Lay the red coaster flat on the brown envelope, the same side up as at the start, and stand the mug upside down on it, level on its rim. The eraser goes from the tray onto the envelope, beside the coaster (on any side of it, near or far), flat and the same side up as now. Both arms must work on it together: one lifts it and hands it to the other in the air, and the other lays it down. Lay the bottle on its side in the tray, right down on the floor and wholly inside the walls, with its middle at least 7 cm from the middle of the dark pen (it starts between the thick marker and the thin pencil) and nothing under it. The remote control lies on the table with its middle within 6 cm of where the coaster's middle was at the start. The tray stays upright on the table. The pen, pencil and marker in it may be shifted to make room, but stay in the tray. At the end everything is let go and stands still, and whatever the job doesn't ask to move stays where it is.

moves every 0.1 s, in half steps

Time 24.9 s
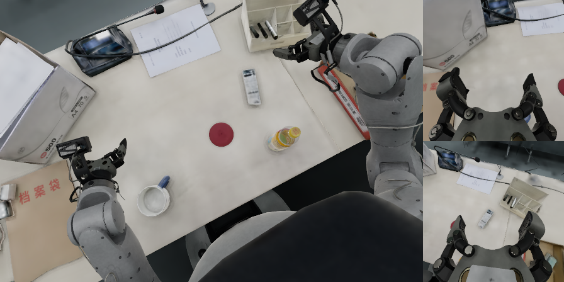C581 R543651342444557560572499569121e612664254 L414681275472558577595503532121e461675161

R521510497498506499500
R542520496498510499500
R556530493496514498492e545488453
R560534491496516500492e552482447
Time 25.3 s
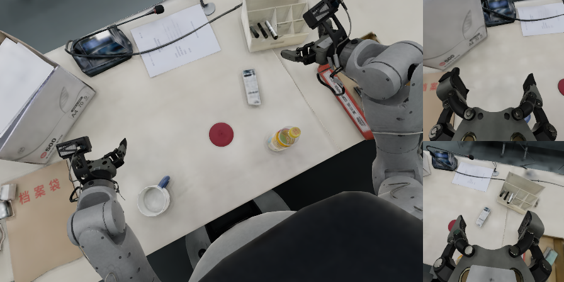C581 R551655342448558563577500563117e616664249 L414681275472558577595503532121e461675161

R565536489495516496490
R565536489496516498494
R564534491496516500492
R562534490496516500495e524490449
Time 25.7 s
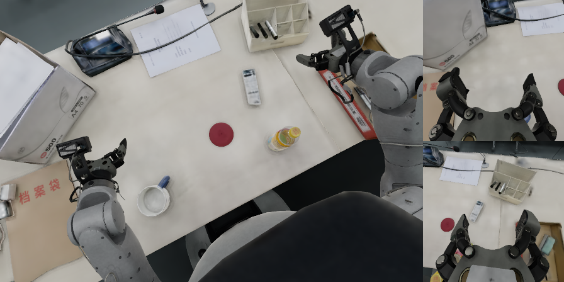C581 R564661340456560567584501554107e620664238 L414681275472558577595503532121e461675161

R562532492496516498493e526486450
R565536489495516496495
R564534491496516498492
R562534490496516500495
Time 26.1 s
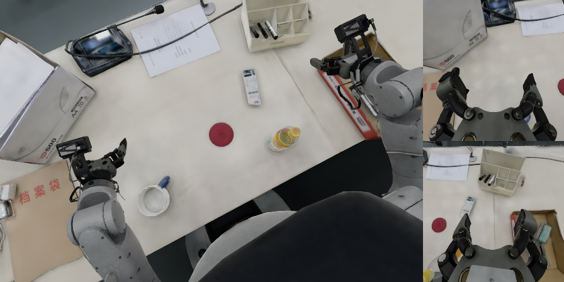C581 R576667339464562570589501545099e622663230 L414681275472558577595503532121e461675161

R564534491496516500493e505496456
R564534491496516500495e506494459
R565538489494516499493
R564538491496516498495
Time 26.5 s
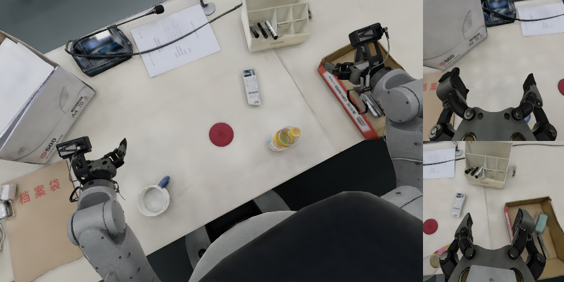C581 R588674337472564572594501535091e622662222 L414681275472558577595503532121e461675161

R564536491496516498494
R562538490496516500500
R562536492496514500494
R562538490496514500500
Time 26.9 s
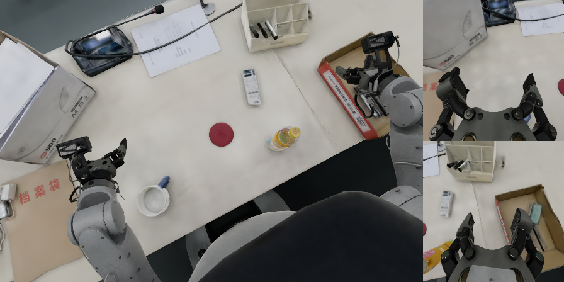C581 R600680336480565573597501526085e621663216 L414681275472558577595503532121e461675161

R564538491496514498495
R562540490496514498500
R562540490496514500500
R561540489497514501500
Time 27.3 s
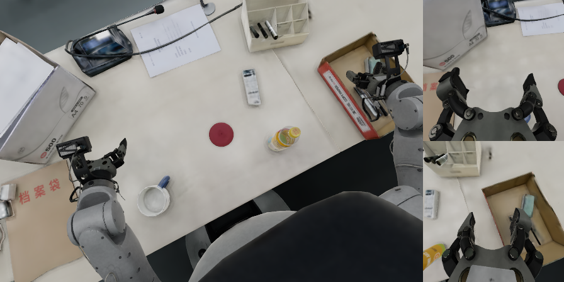C581 R612687334487567573599501517081e620663213 L414681275472558577595503532121e461675161

R562542492498512499495
R561544489496512500495
R561542489496512500500
R560540491498512499500
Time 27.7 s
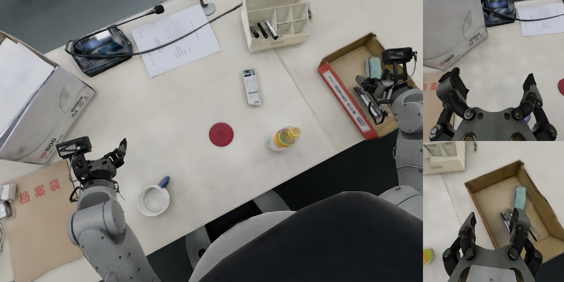C581 R623695333493568573600501509077e619663210 L414681275472558577595503532121e461675161

R560544491496512498500
R556544489496510500500
R535526492497506501500
R532522493498506499500
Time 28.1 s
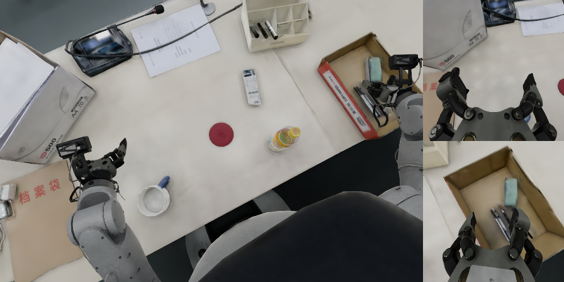C581 R632702331497569572600501504077e619663210 L414681275472558577595503532121e461675161

R533524496500506500500
R534528494497506501500
R522520495
R518512500
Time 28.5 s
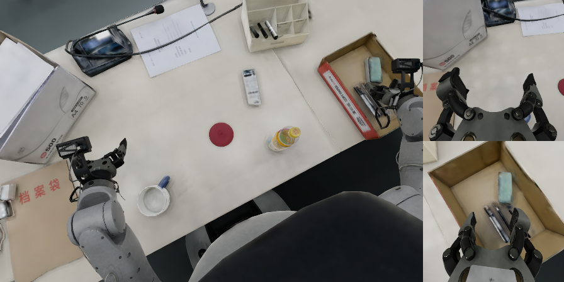C581 R637706330499570571600501501077e619663210 L414681275472558577595503532121e461675161

R517508501501502498500
R518508500
R513508500500504500500
R512508499
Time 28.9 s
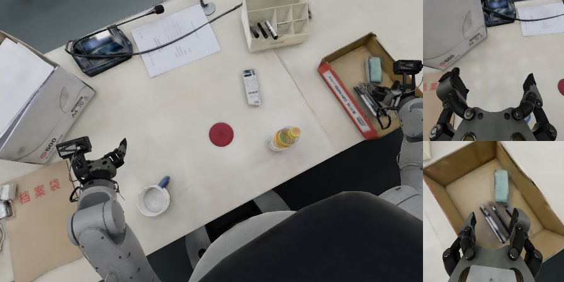C581 R640708330500570571600500499077e619663210 L414681275472558577595503532121e461675161

R511506501
R511506501
R511506501
R505502503
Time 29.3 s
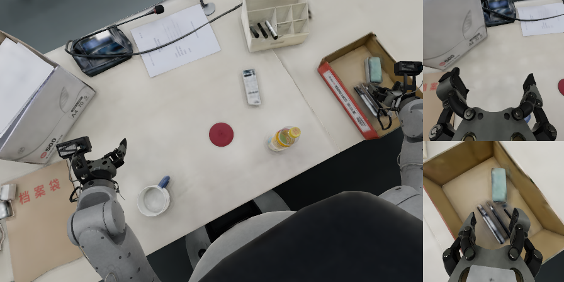C581 R642710330501570571600500499077e619663210 L414681275472558577595503532121e461675161

hold
R501496503
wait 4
R514504518500498500500
R526510534500494500500
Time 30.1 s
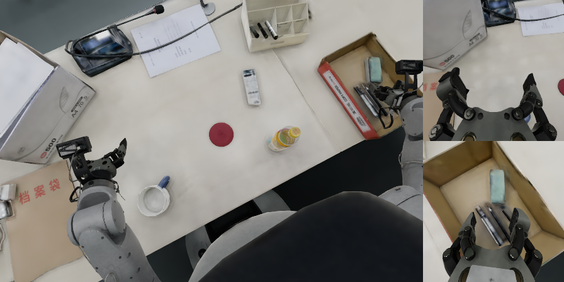C581 R644710332500570571600500500077e620663213 L414681275472558577595503532121e461675161

R523526544
R514542544500496500500
R504550539
R502550534
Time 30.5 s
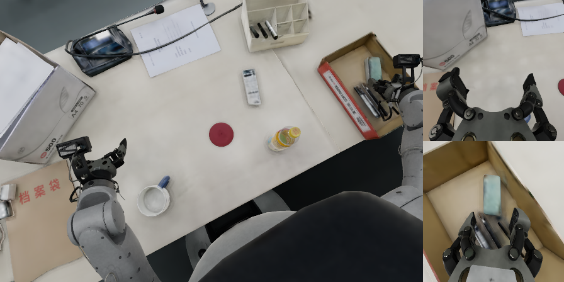C581 R647718340498570572600500502077e622663222 L414681275472558577595503532121e461675161

R496542531
R496534527
R496518518500500500460
R497508505500500500460
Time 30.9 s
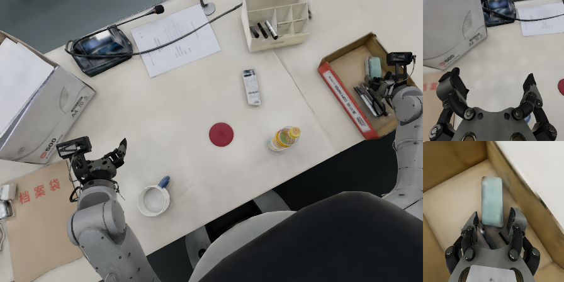C581 R647723345498570572600500502056e621664227 L414681275472558577595503532121e461675161

R498502499500500500460
R498502499500500500460
R498504499500500500460
R498504499500500500460
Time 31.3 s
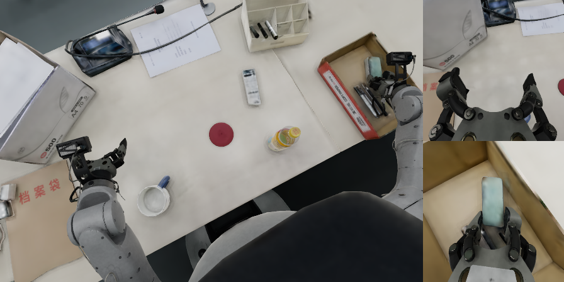C581 R646723345498569572600500502045e621664227 L414681275472558577595503532121e461675161

R499502497499500502460
R499482497
R499462497
R497434501
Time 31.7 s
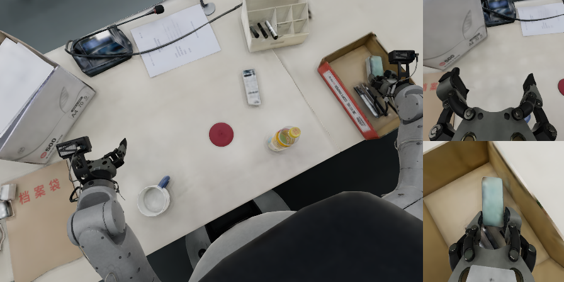C581 R646718344498570571600501502045e622663226 L414681275472558577595503532121e461675161

R496420500
R485416495
R474418490
R459426483
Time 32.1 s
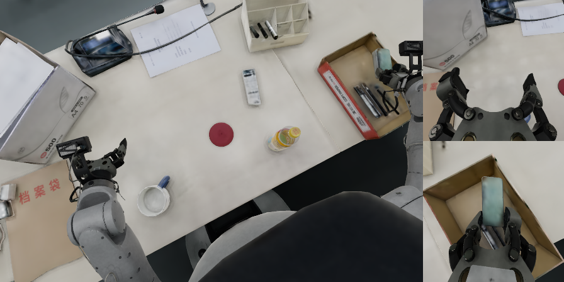C581 R642703343498570571600501502045e623662223 L414681275472558577595503532121e461675161

R452434480
R456448481
R466458484
R482476491
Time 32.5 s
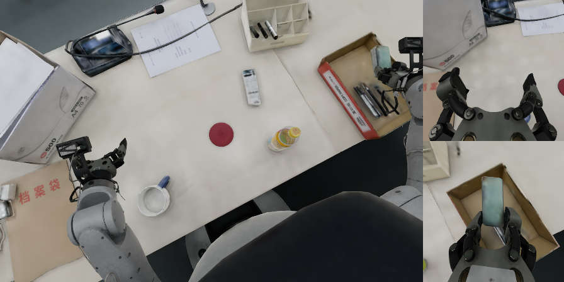C581 R634694339498570571600501502045e622662219 L414681275472558577595503532121e461675161

R495490497
hold
hold
R478494494500490500490 L519494502500514500500
R456490490500482500490 L535488506500528500500
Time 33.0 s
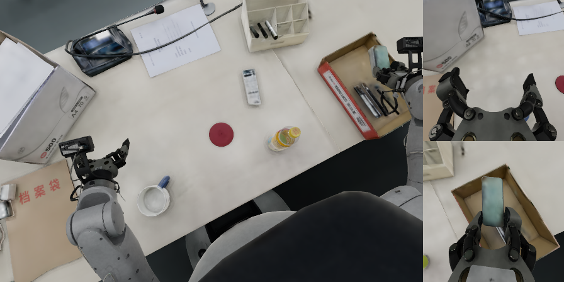C581 R631692339495570571600501507045e622662218 L417680276478558578597502525121e460675161

R443486489501476498490 L540484504500534500491
R438486486501474498490 L542482504500536500491
R434488486498474499490 L544480505500538500489
R434488486498474499490 L543480507500538500494
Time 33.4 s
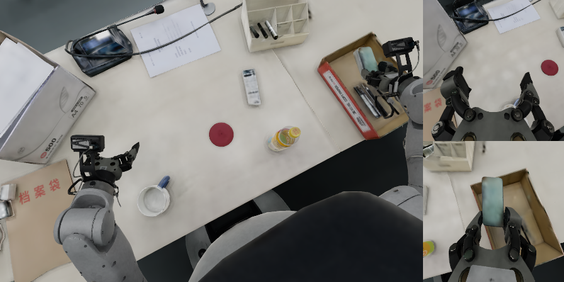C581 R618690336483570569597501524045e623660216 L427677277501558581600501497109e453673160

R434486489500472500490 L543482507500538500492
R435486487500472500490 L543482507500538500495
R435486487500474500490 L545484508499538502492e436480505
R433486488501474498490 L545484508499538502494e429474506
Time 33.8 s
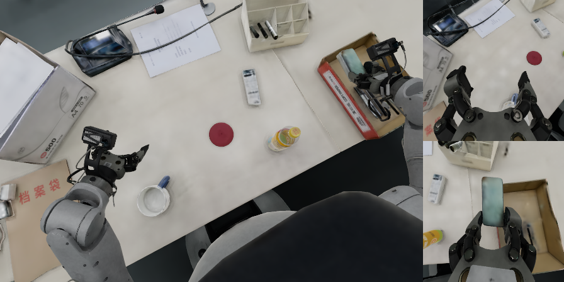C581 R606687334470570565591501541045e625659217 L437673278524558578595501470100e443671162

R433486488501474498490 L546484506499540502492
R433486488500472500490 L546484506500540500495
R434486486500472500490 L546482506500540500492
R435486487501472498490 L546484506500538500494e426458520
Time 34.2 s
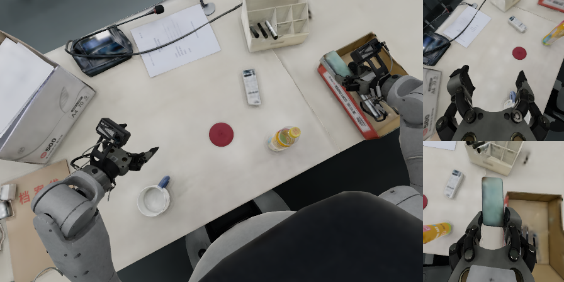C581 R593684331458570558582501558045e627658219 L448670279546557568583500444091e433666167

R434486486501472498490 L545484508500538500492e421450522
R434486486500474500490 L544488505498540504495
R434486486500474500490 L546484506499540502492
R434486486501472498490 L545482508500540500494e451454548
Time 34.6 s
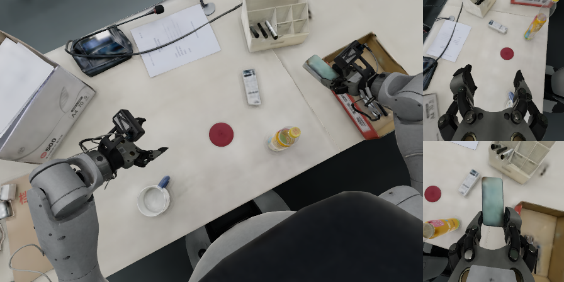C581 R580682328448570549570501572045e629656223 L459667280564557552563500422082e421658174

R434486486501472498490 L542484509500536500492e450448545
R432486485500474500490 L537488506501532503495
R433486484500474500490 L522492504501520503500
R433486484503472499490 L507496503e480478508
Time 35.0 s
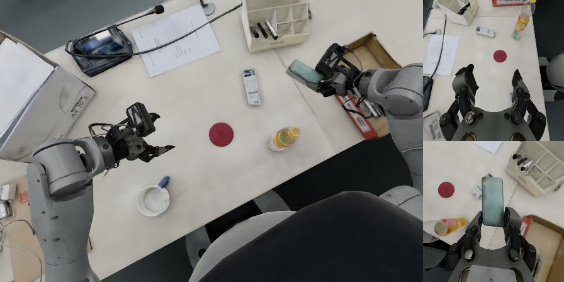C581 R567680325440570539556501583045e631654229 L465664280572557540548501412076e415651181

R434486484503474499490 Le482478496
R433488484500474500490 L496504500
R433488482500474500490
R435488483503474499490
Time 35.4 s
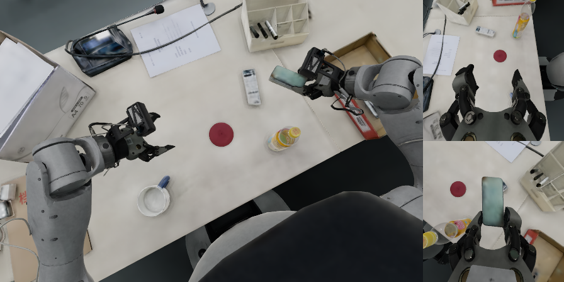C581 R554678321435570528541501591045e632651237 L464664280572558539548501412076e413649181

R436490481502474501490
R435490478500474500490 Le487486494
R436490481501474498490 Le485484495
R436490481503474499490 L496502498
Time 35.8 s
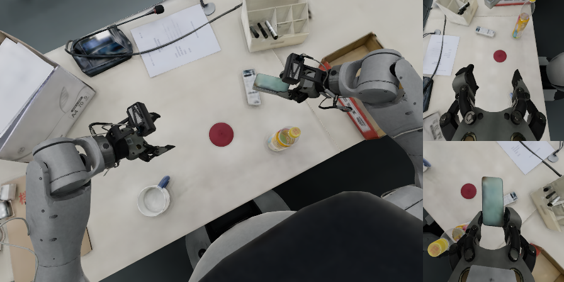C581 R541676317430570516524501597045e633648246 L465665280572558539548501412076e412647180

R437492479502476501490e489488552
R437492479500476500490e486490553
R437492479500476500490
R441492481503476499490
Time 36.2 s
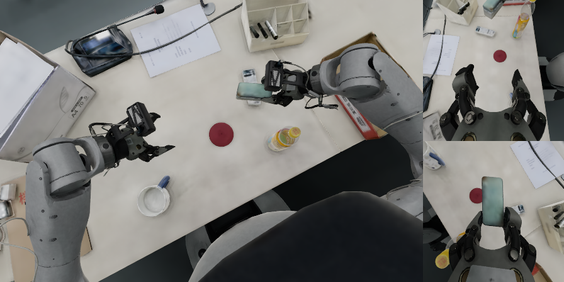C581 R529676312429570504507501600045e630646256 L465665280572558539548500412076e412647180

R439492480503476499490 Le488484497
R437490479502476501490 Le486482496
R437490479502476501490
R436492476501478503490
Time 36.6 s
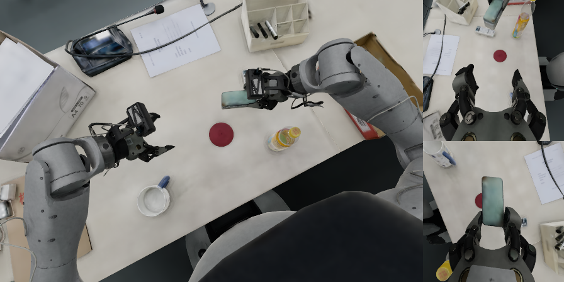C581 R517675307429570493490501600045e622648265 L464665280572558539548501412076e410645180

R434492475501478503490
R435492474499478502490
R433492473499478502490
R433494473501478503490e451498543 Le488484497
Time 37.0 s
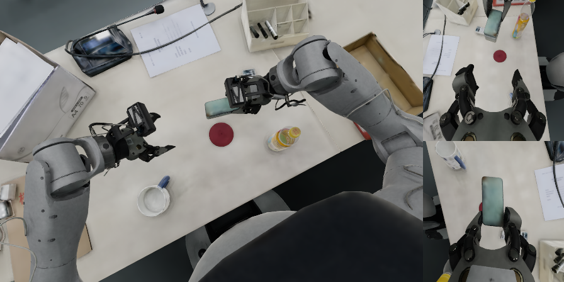C581 R505675301431570482475501597045e612652272 L465664280572557539548501412076e410645180

R434494471501478503490e453490544 Le486482496
R443496475503478499490
R463496485500486500490
R465496486499488502490
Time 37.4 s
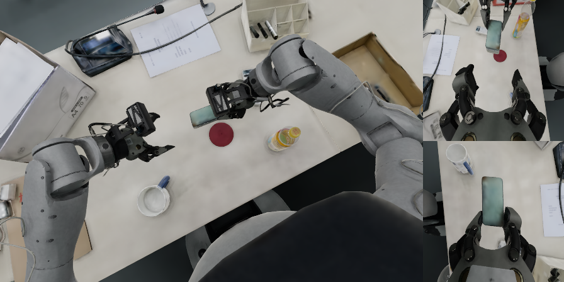C581 R495674297434570474464501593045e604651278 L464664280572558539548501412076e409643180

R465500486500488500490e474484527
R462498482500488500490e475478530
R477498492501492498490 Le488484497
R482498496500492500490 Le488482497
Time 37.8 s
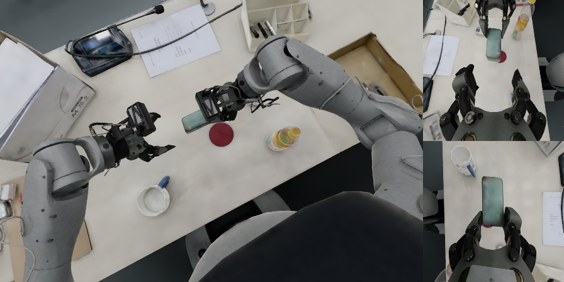C581 R490674294436570469457501590045e599649282 L465664280572557539548501412076e408642179

R481498493500492500490
R483498494e490484515
R486498493502496501490e497480516
R492500498503496499490
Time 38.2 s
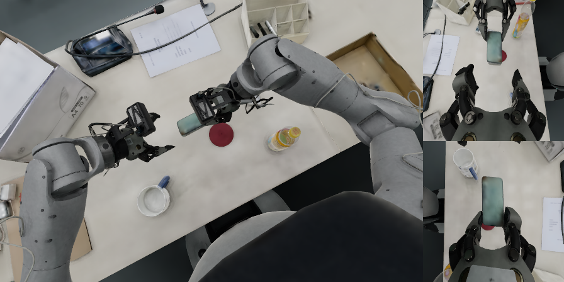C581 R486674293437570467454501589045e597648284 L465664280572558539548501412076e407641179

R492500498500496500490
R488500497500496500490 Le490484498
R488500497 Le490482498
R493498497e498488510
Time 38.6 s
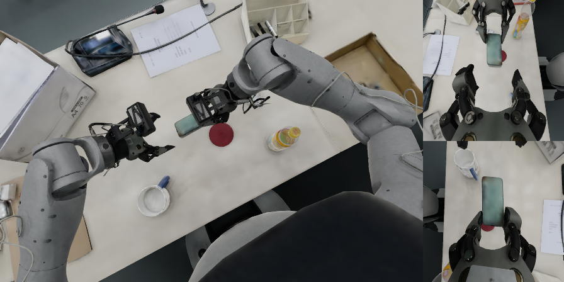C581 R484674292437570465452501588045e595647285 L465664280572558539548501412076e406639179

Re503486508
R503500504
hold
hold
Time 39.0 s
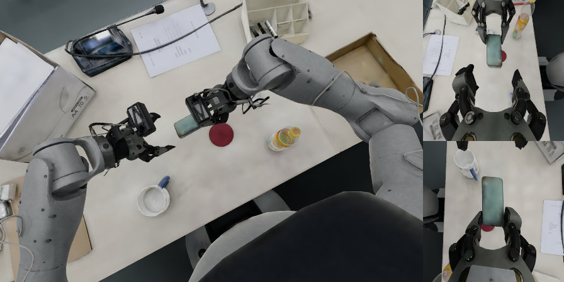C581 R484674292438570465452501588045e595646286 L465665280572558539548501412076e406639179

hold
hold
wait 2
L510510507
L523522513500498500500
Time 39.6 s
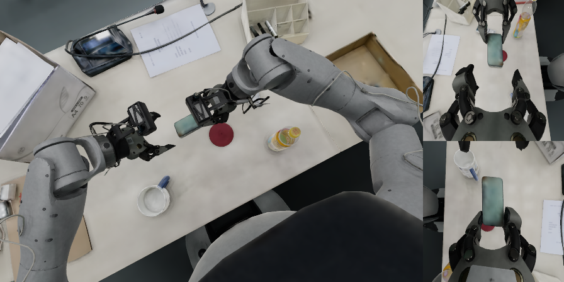C581 R485674292438570465452500588045e595646286 L465666281571558540548501412076e407639180

L535530514
L534530512
L526522510
L521518508
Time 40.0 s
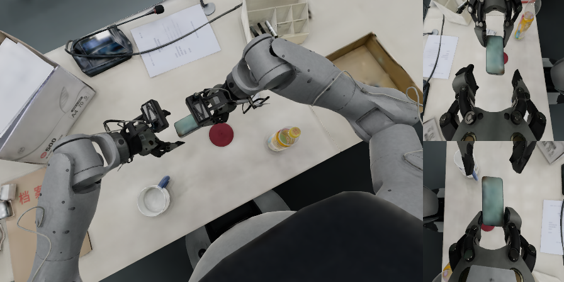C581 R485674292438570465452500588045e595646286 L471670284571558540549501413076e409643182

L519516507e498496508
L519514507499498497500e497492507
L511512505
L509510504500500500495
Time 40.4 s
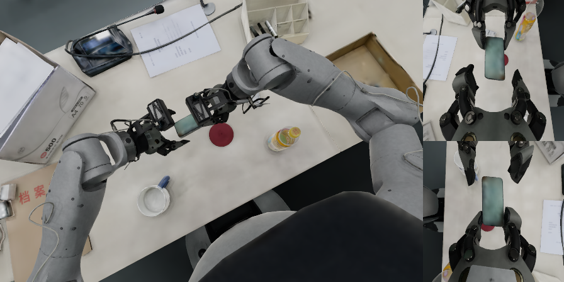C581 R485674292438570465452500588045e595646286 L473673285571557541549501413075e409643184

L511508505500502500495
L514508504498500499493
L514510504
L510506502
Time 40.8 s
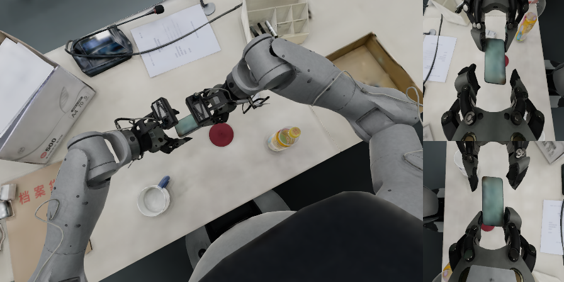C581 R485674292438570465452500588045e595646286 L475674286571558541550501413068e410643185

L506504501500502500490e494490504
L502502501500500500495e492488503
L497502501500500500490
L498502499500500500490
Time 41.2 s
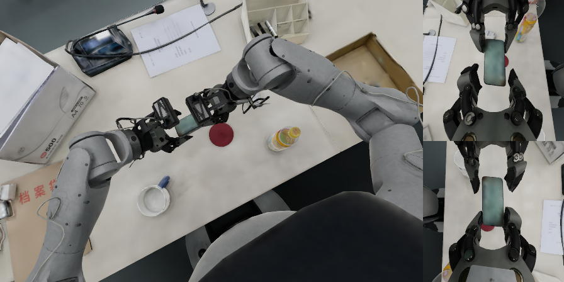C581 R485674292438570465452500588045e595646286 L476674287571557541549500413057e410642185

L500502500500500500490
L501502498500500500490
L501500498500500500490
L500500500500500500490
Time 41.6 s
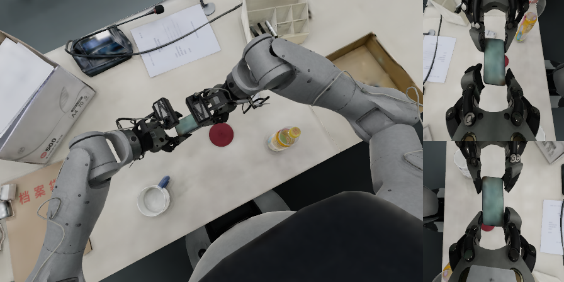C581 R485674292438570465452500588045e595646286 L476675286571557541549501413046e410642185

L500500500500500500490
L500500500500500500495
L500500500500500500495
L500500500500500500495
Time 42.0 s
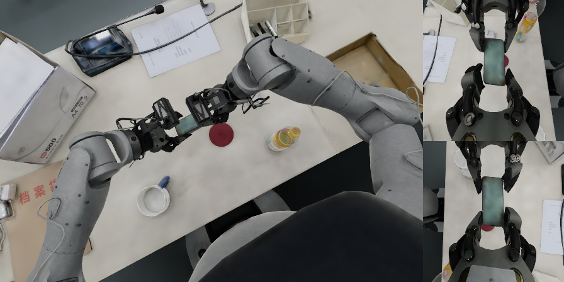C581 R485674292438570465452500588045e595646286 L476675286571557541549501413045e410642185

L500500500500500500505
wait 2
R500500500500498500532
R500500500500498500532
R499502502500500500528
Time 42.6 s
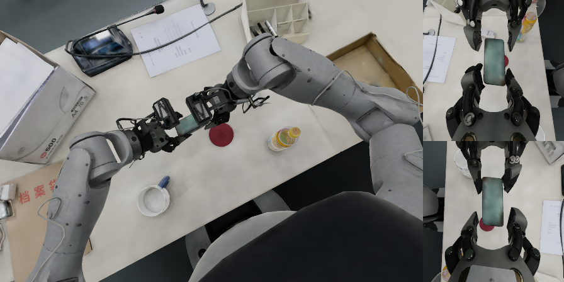C581 R485674292438570465451500587070e595646286 L476675286571557541549500413045e410642185

R500502500500500500510
hold
hold
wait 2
R511484505 L481502489500494500500
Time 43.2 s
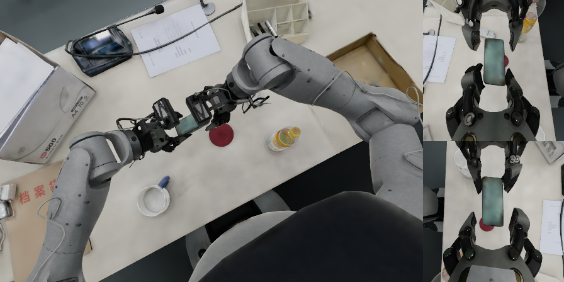C581 R485674292438570465451501587076e596645286 L475675286571557541550501413045e409642184

R521464512 L462508478500486500500
R530450521 L447514466498480499500
R534446523 L447516462498480499500
R545452517503504504500 L445516461500480500500
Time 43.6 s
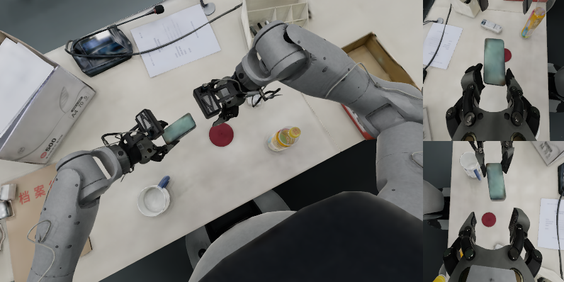C581 R490665294437569464451501587076e601641287 L465676281565557550561501421045e406639172

R555460510501506507500e567462490 L445516461500480500500
R562478500500508509507e581466474 L444516460498478499500
R569494495501510507507 L444516460498478499500
R570502489499510506509 L446516459498480499500
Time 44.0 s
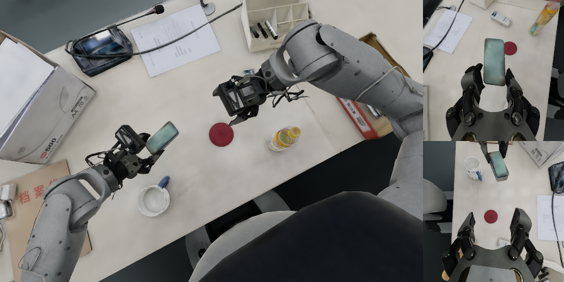C581 R501660293431564467456498590082e615634282 L453679274557557560573500431045e404633158

R570504487498508508505 L446516459497480501500
R569506486498508508507 L445516461499480502500
R570508487499510506505 L445516461500480500500
R571508485499510506507 L445518458498480499500
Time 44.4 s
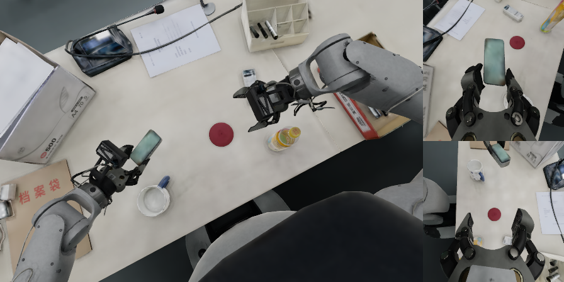C581 R513659290423557471462496592090e630622271 L442681267547556568582501443045e403623148

R571510485499510506505 L445518458497480501500
R573514486498512508507 L446518459497480501500
R573514486497514507505 L448516460498480499500
R577518483497514507506 L446518459498480499500
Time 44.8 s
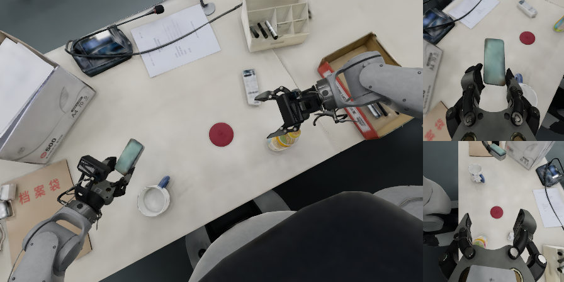C581 R526660287416548477470493595098e638599261 L430683260536556574590501456045e403612142

R574514484497516512500 L446520459497480501500
R570512487495518515500 L447520457496478500500
R570512489496518518500 L447518457496480498500
R568512488495520520500 L447518457498480499500
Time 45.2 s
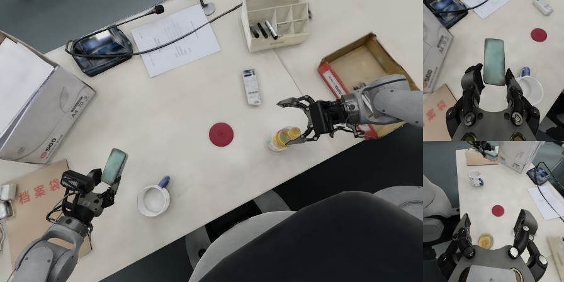C581 R538662284408535486482493598100e639585253 L419685253525557579595500469045e404601139

R567512490494522522500 L442520459498478499500
R566512491493524523505 L445522458498480499500
R565514493494526526505 L442522459497480501500
R562516492494526526500 L443522457497480501500
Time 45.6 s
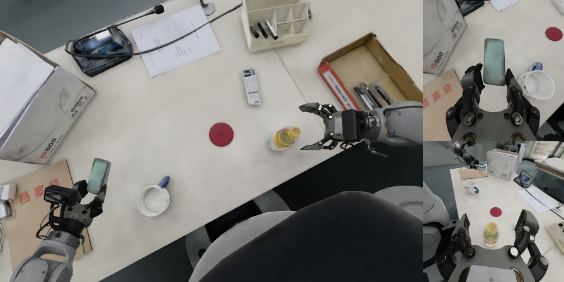C581 R551663283401516501500493600104e639584250 L407688246513557581599500484045e405595139

R556518489492524525500 L445522458498480499500
R549518490492522525500 L445524458498480499500
R544516492493520523500 L444524460497480501500
R525512494494510513500 L444524460497480501500
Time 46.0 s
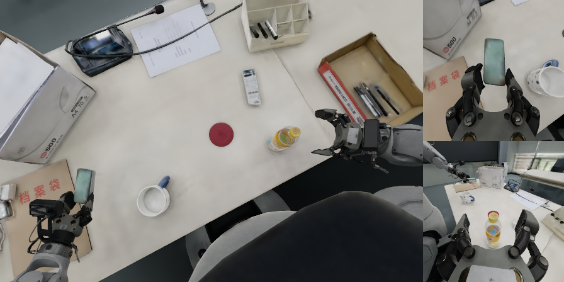C581 R560665281401500515515499599105e640589253 L396692238502557582600500498045e405592138

R508508497 L444524460498482499500
L444528460498482499500
L445528461498482499500
L449530463498482499500e495506506
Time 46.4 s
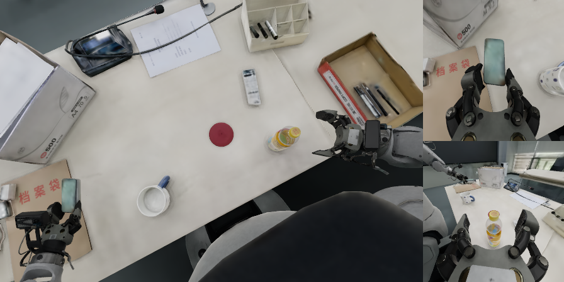C581 R561666281401499516516500599105e640590253 L385696231492557582599500510045e405593138

L449530463500482500500
L449534463500484500500
L451534463498484499500
L470522475498490499500
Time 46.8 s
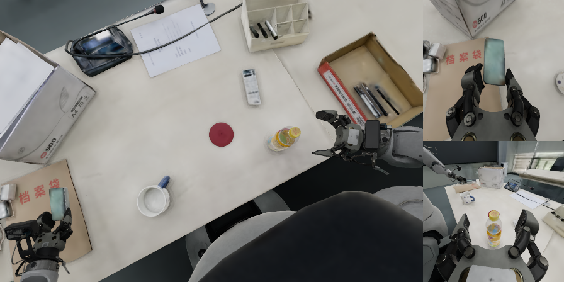C581 R561666281401499516516500599105e640590253 L375702225482557580598500521045e405596139

L476520480500494500500
L474522481500492500500
L474524476498492499500
L483516485
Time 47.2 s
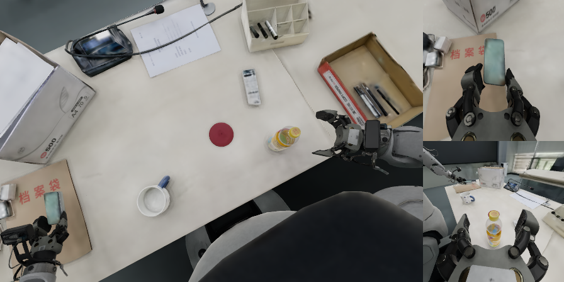C581 R561666281401499516516500599105e640590253 L370705222479557579597501525045e404598139

L486514487500496500500
Re505504489 L488514488500494500500
Re506506487 L488514488
L489512490
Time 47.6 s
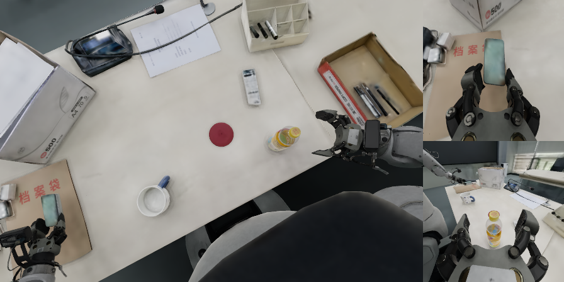C581 R560666281401499515515500599105e641590252 L367707220476557579596501528045e404600139

L493512492501498498500
L493510492501496498500
L494510490
L494510490
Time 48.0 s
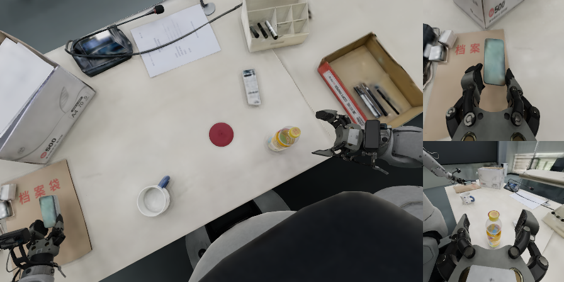C581 R560666281401499516516500599105e641590252 L365708219475557579595500530045e404601138

L498508495
L502506496
L504504497
L504504497
L501504498
L501504498
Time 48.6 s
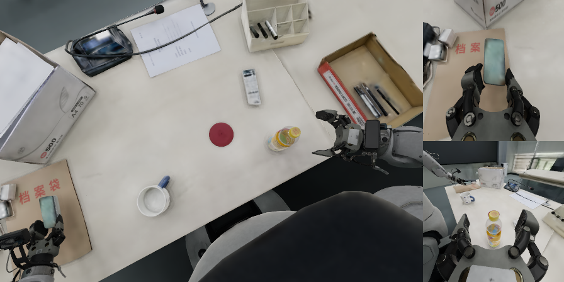C581 R560666281401499516516500599105e641591252 L365709218475557578595500530045e404602138

L501502498
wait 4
R496520500 L500510500
R491540500 L498520499
R487554500 L496528500
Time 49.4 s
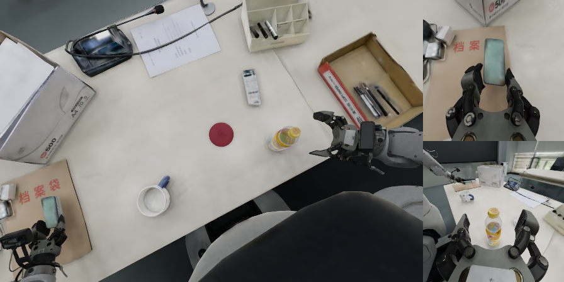C581 R560671282401499516516499599105e641595254 L365712218476557578595500530045e404605138

R484558501 L493530501
R484562501 L494530504
R484562501 L493528506500502500500
R482558500 L493522506
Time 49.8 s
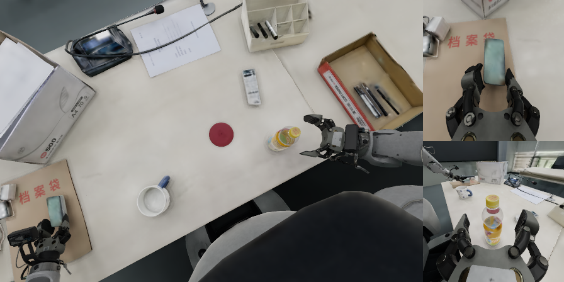C581 R557682282401499516516499599105e640606259 L364718218477558578596500529045e405611138

R479554501 L491518505
R478548500 L496514505
R476544500 L496512503
R476538500 L496510503
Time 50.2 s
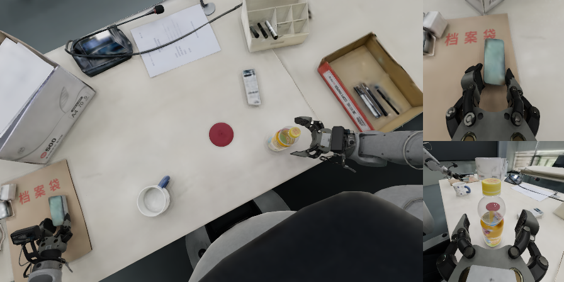C581 R553691283401499516516499599105e638615263 L364721218477558578596500529045e405615138

R475534501 L496508503
R475528501 L498506504
R475526501 L498506504
R485514499499500502460 L499506502500500500526
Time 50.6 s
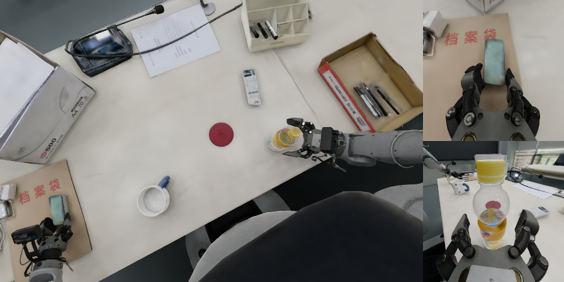C581 R549697284401499515515500599099e636621265 L363722218477557579596500529049e406616138

R494504499499500502460 L500506500500500500526
R497500501500502500460 L500502500500500500519
R498500499500502500460
R498500499500500500460
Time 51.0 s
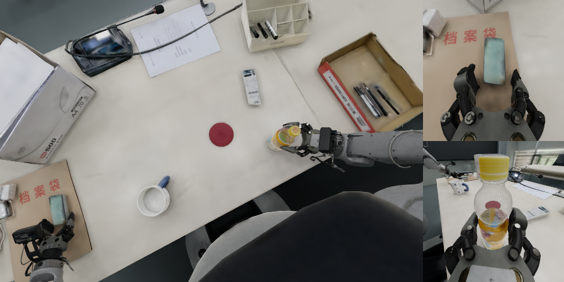C581 R549697284401499516516500599067e636621265 L363723218477557579596500529071e406617138

R498500499499500502460
R498500499500500500460
R498482499 L501482498
R500464500 L503464495
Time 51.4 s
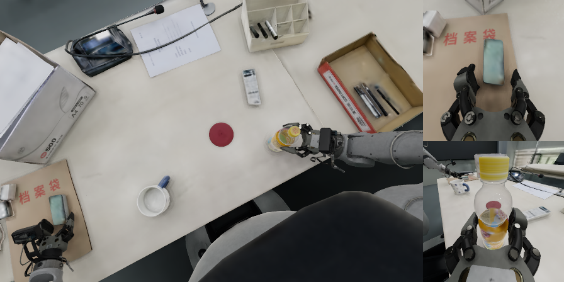C581 R549695283401500516516500599067e636619264 L364720218477557579596499529071e405614138

R508438511 L502442490
R514426522 L506432487
R524428533 L516428499
R530432539 L527430508
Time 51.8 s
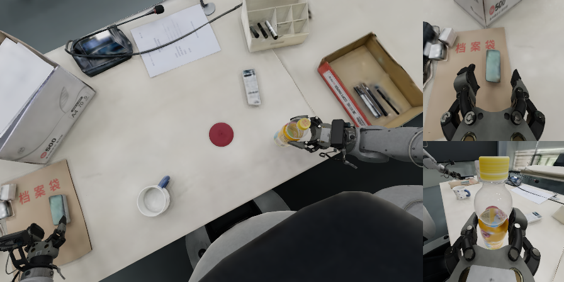C581 R552683287401500515515501599067e639609261 L366707218476557579596500529071e404600139

R526450534 L533444515
R517464526 L527458513
R510476516 L521470512
R507478512 L515476510
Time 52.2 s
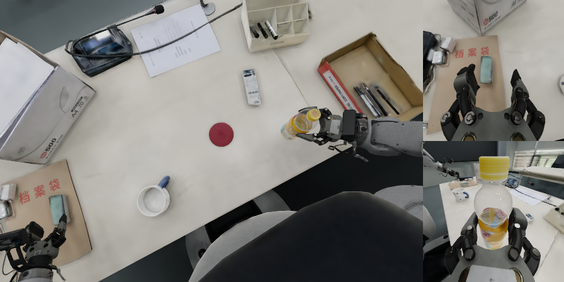C581 R555677291401500516516500599067e640604258 L371699220477557579596500529071e405591139

R505484509 L510484507
R501490507 L508486506
R498494504 L506488505
R498494504 L506488505
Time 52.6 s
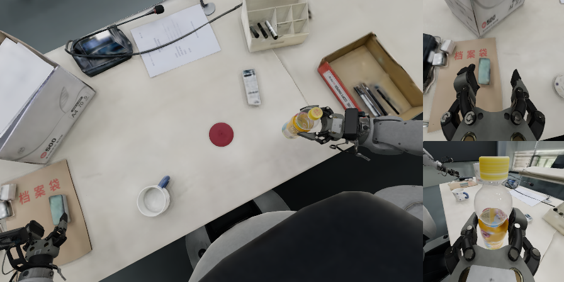C581 R556677291401500516516500599067e641603258 L373696222477557579596500529071e406588140

R498494504 L505488504
R498494504 L505488504
R499496502 L505490504
L505490504
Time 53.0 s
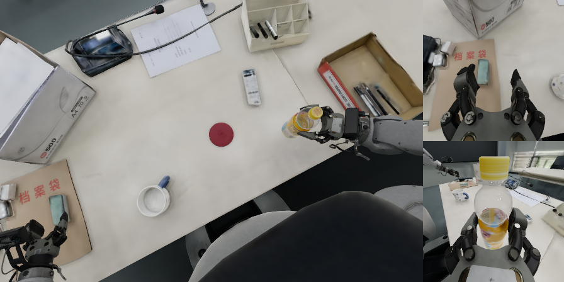C581 R556676291401500516516500599067e641603258 L374695222477557579596499529071e406587140

L504494502
hold
hold
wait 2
R515504516499502493490 L518498513496502503500
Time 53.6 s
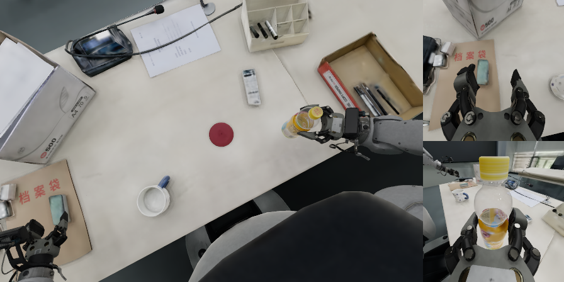C581 R556676292401500516516500599067e641602257 L374694223476558578596500529071e406586140

R529508532497504483490 L536498526494506504500
R543512545497508474490 L555496537495510502500
R548512549498508472490 L555498539495510502500
R548510547497508474490 L558498541493512501507
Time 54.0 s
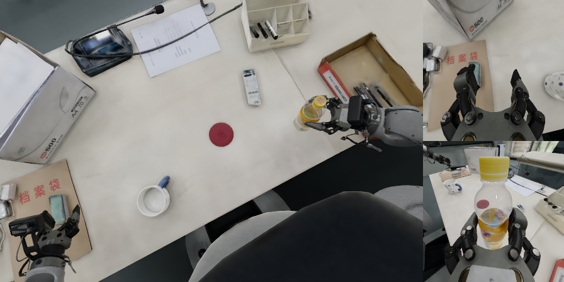C581 R564678300403517520520500598067e641597254 L384694229480562576597504523072e406586140

R549510550497508474490 L560498542493512501507
R549512550496506471490 L560496542494512504507
R549512550496506471490 L560496542495510502500
R549510550498508472490 L560496542495510502500
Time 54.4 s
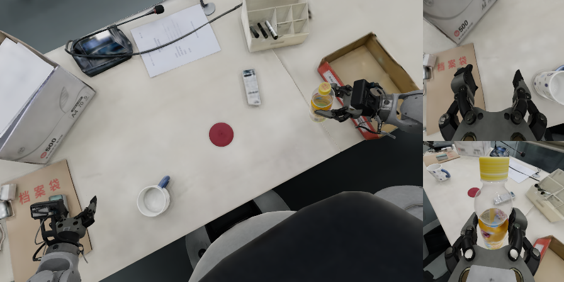C581 R573681309410536523525500597067e641592251 L395694236484566574599507515080e405589140

R548510547498508472490 L560496542495512502500
R548510547497508474490 L560496542495512502505
R549510550497508474490 L558496541495510502505
R550512548496506471490 L560496542495510502506
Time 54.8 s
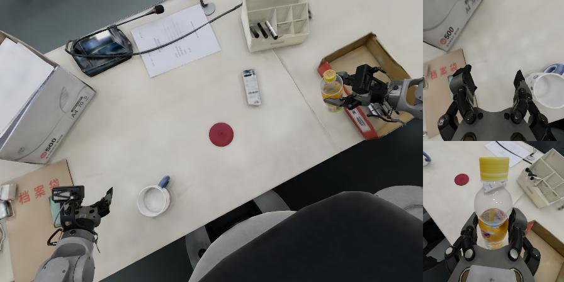C581 R582683319419553527530497595067e641589250 L407695243488570571599510507085e404596140

R548512547496506471490 L559496543495510502500
R548512547495508473490 L559494543495510502500
R549514545495508473490 L559494543495510502500
R550514544495506473490 L559494543495510502505
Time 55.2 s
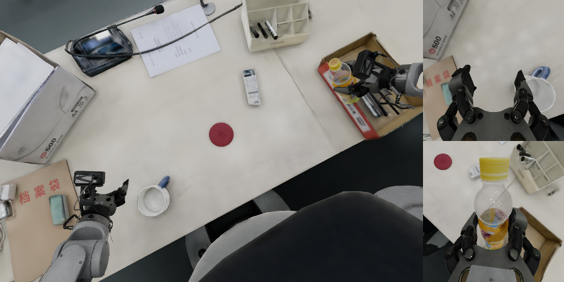C581 R592685328433568528534494594067e640588251 L418695250491574567599513499088e404610140

R548516543495506473490 L559494543496510500505
R550516544496508471490e492500521 L558492545496510500506
R549518541495508473490e492502523 L559494543495510502500
R551520537493506472490 L561494544495512502500
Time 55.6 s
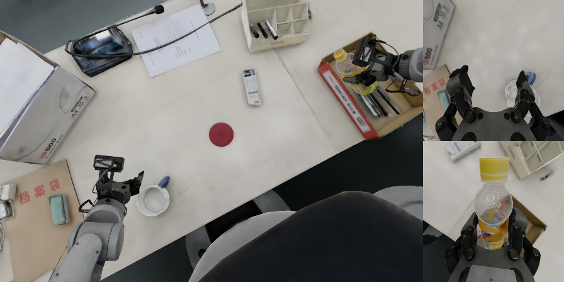C581 R602688336449581529537490592067e639589255 L429695258494577563599515492094e406627145

R552522536493506472490 L562494543495512502500
R551522537496508471490 L558496541495510502505
R550524535494508471490 L558498541495510502505
R551524533493508472490 L560500542493512501505
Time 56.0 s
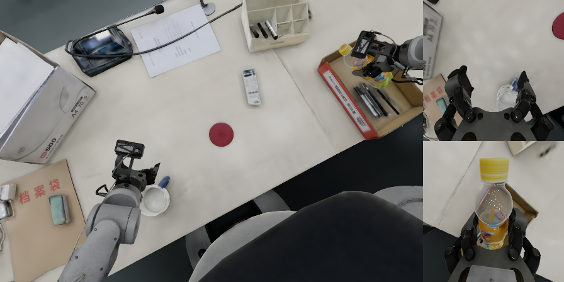C581 R613692343469591528540486591067e639594258 L440695265497580559597516484099e408639156

R551524533495508473490 L561500540492514503500e524558567
R553528527494508471490 L560502537491514505500e525552569
R552528525494508471490 L561506535490514502500
R551530522495508473490 L561510535489516504500
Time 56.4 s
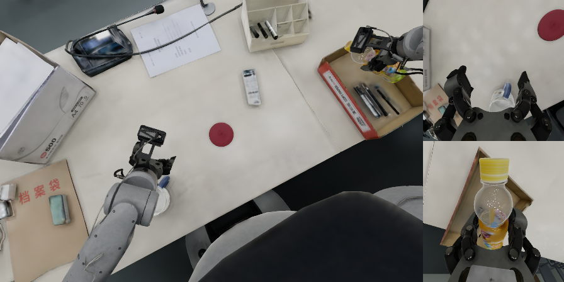C581 R624696349490596525541481589067e638602262 L452696271500585553595517473101e412648170

R555532519495508473490 L559510535488516506500
R551534513494508475490 L562512534487518505505
R546532511493508477490 L560514533487518505505
R524520505495504487490 L559518530487520505500e517494581
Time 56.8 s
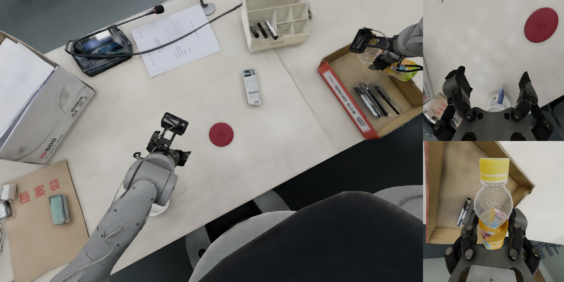C581 R634701352508597522542477588067e637610265 L464699277504589545590516460105e418652185

R503508504 L560520528487520505500e514486582
L556520527485520508500
L557522525483522508500
R503502499 L560524524481524507500
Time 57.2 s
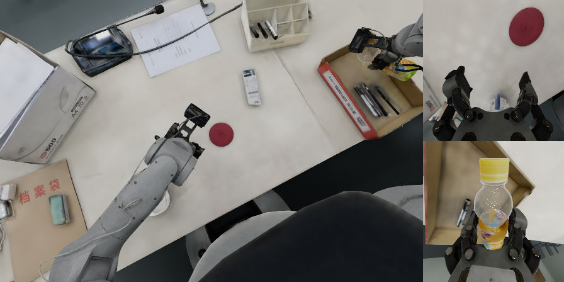C581 R634701352509597522542477588067e637612266 L475704281505594533582515445105e423650200

R504502500 L558528523481522507500e530472581
R503502499 L559528521483522508500e532464582
L550528521484524510500
L555528519482524509500
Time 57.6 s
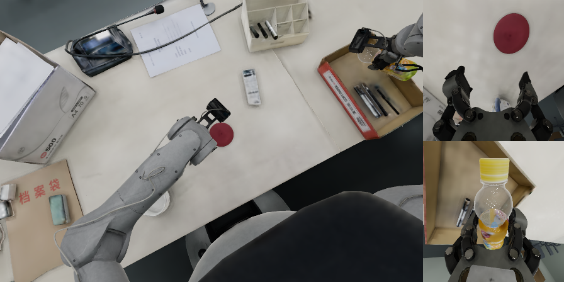C581 R634702352509597521542477588067e636612266 L487709285505598520571511430105e430646215

L555530519481522507500e558470569
L535516514489514504500e530464549
L522512515492512507500
L525516512490514506500
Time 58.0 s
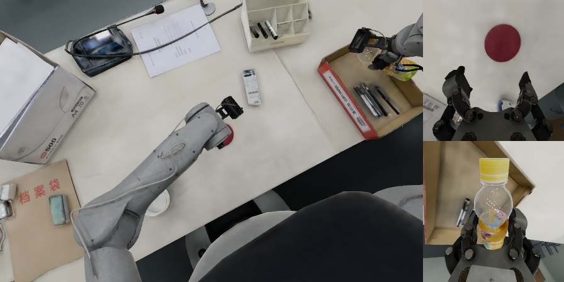C581 R634702352509597521542477588067e636612266 L494713287503599510562506422105e438641224

L535518510489514504500
L521512508492508503500e527466533
L517508506494506504500e520462532
L508506511497506505500
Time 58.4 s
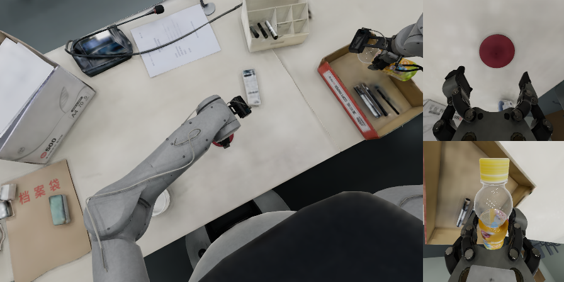C581 R634702352509597521542477588067e636612266 L498716289502600505557503418105e445636230

L514508507496506503500
L514508504495506502500
L514506504496506503500e519474520
L512504503497504501500e517468521
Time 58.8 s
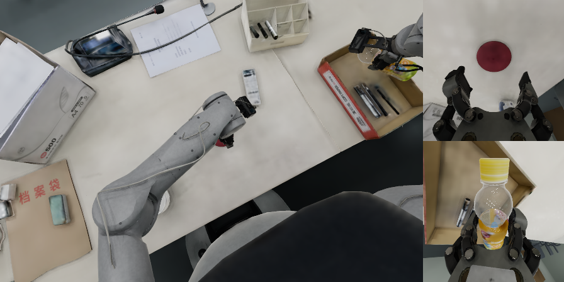C581 R634702352509597521542477588067e636612266 L502717289501600501554501416105e449634233

L506502507498506504500
L504504506
L505502503
hold
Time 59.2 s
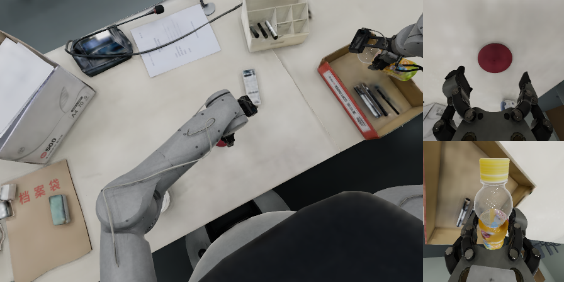C581 R634702352509597521542477588067e636612266 L502718290500600501552501415105e452632234

hold
hold
R499520502502500501490 L503514499
R497540501503498504490 L501528498
R497558496 L500538496
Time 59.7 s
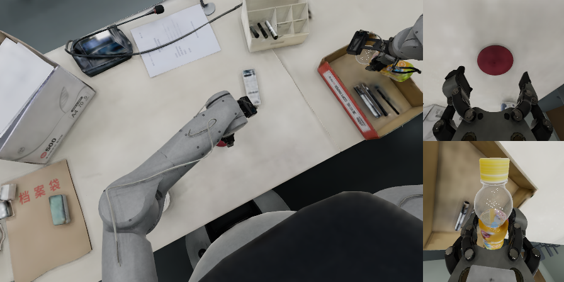C581 R634706353508597523541476588067e636614266 L502721290500600501552501415105e453633234

R499564497 L498540495
R496564498 L500534496
R496564498 L500528496e514500502
R496552498 L503522499e514498504
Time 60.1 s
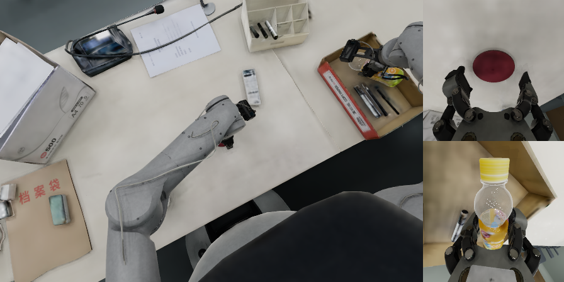C581 R634718352508597523541476588067e634622267 L502727289500600501552500415105e455635234

R496542498 L497516501
R496528500 L499512502
R497524501 L501514498
R496514503501500503516 L503508499498500499495
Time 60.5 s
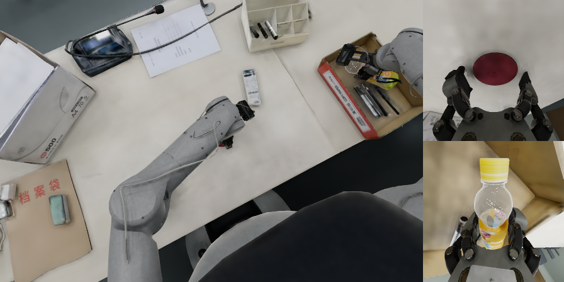C581 R634723352508597523541476588067e633625268 L502730290500600501552501415105e456635234

R497506501501500503516 L501504498498500499495
R498504499499500502514 L503500499500500500490
L503500499500500500490
L501500498500500500490
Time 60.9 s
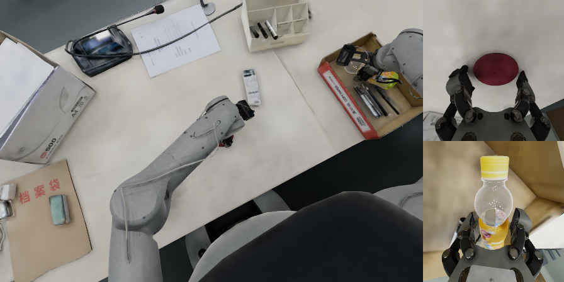C581 R634724352507597523541477588081e632626268 L502730290500600501552501415094e456635234

L502502496500500500490
L503502495498500499490
L502504496498500499490
L500502496498500499490
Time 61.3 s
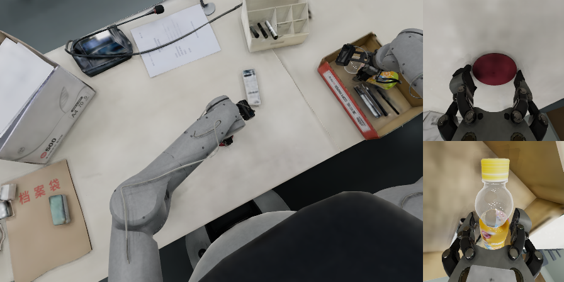C581 R634724352506597523541477588081e632626268 L502729290500600501552501415085e456635234

L500504496498500499490
L500504496500500500495
L500504496500500500495
R500476500 L500484496500500500495
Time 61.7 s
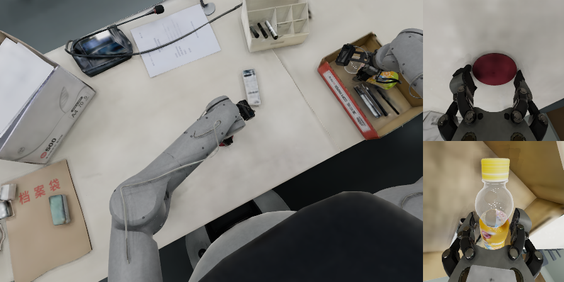C581 R634723352506597522542477588081e633625268 L502729289500600501552501415084e455635234

R500454500 L500462496498500499505
R502424501 L490434502
R502410501 L483418503
R498402499 L469418496
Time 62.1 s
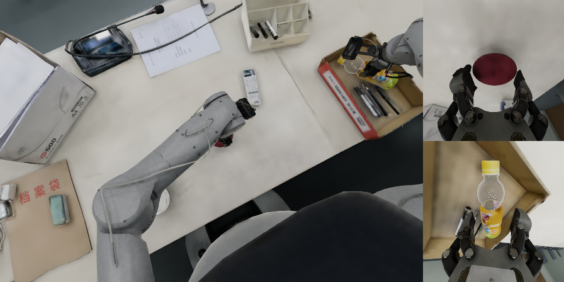C581 R633710351506597522542478588081e635616266 L500717288500600499552499414084e448630234

R494402499 L459422489
R491414500 L451426488e436438496
R491428500 L451426488e441428494
R494460499 L461446495
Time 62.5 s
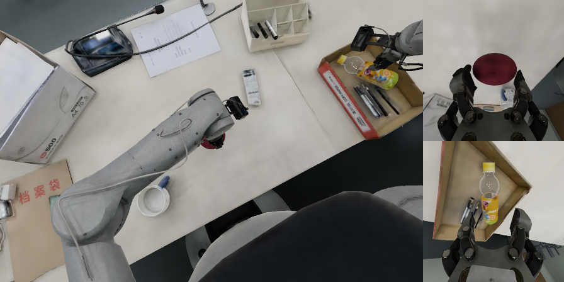C581 R631696351506597522542477588081e638607264 L492704284501600499552499415084e437620233

R498482504 L476470500
R499496502 L490484498
L491484500e496458505
R497496501 L491486500e497452507
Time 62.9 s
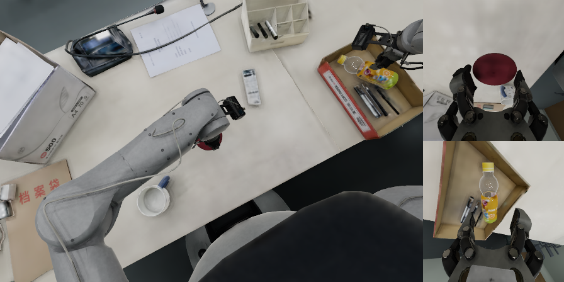C581 R631695351507597522541477588081e638606264 L490701283501600499552499415084e434615233

R497496501 L484484506
L488486501
L493490501
L495494502e503478504
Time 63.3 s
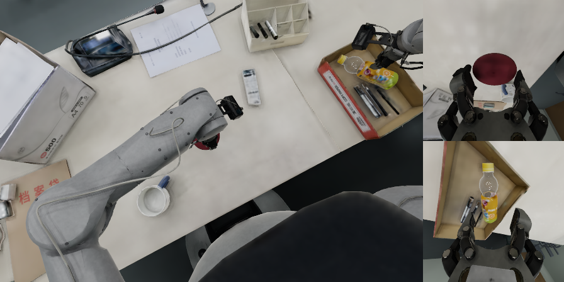C581 R631694351507597523541477588081e638606264 L488699283501600500552499415084e434611233

L498494504e505478504
L496494505
L501496503
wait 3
R476498495502500501500 L481500489502494501500
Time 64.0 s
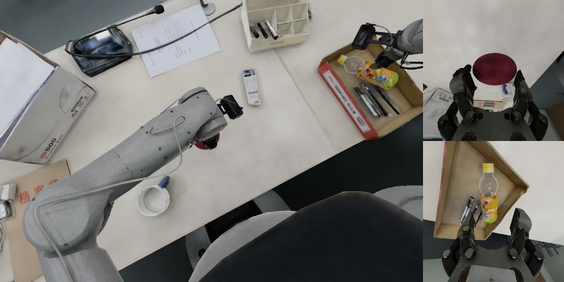C581 R630694351506597523542476588081e638605264 L488699283500600500553500415084e433609233

R453496491503498504500 L461500475500486500500
R434498484502496505500 L439502465499482502500
R433496484501498507500 L436500463500480500500
R437496483501496507500 L445500467500484500500
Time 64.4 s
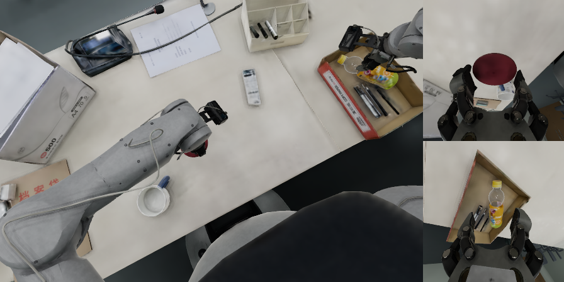C581 R618693348502597525542477588081e638604263 L477699276500600500563500422084e424607226

R440496487502498505506 L443500466500482500500e457478464
R434496484504498506506 L442500464500480500500e455478459
R432496485504498506500 L439500465499482502500
R433496484501498507500 L444502465500482500500
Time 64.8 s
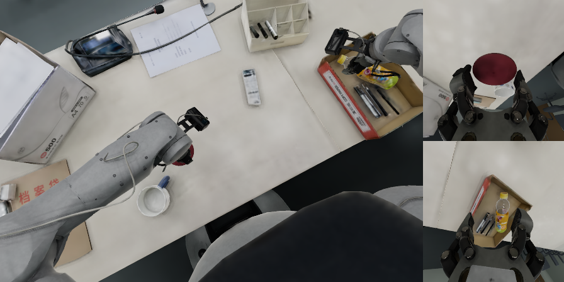C581 R605692346498596527542476587087e638603263 L467699269499600500572501431084e415605219

R430498484503500508500 L441502461500482500500
R431500487503500508500 L442500464500482500500
R430504484501502507500 L443500466500482500500
R425504485500504509500 L440500463500480500500
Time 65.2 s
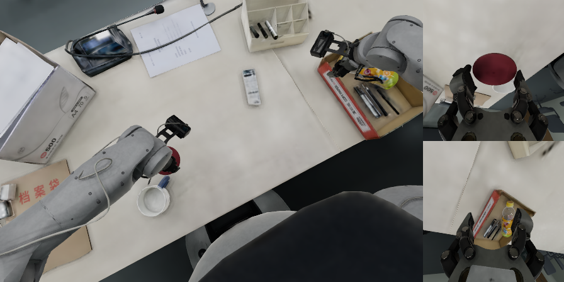C581 R593692343494595529545477586087e638606264 L456699262499600500580501440084e408603209

R426506483500504509500 L442500464500482500500
R428508484502506510505 L444500465500482500500
R424510482501508512505 L439500465500480500500
R431510483500506509500 L443502466500480500500
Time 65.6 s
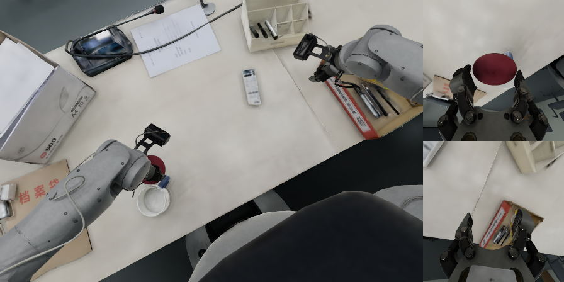C581 R579694340490595531552479583091e636612266 L444699255499600500587501451084e402603198

R431512483498508508500 L444502465500480500500
R426516483499512511500 L441500461501480498500
R427516481499512511500 L442500464500482500500
R430518480498514510500 L444500465500482500500
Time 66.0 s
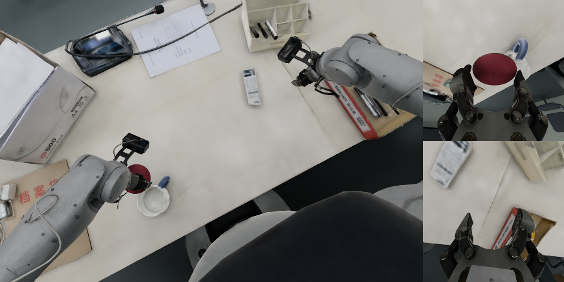C581 R567696337487594532561482577091e633621269 L433699248500600500593500463084e399602186

R426522478498516510500 L442500464500482500500
R431522478498514510500 L444502465500482500500
R429526477497516512500 L444502465500482500500
R431528478497520512500e463566509 L441500461500480500500
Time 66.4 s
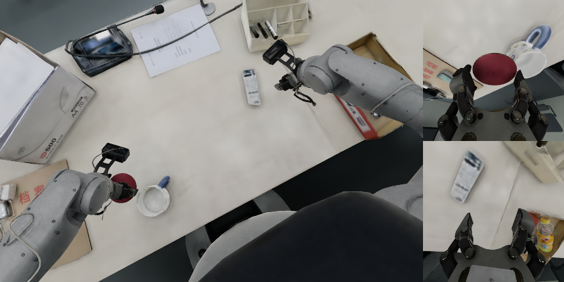C581 R554700334485593533572487568091e628631271 L422699241499600500597500475084e397602175

R433528477496516509500e461562508 L444500465500480500500
R432532475495518511500 L444500465500480500500
R433534477495524511500 L438500462500480500500e502510439
R440532478493520510500 L440502463500482500500e504510444
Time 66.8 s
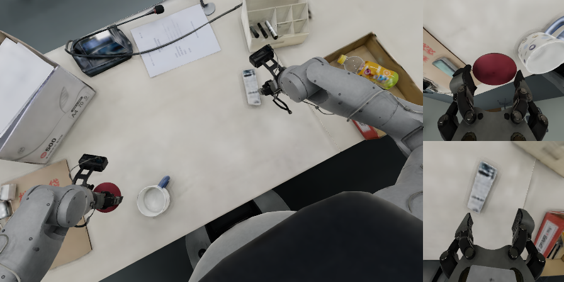C581 R542706330484593533582494556091e620642273 L411699234499600500599501488084e397602164

R448528480494516508500 L443504462501480498500
R457524484497516507500 L439502460500480500500
R461522484497514507500 L445502463500480500500
R476514491496506503500 L445504463500482500500
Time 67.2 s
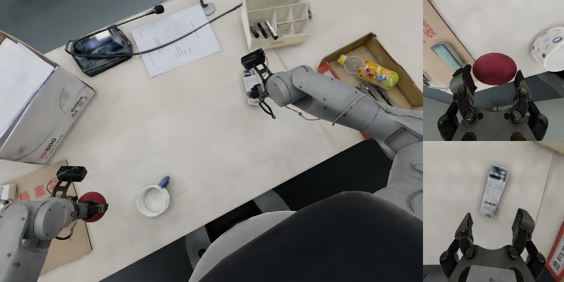C581 R535710327483593533588499547091e615648273 L400699227500600500600500501084e398603156

R492508494 L439504460500480500500
L442504464500480500500
L444506465500482500500
L439508460500482500500
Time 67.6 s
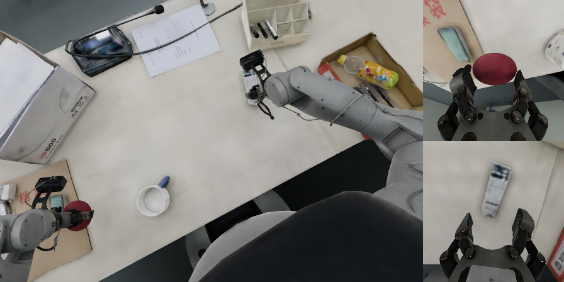C581 R534710327483593532588499547091e614649273 L389700220499600500599501513084e400603150

L443508462500482500500
L445512461500482500500
L442514459500482500500
L445514458498482499500
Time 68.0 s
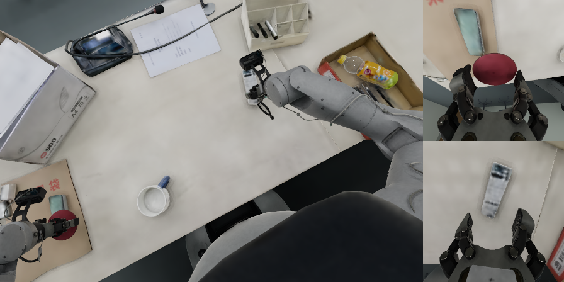C581 R534711327483593532588499547091e614649273 L377702213499600500597501525084e401603147

Re502492505 L445516461498482499500
Re502490505 L442518459500484500500
R503500504 L445518461500484500500
L446520459498484499500
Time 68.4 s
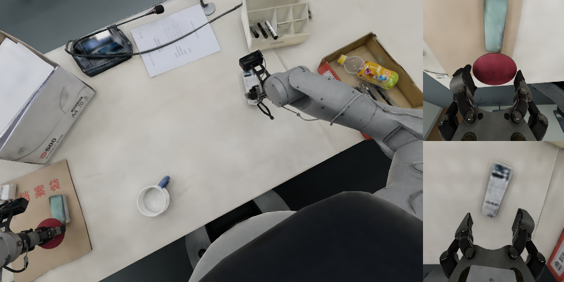C581 R534711327483593532588499548091e614648274 L367705206499600500594501535084e401604146

L442522459498484499500
L447520462500486500500
L453520464500488500500
L457522469498488499500
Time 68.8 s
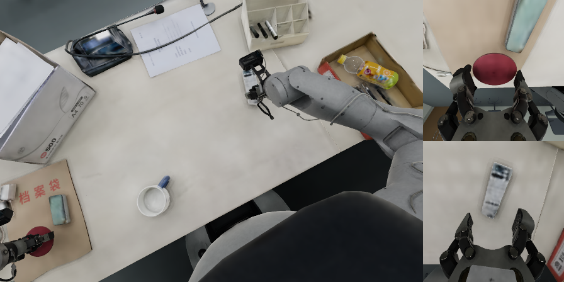C581 R534711327483593532588499548091e614648274 L357709199500600500590500544084e400604148

L460520472498490499500
L469516477500492500500e498514508
L482510482e500512500
L486510487500496500500
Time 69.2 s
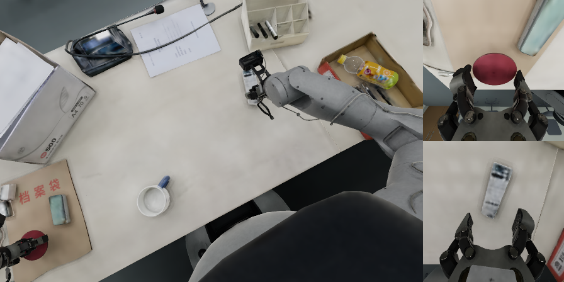C581 R534711327483593532588499548091e614648274 L351711196500600500588500548084e400606150

L484508486
L484508488500496500500
L487508490
L490508489
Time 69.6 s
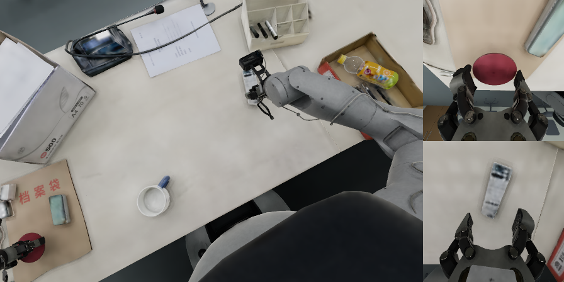C581 R534711327483593532588499548091e614648274 L348712194500600500587500550084e399607151

L491506491498498499500
L491506491
L493506492500496500500
L494506493
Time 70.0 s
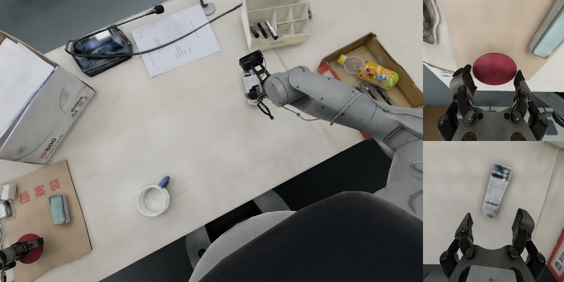C581 R534711327483593532588499548091e614648274 L347713193500600500586500551084e399608152

L498504495
hold
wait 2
R496518505 L501522498
R492538512 L501540498
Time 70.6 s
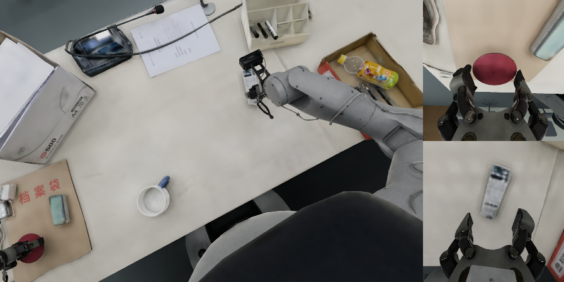C581 R534713328483593533588499547091e613648274 L347716193499600501586500552084e399608154

R489552510 L502550496
R489558508 L500550496
R490550506 L500540496
R491542505 L500532496
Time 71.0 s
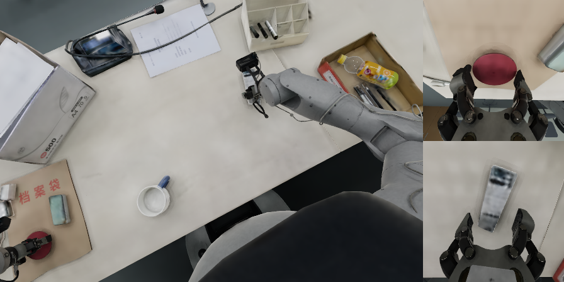C581 R532722331483593533588499547091e609652274 L347724193500600500586500552084e398612158

R492530503 L499522497
R493524501 L501518498
R494514499500500500460 L501508498498500499518
R497506496500500500460 L501504498498500499518
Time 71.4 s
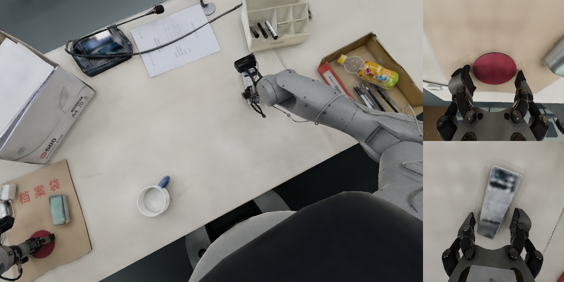C581 R532726332484593533588499547071e607654273 L347727193500600500586500552094e398614160

R497502496500500500460 L498500499500500500513
R497502496500500500460
R498504495500498500460
R498504495500498500460
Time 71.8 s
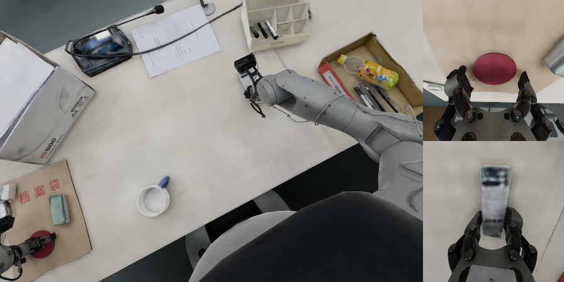C581 R531725332484593533588499547050e607654273 L347727193500600500586500552101e398614160

R498504495497500501460
R500504496497500501460
R501480494 L500480500
R499456493 L500460500
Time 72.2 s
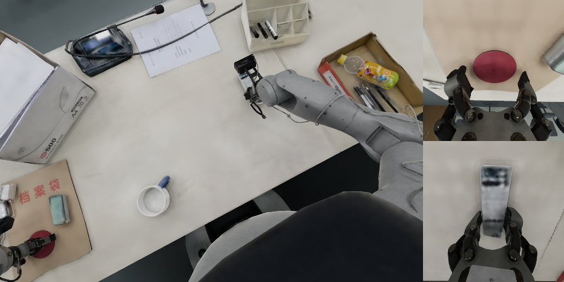C581 R531724330484594531588500547050e608653273 L347725192500600499586500552101e398612159

R492430480 L504434502
R484416468 L513420502
R484432468e510490502 L519428502
R489456481e506494501 L521446503
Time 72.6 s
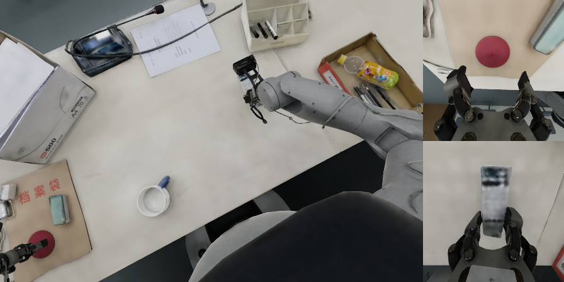C581 R529712323484594531588500547050e610651274 L350712191500600499586501552101e400607149

R493472488 L520460500
R494476490 L515466501
R496480498 L508478502
R498486504 L508482502
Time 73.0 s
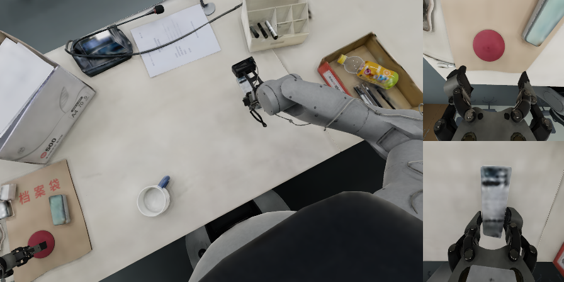C581 R528710321483594531588500547050e611650274 L353707191500600500586500552101e402605144

R501490507 L507484499
R500492509 L506484501
R500492509 L506486501
R498492508 L506486501
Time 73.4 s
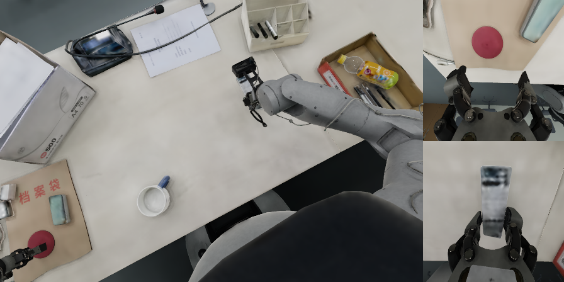C581 R528709321483594531588500547050e611650274 L354705190500600500586500552101e403604142

R498492508 L506486501
R500494504 L504486502
R501498503 L504490502
L501494503
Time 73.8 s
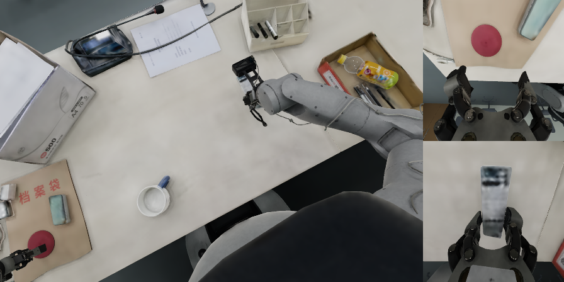C581 R528709321483593532588500547050e611650275 L355703190500600500586500552101e403604140

Re502492505 L499496502
Re502492505 L499496502
hold
hold
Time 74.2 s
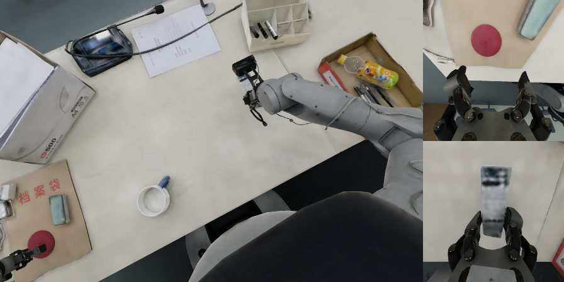C581 R528709321483593532588500547050e611649275 L355702190500600500586500552101e404603140

hold
hold
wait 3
R488500483500486500490
R475500464500472500490
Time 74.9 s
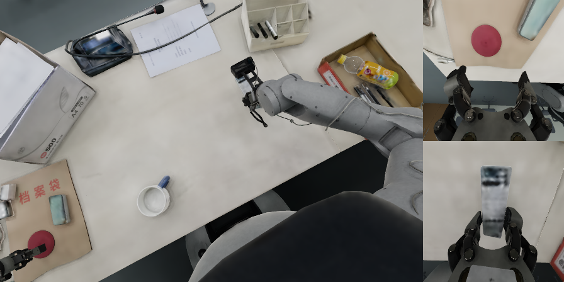C581 R527709319481593531585500553050e611649275 L355702190500600500586500552101e404603140

R467500449500464500490
R465502448500460500490
R463502447500460500490
R463502447500460500490
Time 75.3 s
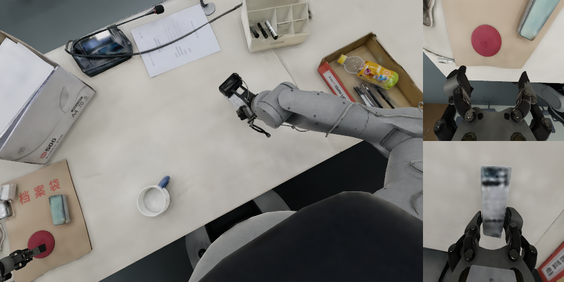C581 R520709309474593524567499574050e611649275 L355702190500600500586500552101e404603140

R460502444500458500490
R460504444500460500490
R460506444500460500490e485496513
R460510444500460500490e484496515
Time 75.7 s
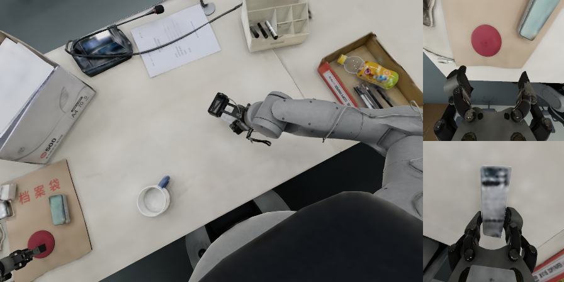C581 R513710298468593516543499590050e609649277 L355702190500600500586500552101e404603140

R462518449500462500490
R462526449499464502490
R473544463499480502490
R484556477500492500490
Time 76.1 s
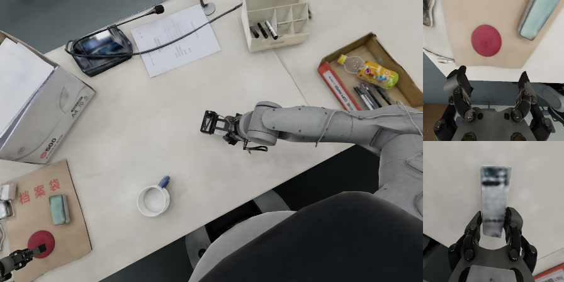C581 R506716291464593510525499597050e606651277 L355702190500600500586500552101e404603140

R496554485
R497544488
R498530495
R499524493
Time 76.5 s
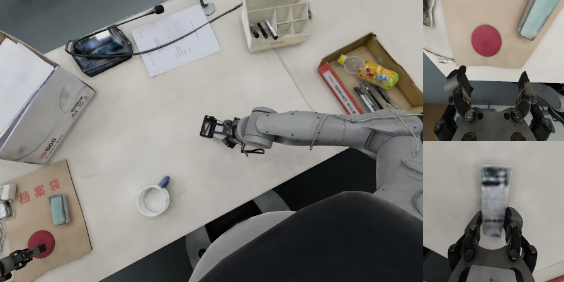C581 R506724290465593510524499597050e604653276 L355702190500600500586500552101e404603140

R500514496500500500525
R500508496498500499525
R500504496498500499522
R499502497500500500506
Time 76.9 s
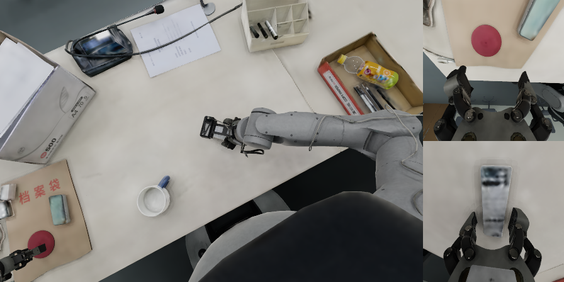C581 R506725290465593510524499597073e604654276 L355702190500600500586500552101e404603140

hold
R500502496
R500502496
R499480497
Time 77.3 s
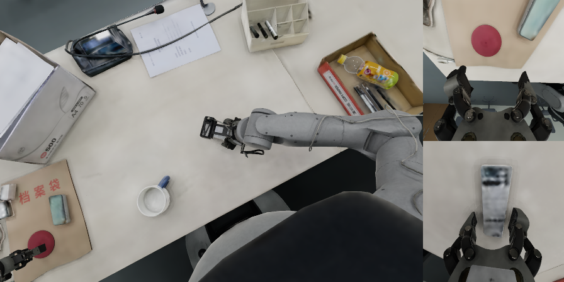C581 R506725289465593509524499597073e604654276 L355702190500600500586500552101e404603140

R498456499
R487430500
R479418499
R463416489
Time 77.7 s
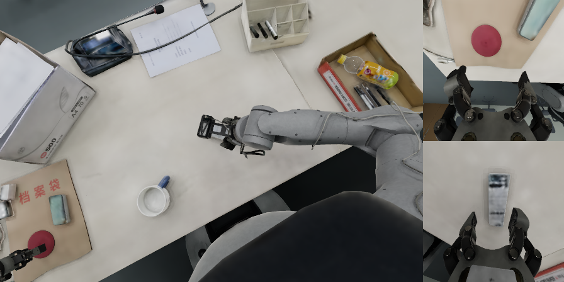C581 R504713287466594509525499597073e602652278 L355702190500600500586500552101e404603140

R453420482
R453434482
R459444485
R477468493e480480524
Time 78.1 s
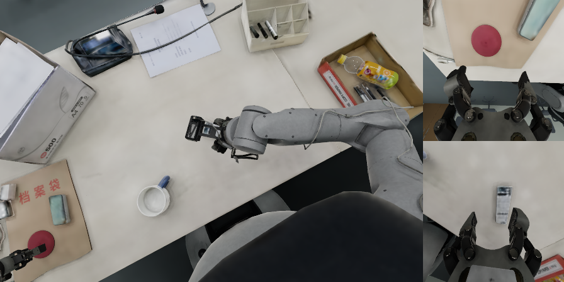C581 R497701283465593509524500597073e595652282 L355702190500600500586500552101e404603140

R489484499e493478519
R502498505
R502498505
R503500504
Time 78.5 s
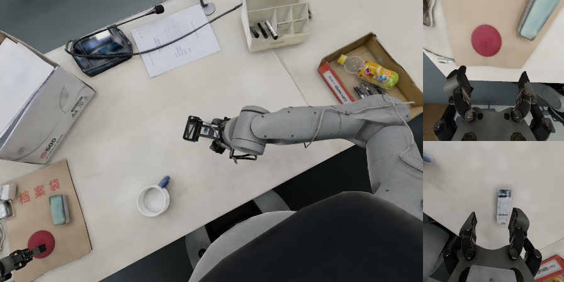C581 R496700283465593509524499597073e594650284 L355702190500600500586500552101e404603140

R503500504
hold
hold
hold
R482496487499488502496
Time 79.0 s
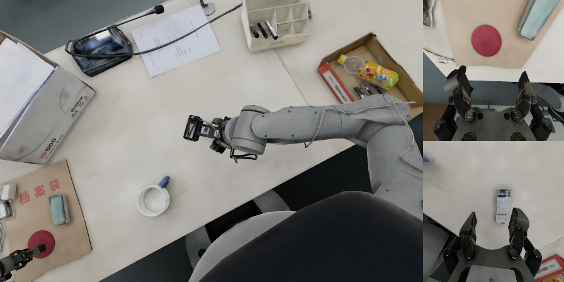C581 R496700283465593509523499597073e594650284 L355702190500600500586500552101e404603140

R464494474498478504500
R450490465497474505492
R445490461499472506494e460486519
R445490458498472508491e457482522
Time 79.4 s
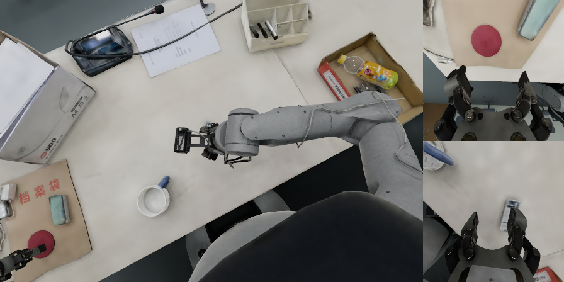C581 R487699276460592501504501600065e587649286 L355702190500600500586500552101e404603140

R447492462499472506494
R446492464500474504493
R444494460500476504495
R443494457497476505494
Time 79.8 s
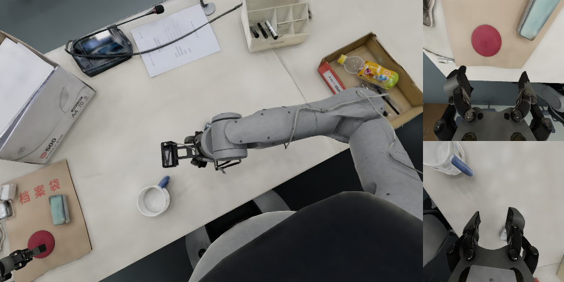C581 R476697269457590493486501599057e578648288 L355702190500600500586500552101e404603140

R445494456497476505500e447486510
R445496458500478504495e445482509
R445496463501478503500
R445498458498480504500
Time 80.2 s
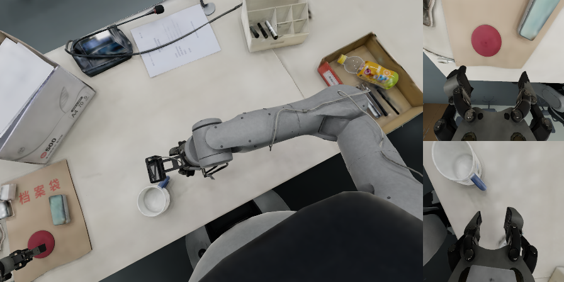C581 R466697261457589485470502595052e568647288 L355702190500600500586500552101e404603140

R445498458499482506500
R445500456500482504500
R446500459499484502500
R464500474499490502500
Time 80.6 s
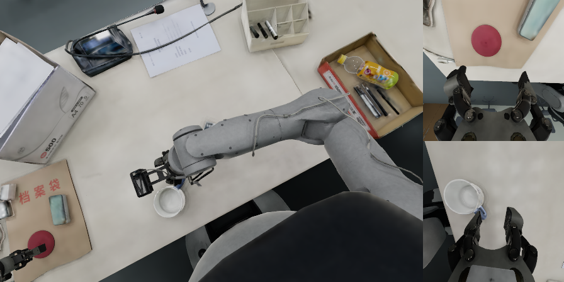C581 R456697253456588479460501592052e558647286 L355702190500600500586500552101e404603140

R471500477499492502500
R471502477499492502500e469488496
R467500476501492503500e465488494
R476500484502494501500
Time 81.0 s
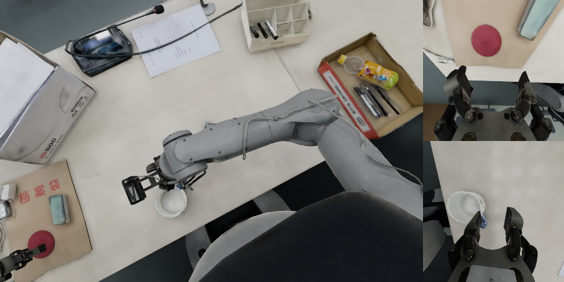C581 R451697249456587477455501589051e553646285 L355702190500600500586500552101e404603140

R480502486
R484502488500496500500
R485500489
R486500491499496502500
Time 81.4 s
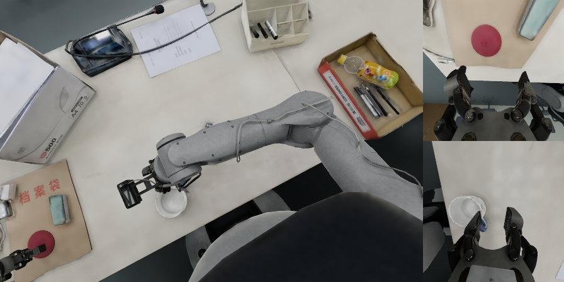C581 R448697247457587476453501588051e549645284 L355702190500600500586500552101e404603140

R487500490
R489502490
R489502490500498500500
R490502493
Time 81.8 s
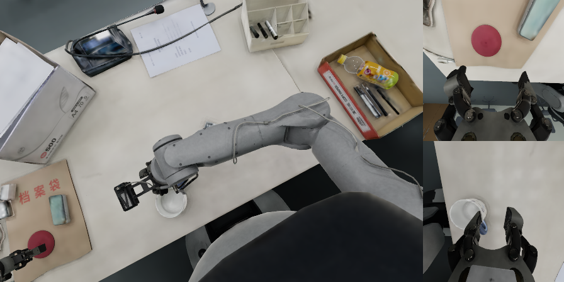C581 R446698246457587475452501588051e548645283 L355702190500600500586500552101e404603140

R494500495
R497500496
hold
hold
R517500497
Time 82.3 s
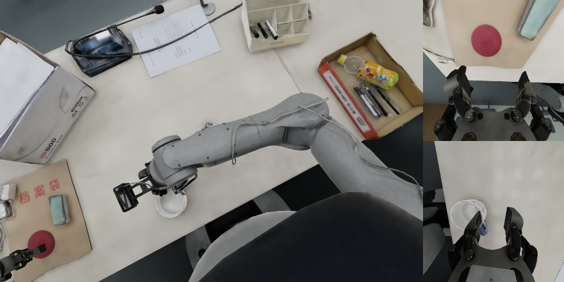C581 R446697245457587475452501588051e548645283 L355702190500600500586500552101e404603140

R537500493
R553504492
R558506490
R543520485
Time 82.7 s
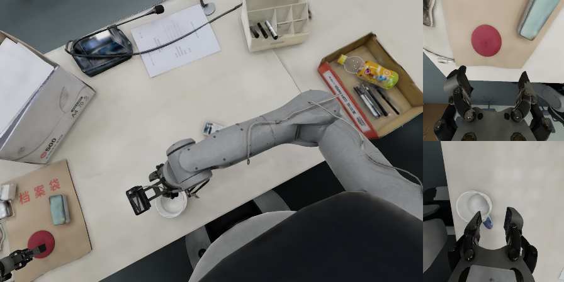C581 R454698243456587475452500588051e554647285 L355702190500600500586500552101e404603140

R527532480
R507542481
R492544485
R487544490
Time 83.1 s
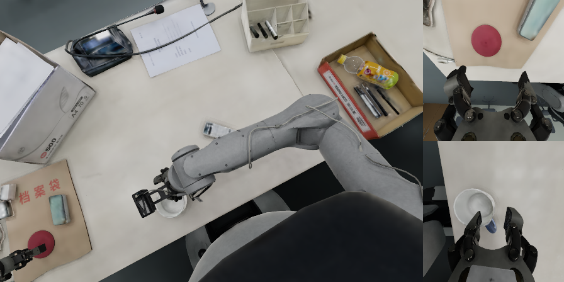C581 R455705241456587476452500588051e555650283 L355702190500600500586500552101e404603140

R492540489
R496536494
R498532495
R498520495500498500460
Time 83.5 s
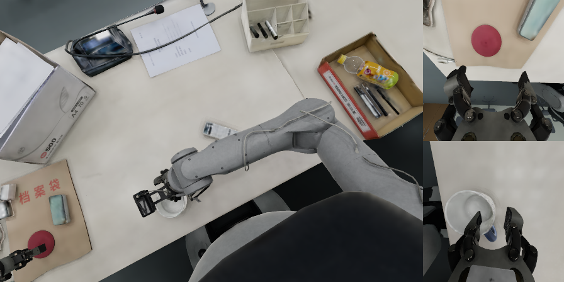C581 R454711240457587475452501587046e554651282 L355702190500600500586500552101e404603140

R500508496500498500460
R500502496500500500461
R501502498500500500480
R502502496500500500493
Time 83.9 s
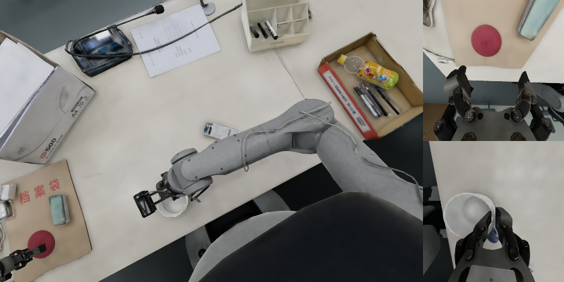C581 R454712240456587475451500587007e554652281 L355702190500600500586500552101e404603140

R502502496500500500494
R501502498498500499494
R501482498
R500460500
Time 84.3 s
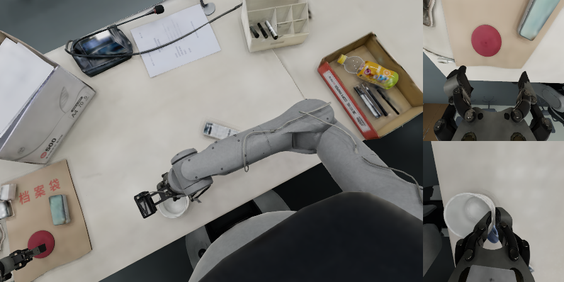C581 R455711239458587475451502587007e554651282 L355702190500600500586500552101e404603140

R494432495
R486416493
R484422488e481486502
R483432485e481486502
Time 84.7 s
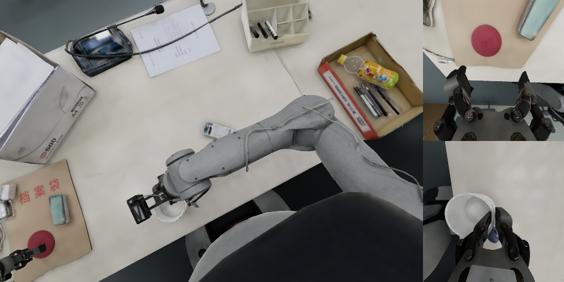C581 R454698238458587475451502587007e552649283 L355702190500600500586500552101e404603140

R489460490
R493478497
R495490502
R495492502
R495492502
R495492502
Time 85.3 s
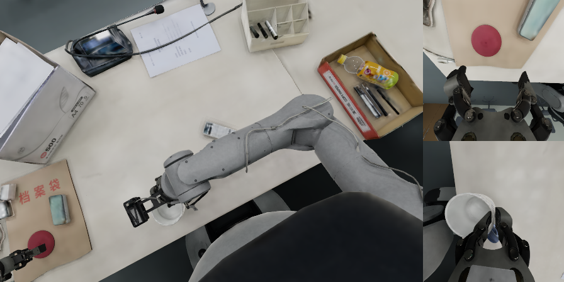C581 R453695237457587475451501587007e551648283 L355702190500600500586500552101e404603140

R496492500
R498494499
hold
hold
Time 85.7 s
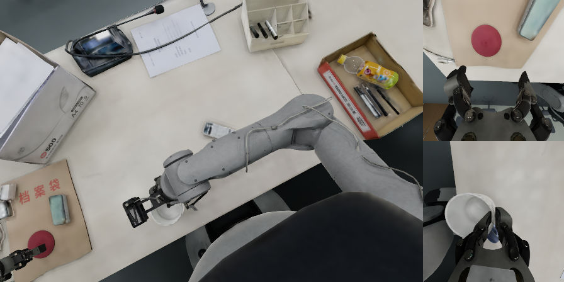C581 R453695237457587475451501587007e551648283 L355702190500600500586500552101e404603139

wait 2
R489494495503496512494 L515484501508492493500
R480488491506492525494 L528468502515484487500
R483490485507488532494 L534458503518478484506
R485492484507488532494 L539456505519476483506
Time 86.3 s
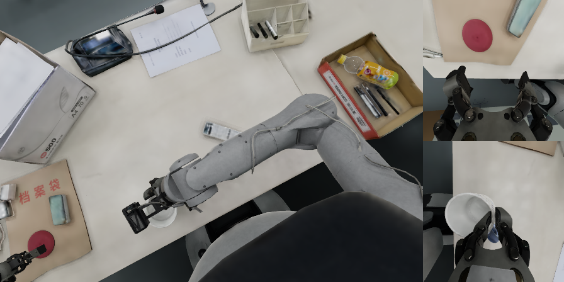C581 R448691235442578475447487584007e554649284 L361696191509599510578487561104e407602134

R483490485506490534494 L543456507522476482506
R481490484506490534494 L544456505522476482500
R484492483507488532494 L547458504522476482505
R484492483509488533494 L546460506522474482500
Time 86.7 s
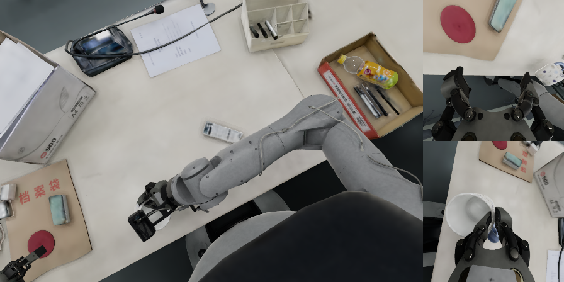C581 R443687232426562474447469579007e559651284 L371688193519594528563467570111e413602125

R484490483508488535494 L548464505520474481500
R482492482506488534494 L550466506520476481500
R481492484506490534494 L552468507522476482500e540486462
R480494486507490532494 L552472507522476482500e542484462
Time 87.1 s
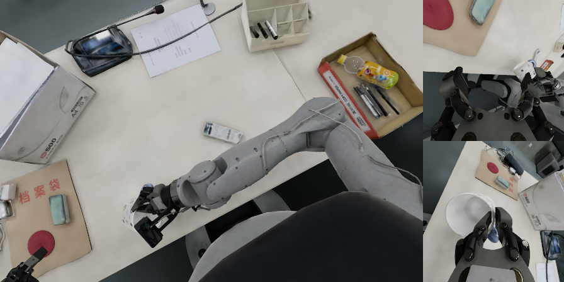C581 R438683229414541470451451572007e562653283 L381680195525585546544448573112e421601117

R483494485507490532494 L556478502518476480506
R480494486506490534494e506522483 L560480504520476481506
R478494485506490534494e500522480 L561482507520476481505
R478492485506490534494 L561484507520476481500
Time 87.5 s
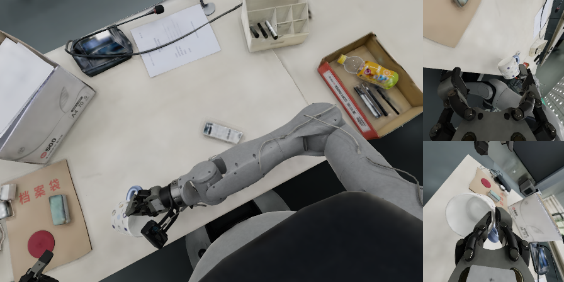C581 R433679227408520465461436566007e562656280 L393676197526574562523433570118e431600109

R477488483508488535494 L562488509519476483500
R478492481506488534494 L563492508519476483500
R477492483507490532494 L562494509518480482500
R479494483507492528494 L554498508516482485500
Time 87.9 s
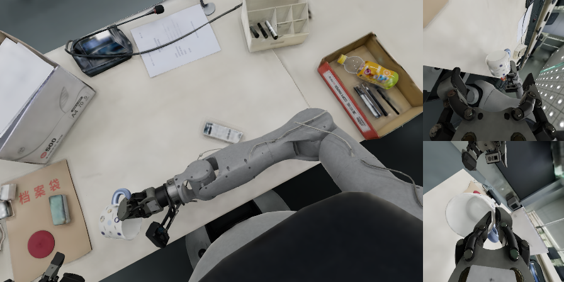C581 R428676224409499458474424559007e558658277 L405674199524562575504422563118e442601104

R484496486504494520494 L539498507511488490500
R487496485502494519494 L533500505509490491500e524492491
R488494488504494520494 L528500507508490493500e519492493
R488498488504494515494 L528504502505492494500
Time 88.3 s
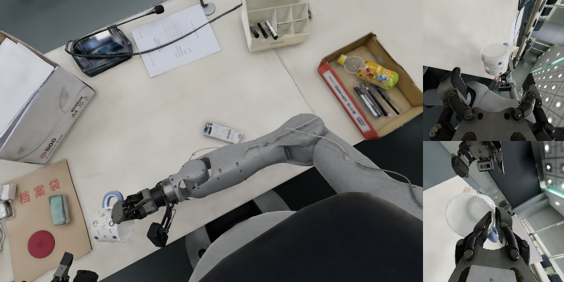C581 R426674222412487454482419556007e554659274 L411674200521556580495419558118e448600102

R492498489503496512494 L521502501504494495500
R494498490502496510494 L516502503504496495500
R494500490502496510494 L508502502
R491498491503496512494
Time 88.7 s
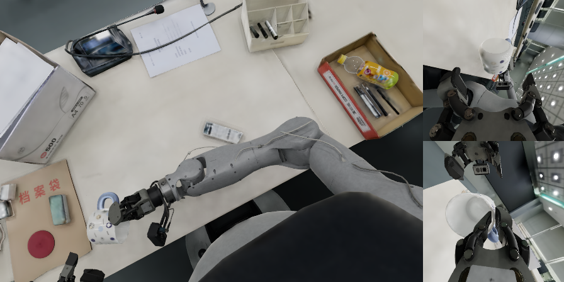C581 R424673221415481451488417554007e550660272 L414674200521554582492418556118e450600101

R492496489503496512494
R491496491503496512494
R493496492501496512494
R494498495
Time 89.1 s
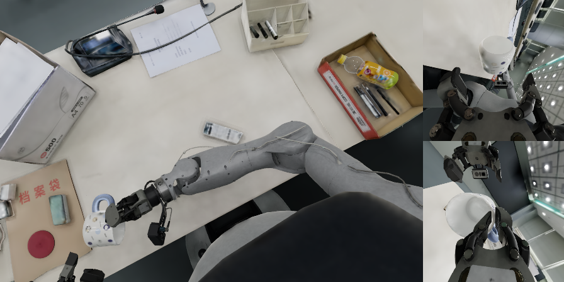C581 R423672220418475449493415553007e547660269 L414674200521553582492417556118e450600101

R497500496
hold
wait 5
L504510520499502502500
L508520539501504503500
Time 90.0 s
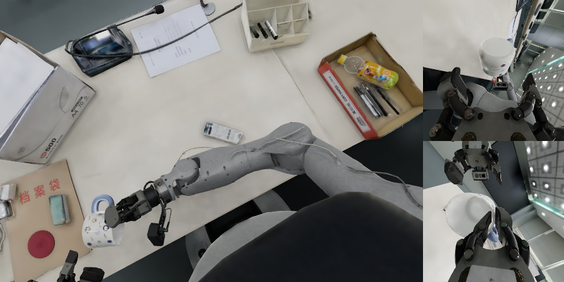C581 R422672220418475449493415553007e547660269 L414675202520554582492417556118e448601102

L517526552501508503500
L516526550499508502500
L513518537499506502500
L510516529
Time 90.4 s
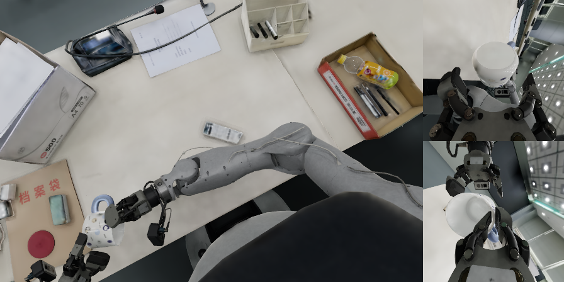C581 R422672220418475449493415553007e547660269 L415680211522554581496417556118e441604104

L510516525
L511514523
L509510518500504500500
L508508515
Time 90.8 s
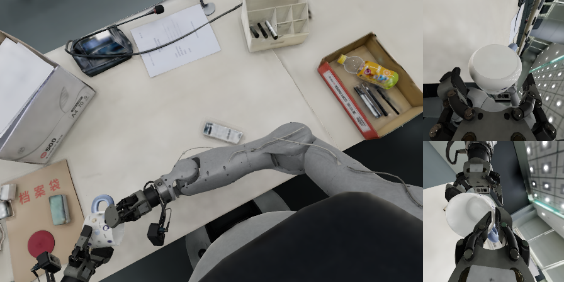C581 R422672220418475449493415553007e547660269 L417682215523554581496417556118e437606106

L505508513
L505508513
L506508512
L506510512
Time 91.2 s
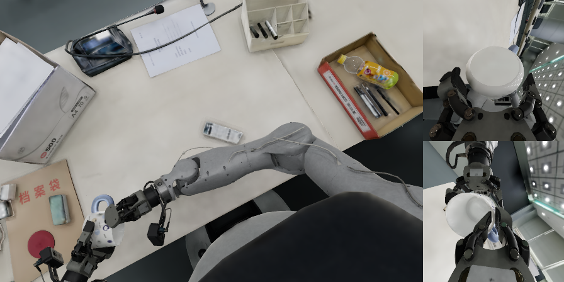C581 R422672220418475449493415553007e547660269 L418684217523554581497417556118e435606107

L503506508
L501502503500502500460
L500502500500500500460
L502500501500500500460
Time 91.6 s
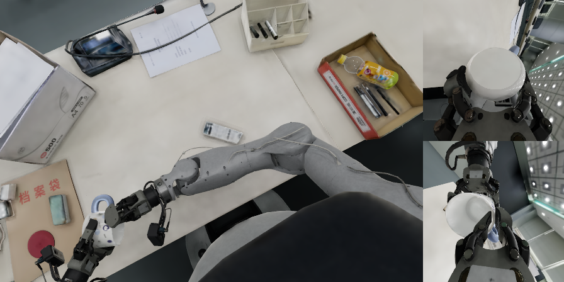C581 R422672220418475449493415553007e547660269 L418684218523554581497417556102e434607107

L502500501500502500460
L502500501500502500460
L502500501500502500460
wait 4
R501500498500500500530
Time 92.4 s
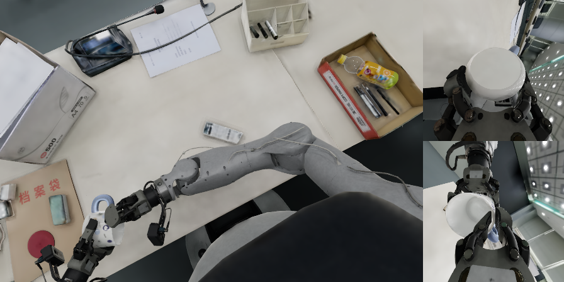C581 R422672220418475449493415553010e547660269 L418684218523554581497417556102e434607107

R501500498500500500530
R500502500501500498524
R500506504501502498506
R500506504
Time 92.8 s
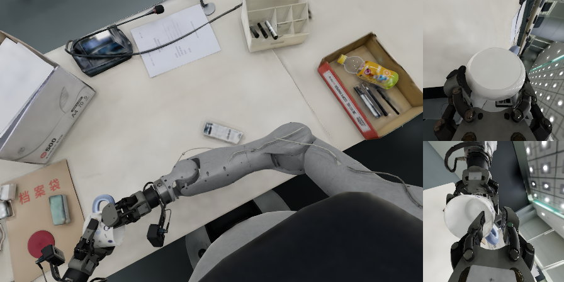C581 R422671219418474449493415553036e547660269 L418684218524554581497417556102e434607108

R501506503
R499506502
R522504504
R545504504
R560502504
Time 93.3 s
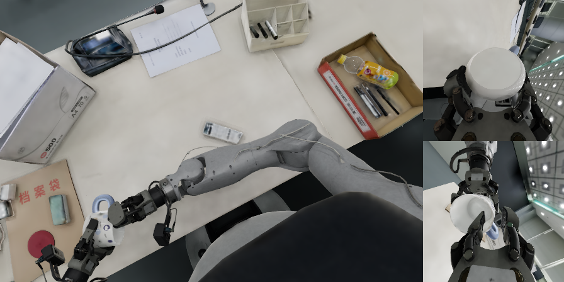C581 R428672220418475449494415553036e552660271 L418684218524554581497417556102e434607107

R564502506
R567500508 L480502495498498514490
R568500510 L463504489496498527490
R567496512 L452504484494496535490
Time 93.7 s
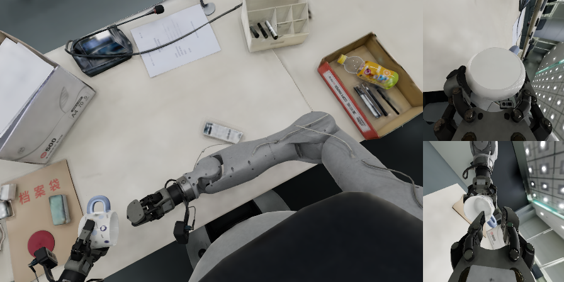C581 R440671222418475449494415553036e563660276 L413685217515558580507418557102e436606107

R565496513 L449506482495496538490
R564494515 L449504482495498538490
R564494515 L449506482493498539490
R559494515 L448504484495498539490
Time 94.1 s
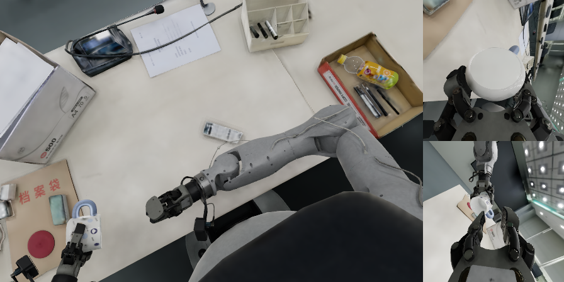C581 R453670224418475449493415553036e575658280 L402686214497562578529426561102e438605105

R556494513e559492506 L449506482495498538490
R533496509e538498500 L447506481494496537490e500486500
R513498506 L448508480494496537490e495486502
L449510482493498539490
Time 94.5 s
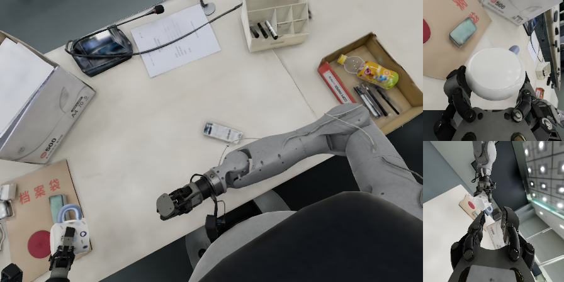C581 R459669226417475449493415553036e581657281 L390687210477561576546438564102e439604105

L449512482494498537490
L443516480494498537490
L439516480493498539490
L439518480494498537490
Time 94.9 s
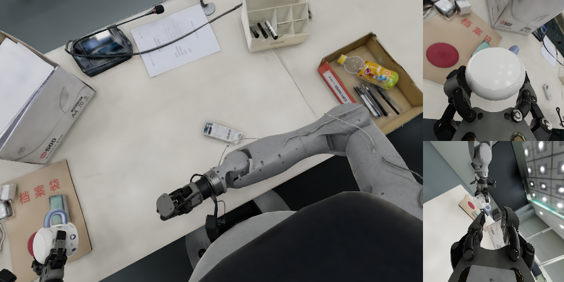C581 R459669226418475449493415553036e581657280 L378689206460556573560456567102e437605106

L441520481494498535490
L439524480494496535490
L438524482495498533490
L440526482494498531490e457512526
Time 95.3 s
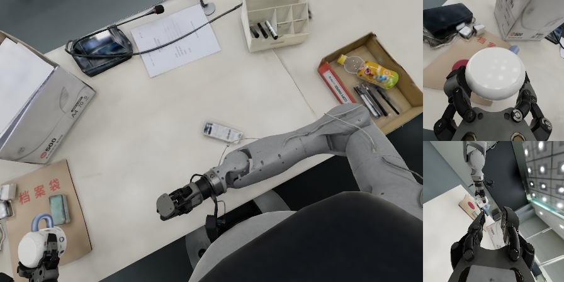C581 R459669226418475449493415553036e581657280 L366693203446546570567473569102e431608109

L438528482494498531490e454512531
L444530482493500528490
L444530482494498526490
L465518490497500516490
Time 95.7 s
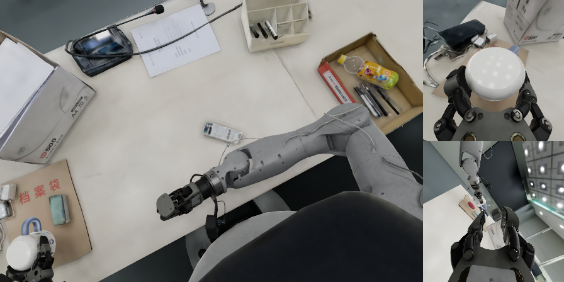C581 R459669226418475449493415553036e581657280 L355699199437538568569488571102e424612115

L469516494497500512490
L466516493498500514490
L465518490498500514490
L477512493498500510490
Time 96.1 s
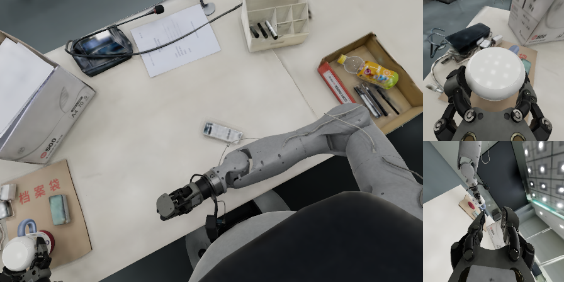C581 R459669226418475449493415553036e581657280 L349702197434534567570494571102e420615118

L479508497498500508490
L481506498498500508490
L482506496499500506490
L486504498499502506490
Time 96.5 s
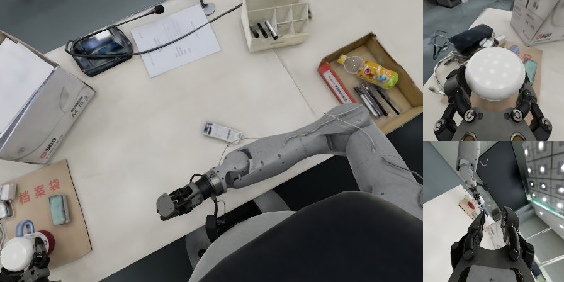C581 R459669226418475449493415553036e581657280 L346704196433532567570497571102e419617120

L486504498499500506490
L486504498
L486504498499500506490
L488504497499500506490
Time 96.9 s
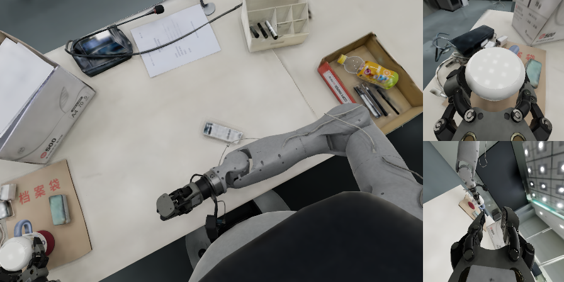C581 R459669226418475449493415553036e581657280 L344705196432530567570499571102e419619121

L493502497
L496498498
L496498498
hold
hold
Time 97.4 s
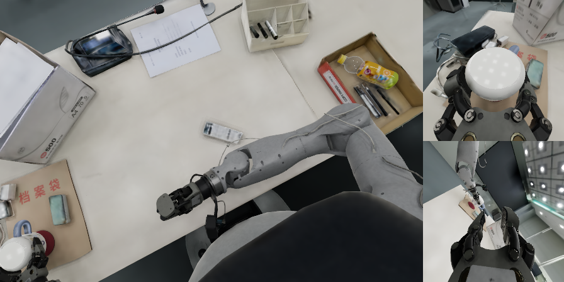C581 R459669226418475449493415553036e581657280 L343705196432529567570500572102e419621121

hold
hold
L503514499
L506530496
L506536496
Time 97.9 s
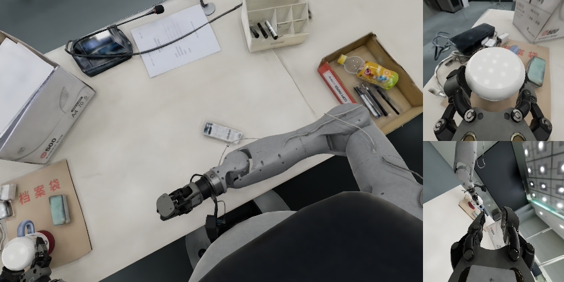C581 R459669226418475449493415553036e581657280 L344709195432529567570500571102e420624121

L503532499
L500524500
L500520500
L500514500
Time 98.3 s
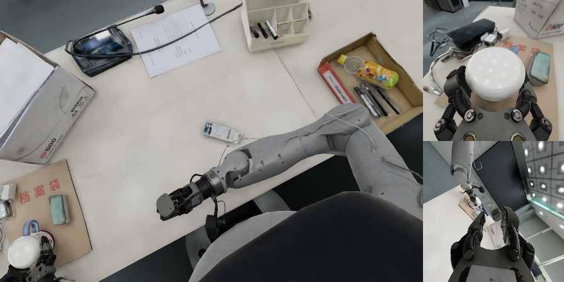C581 R459669226418475449493415553036e581657280 L344714195432529567570500571102e422629122

L499512502
L500508500498500499519
L500502500498500499519
L500502500500500500517
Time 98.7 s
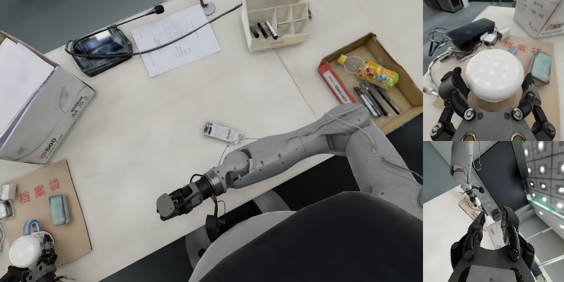C581 R459669226418475449493415553036e581657280 L344714196431528567570500571117e422630122

L502504496
L504506497
L504506497
L504506497
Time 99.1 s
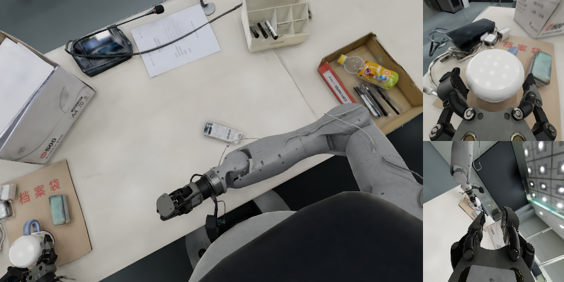C581 R459669226418475449493415553036e581657280 L344714195431528567570500571119e422629122

L519498483
L533494467
L543484456
L545478453
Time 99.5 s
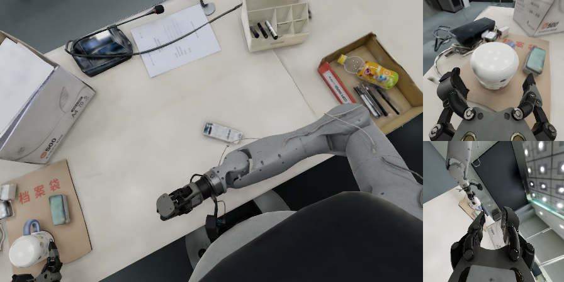C581 R459669226418475449493415553036e581657280 L350712189431528567570500572119e423624119

L546462455
L543450456e518432467
L535444468e523438469
L526448468
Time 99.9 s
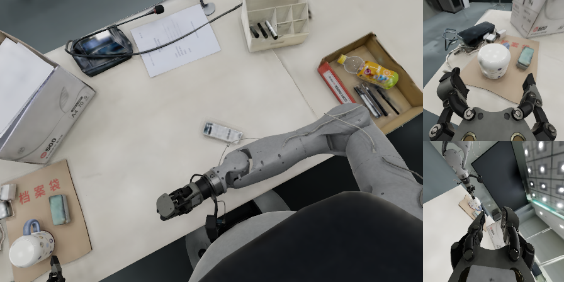C581 R459669226418475449493415553036e581657280 L358702182432529567570500571119e426613113

L512468484
L503490493
hold
hold
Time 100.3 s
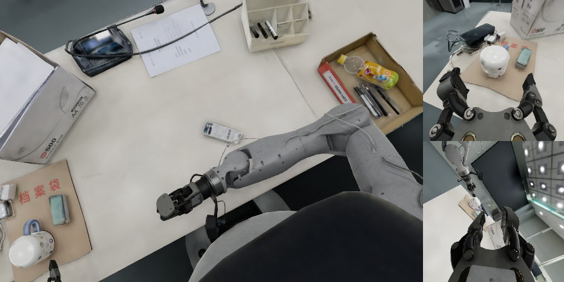C581 R459669226418475449493415553036e581657280 L359700180431529567570500572119e428609112

hold
hold
hold
hold
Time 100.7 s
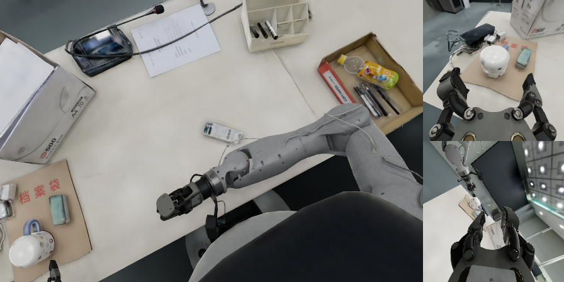C581 R459669226418475449493415553036e581657280 L359700180432529567570500571119e428609112

hold
hold
hold
hold
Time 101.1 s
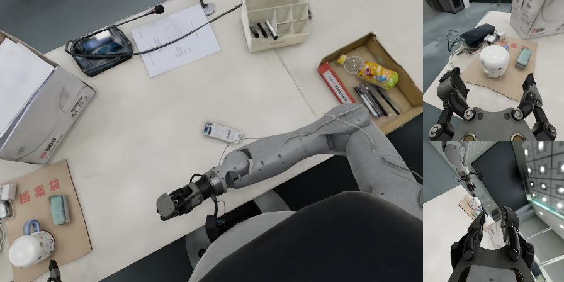C581 R459669226418475449493415553036e581657280 L359700180432529567570500571119e428609112

hold
hold
hold
hold
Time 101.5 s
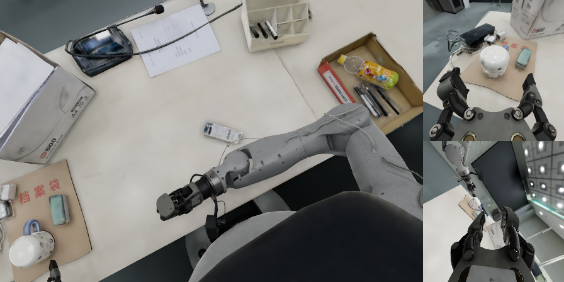C581 R459669226418475449493415553036e581657280 L359700180432529567570500571119e428609112

done
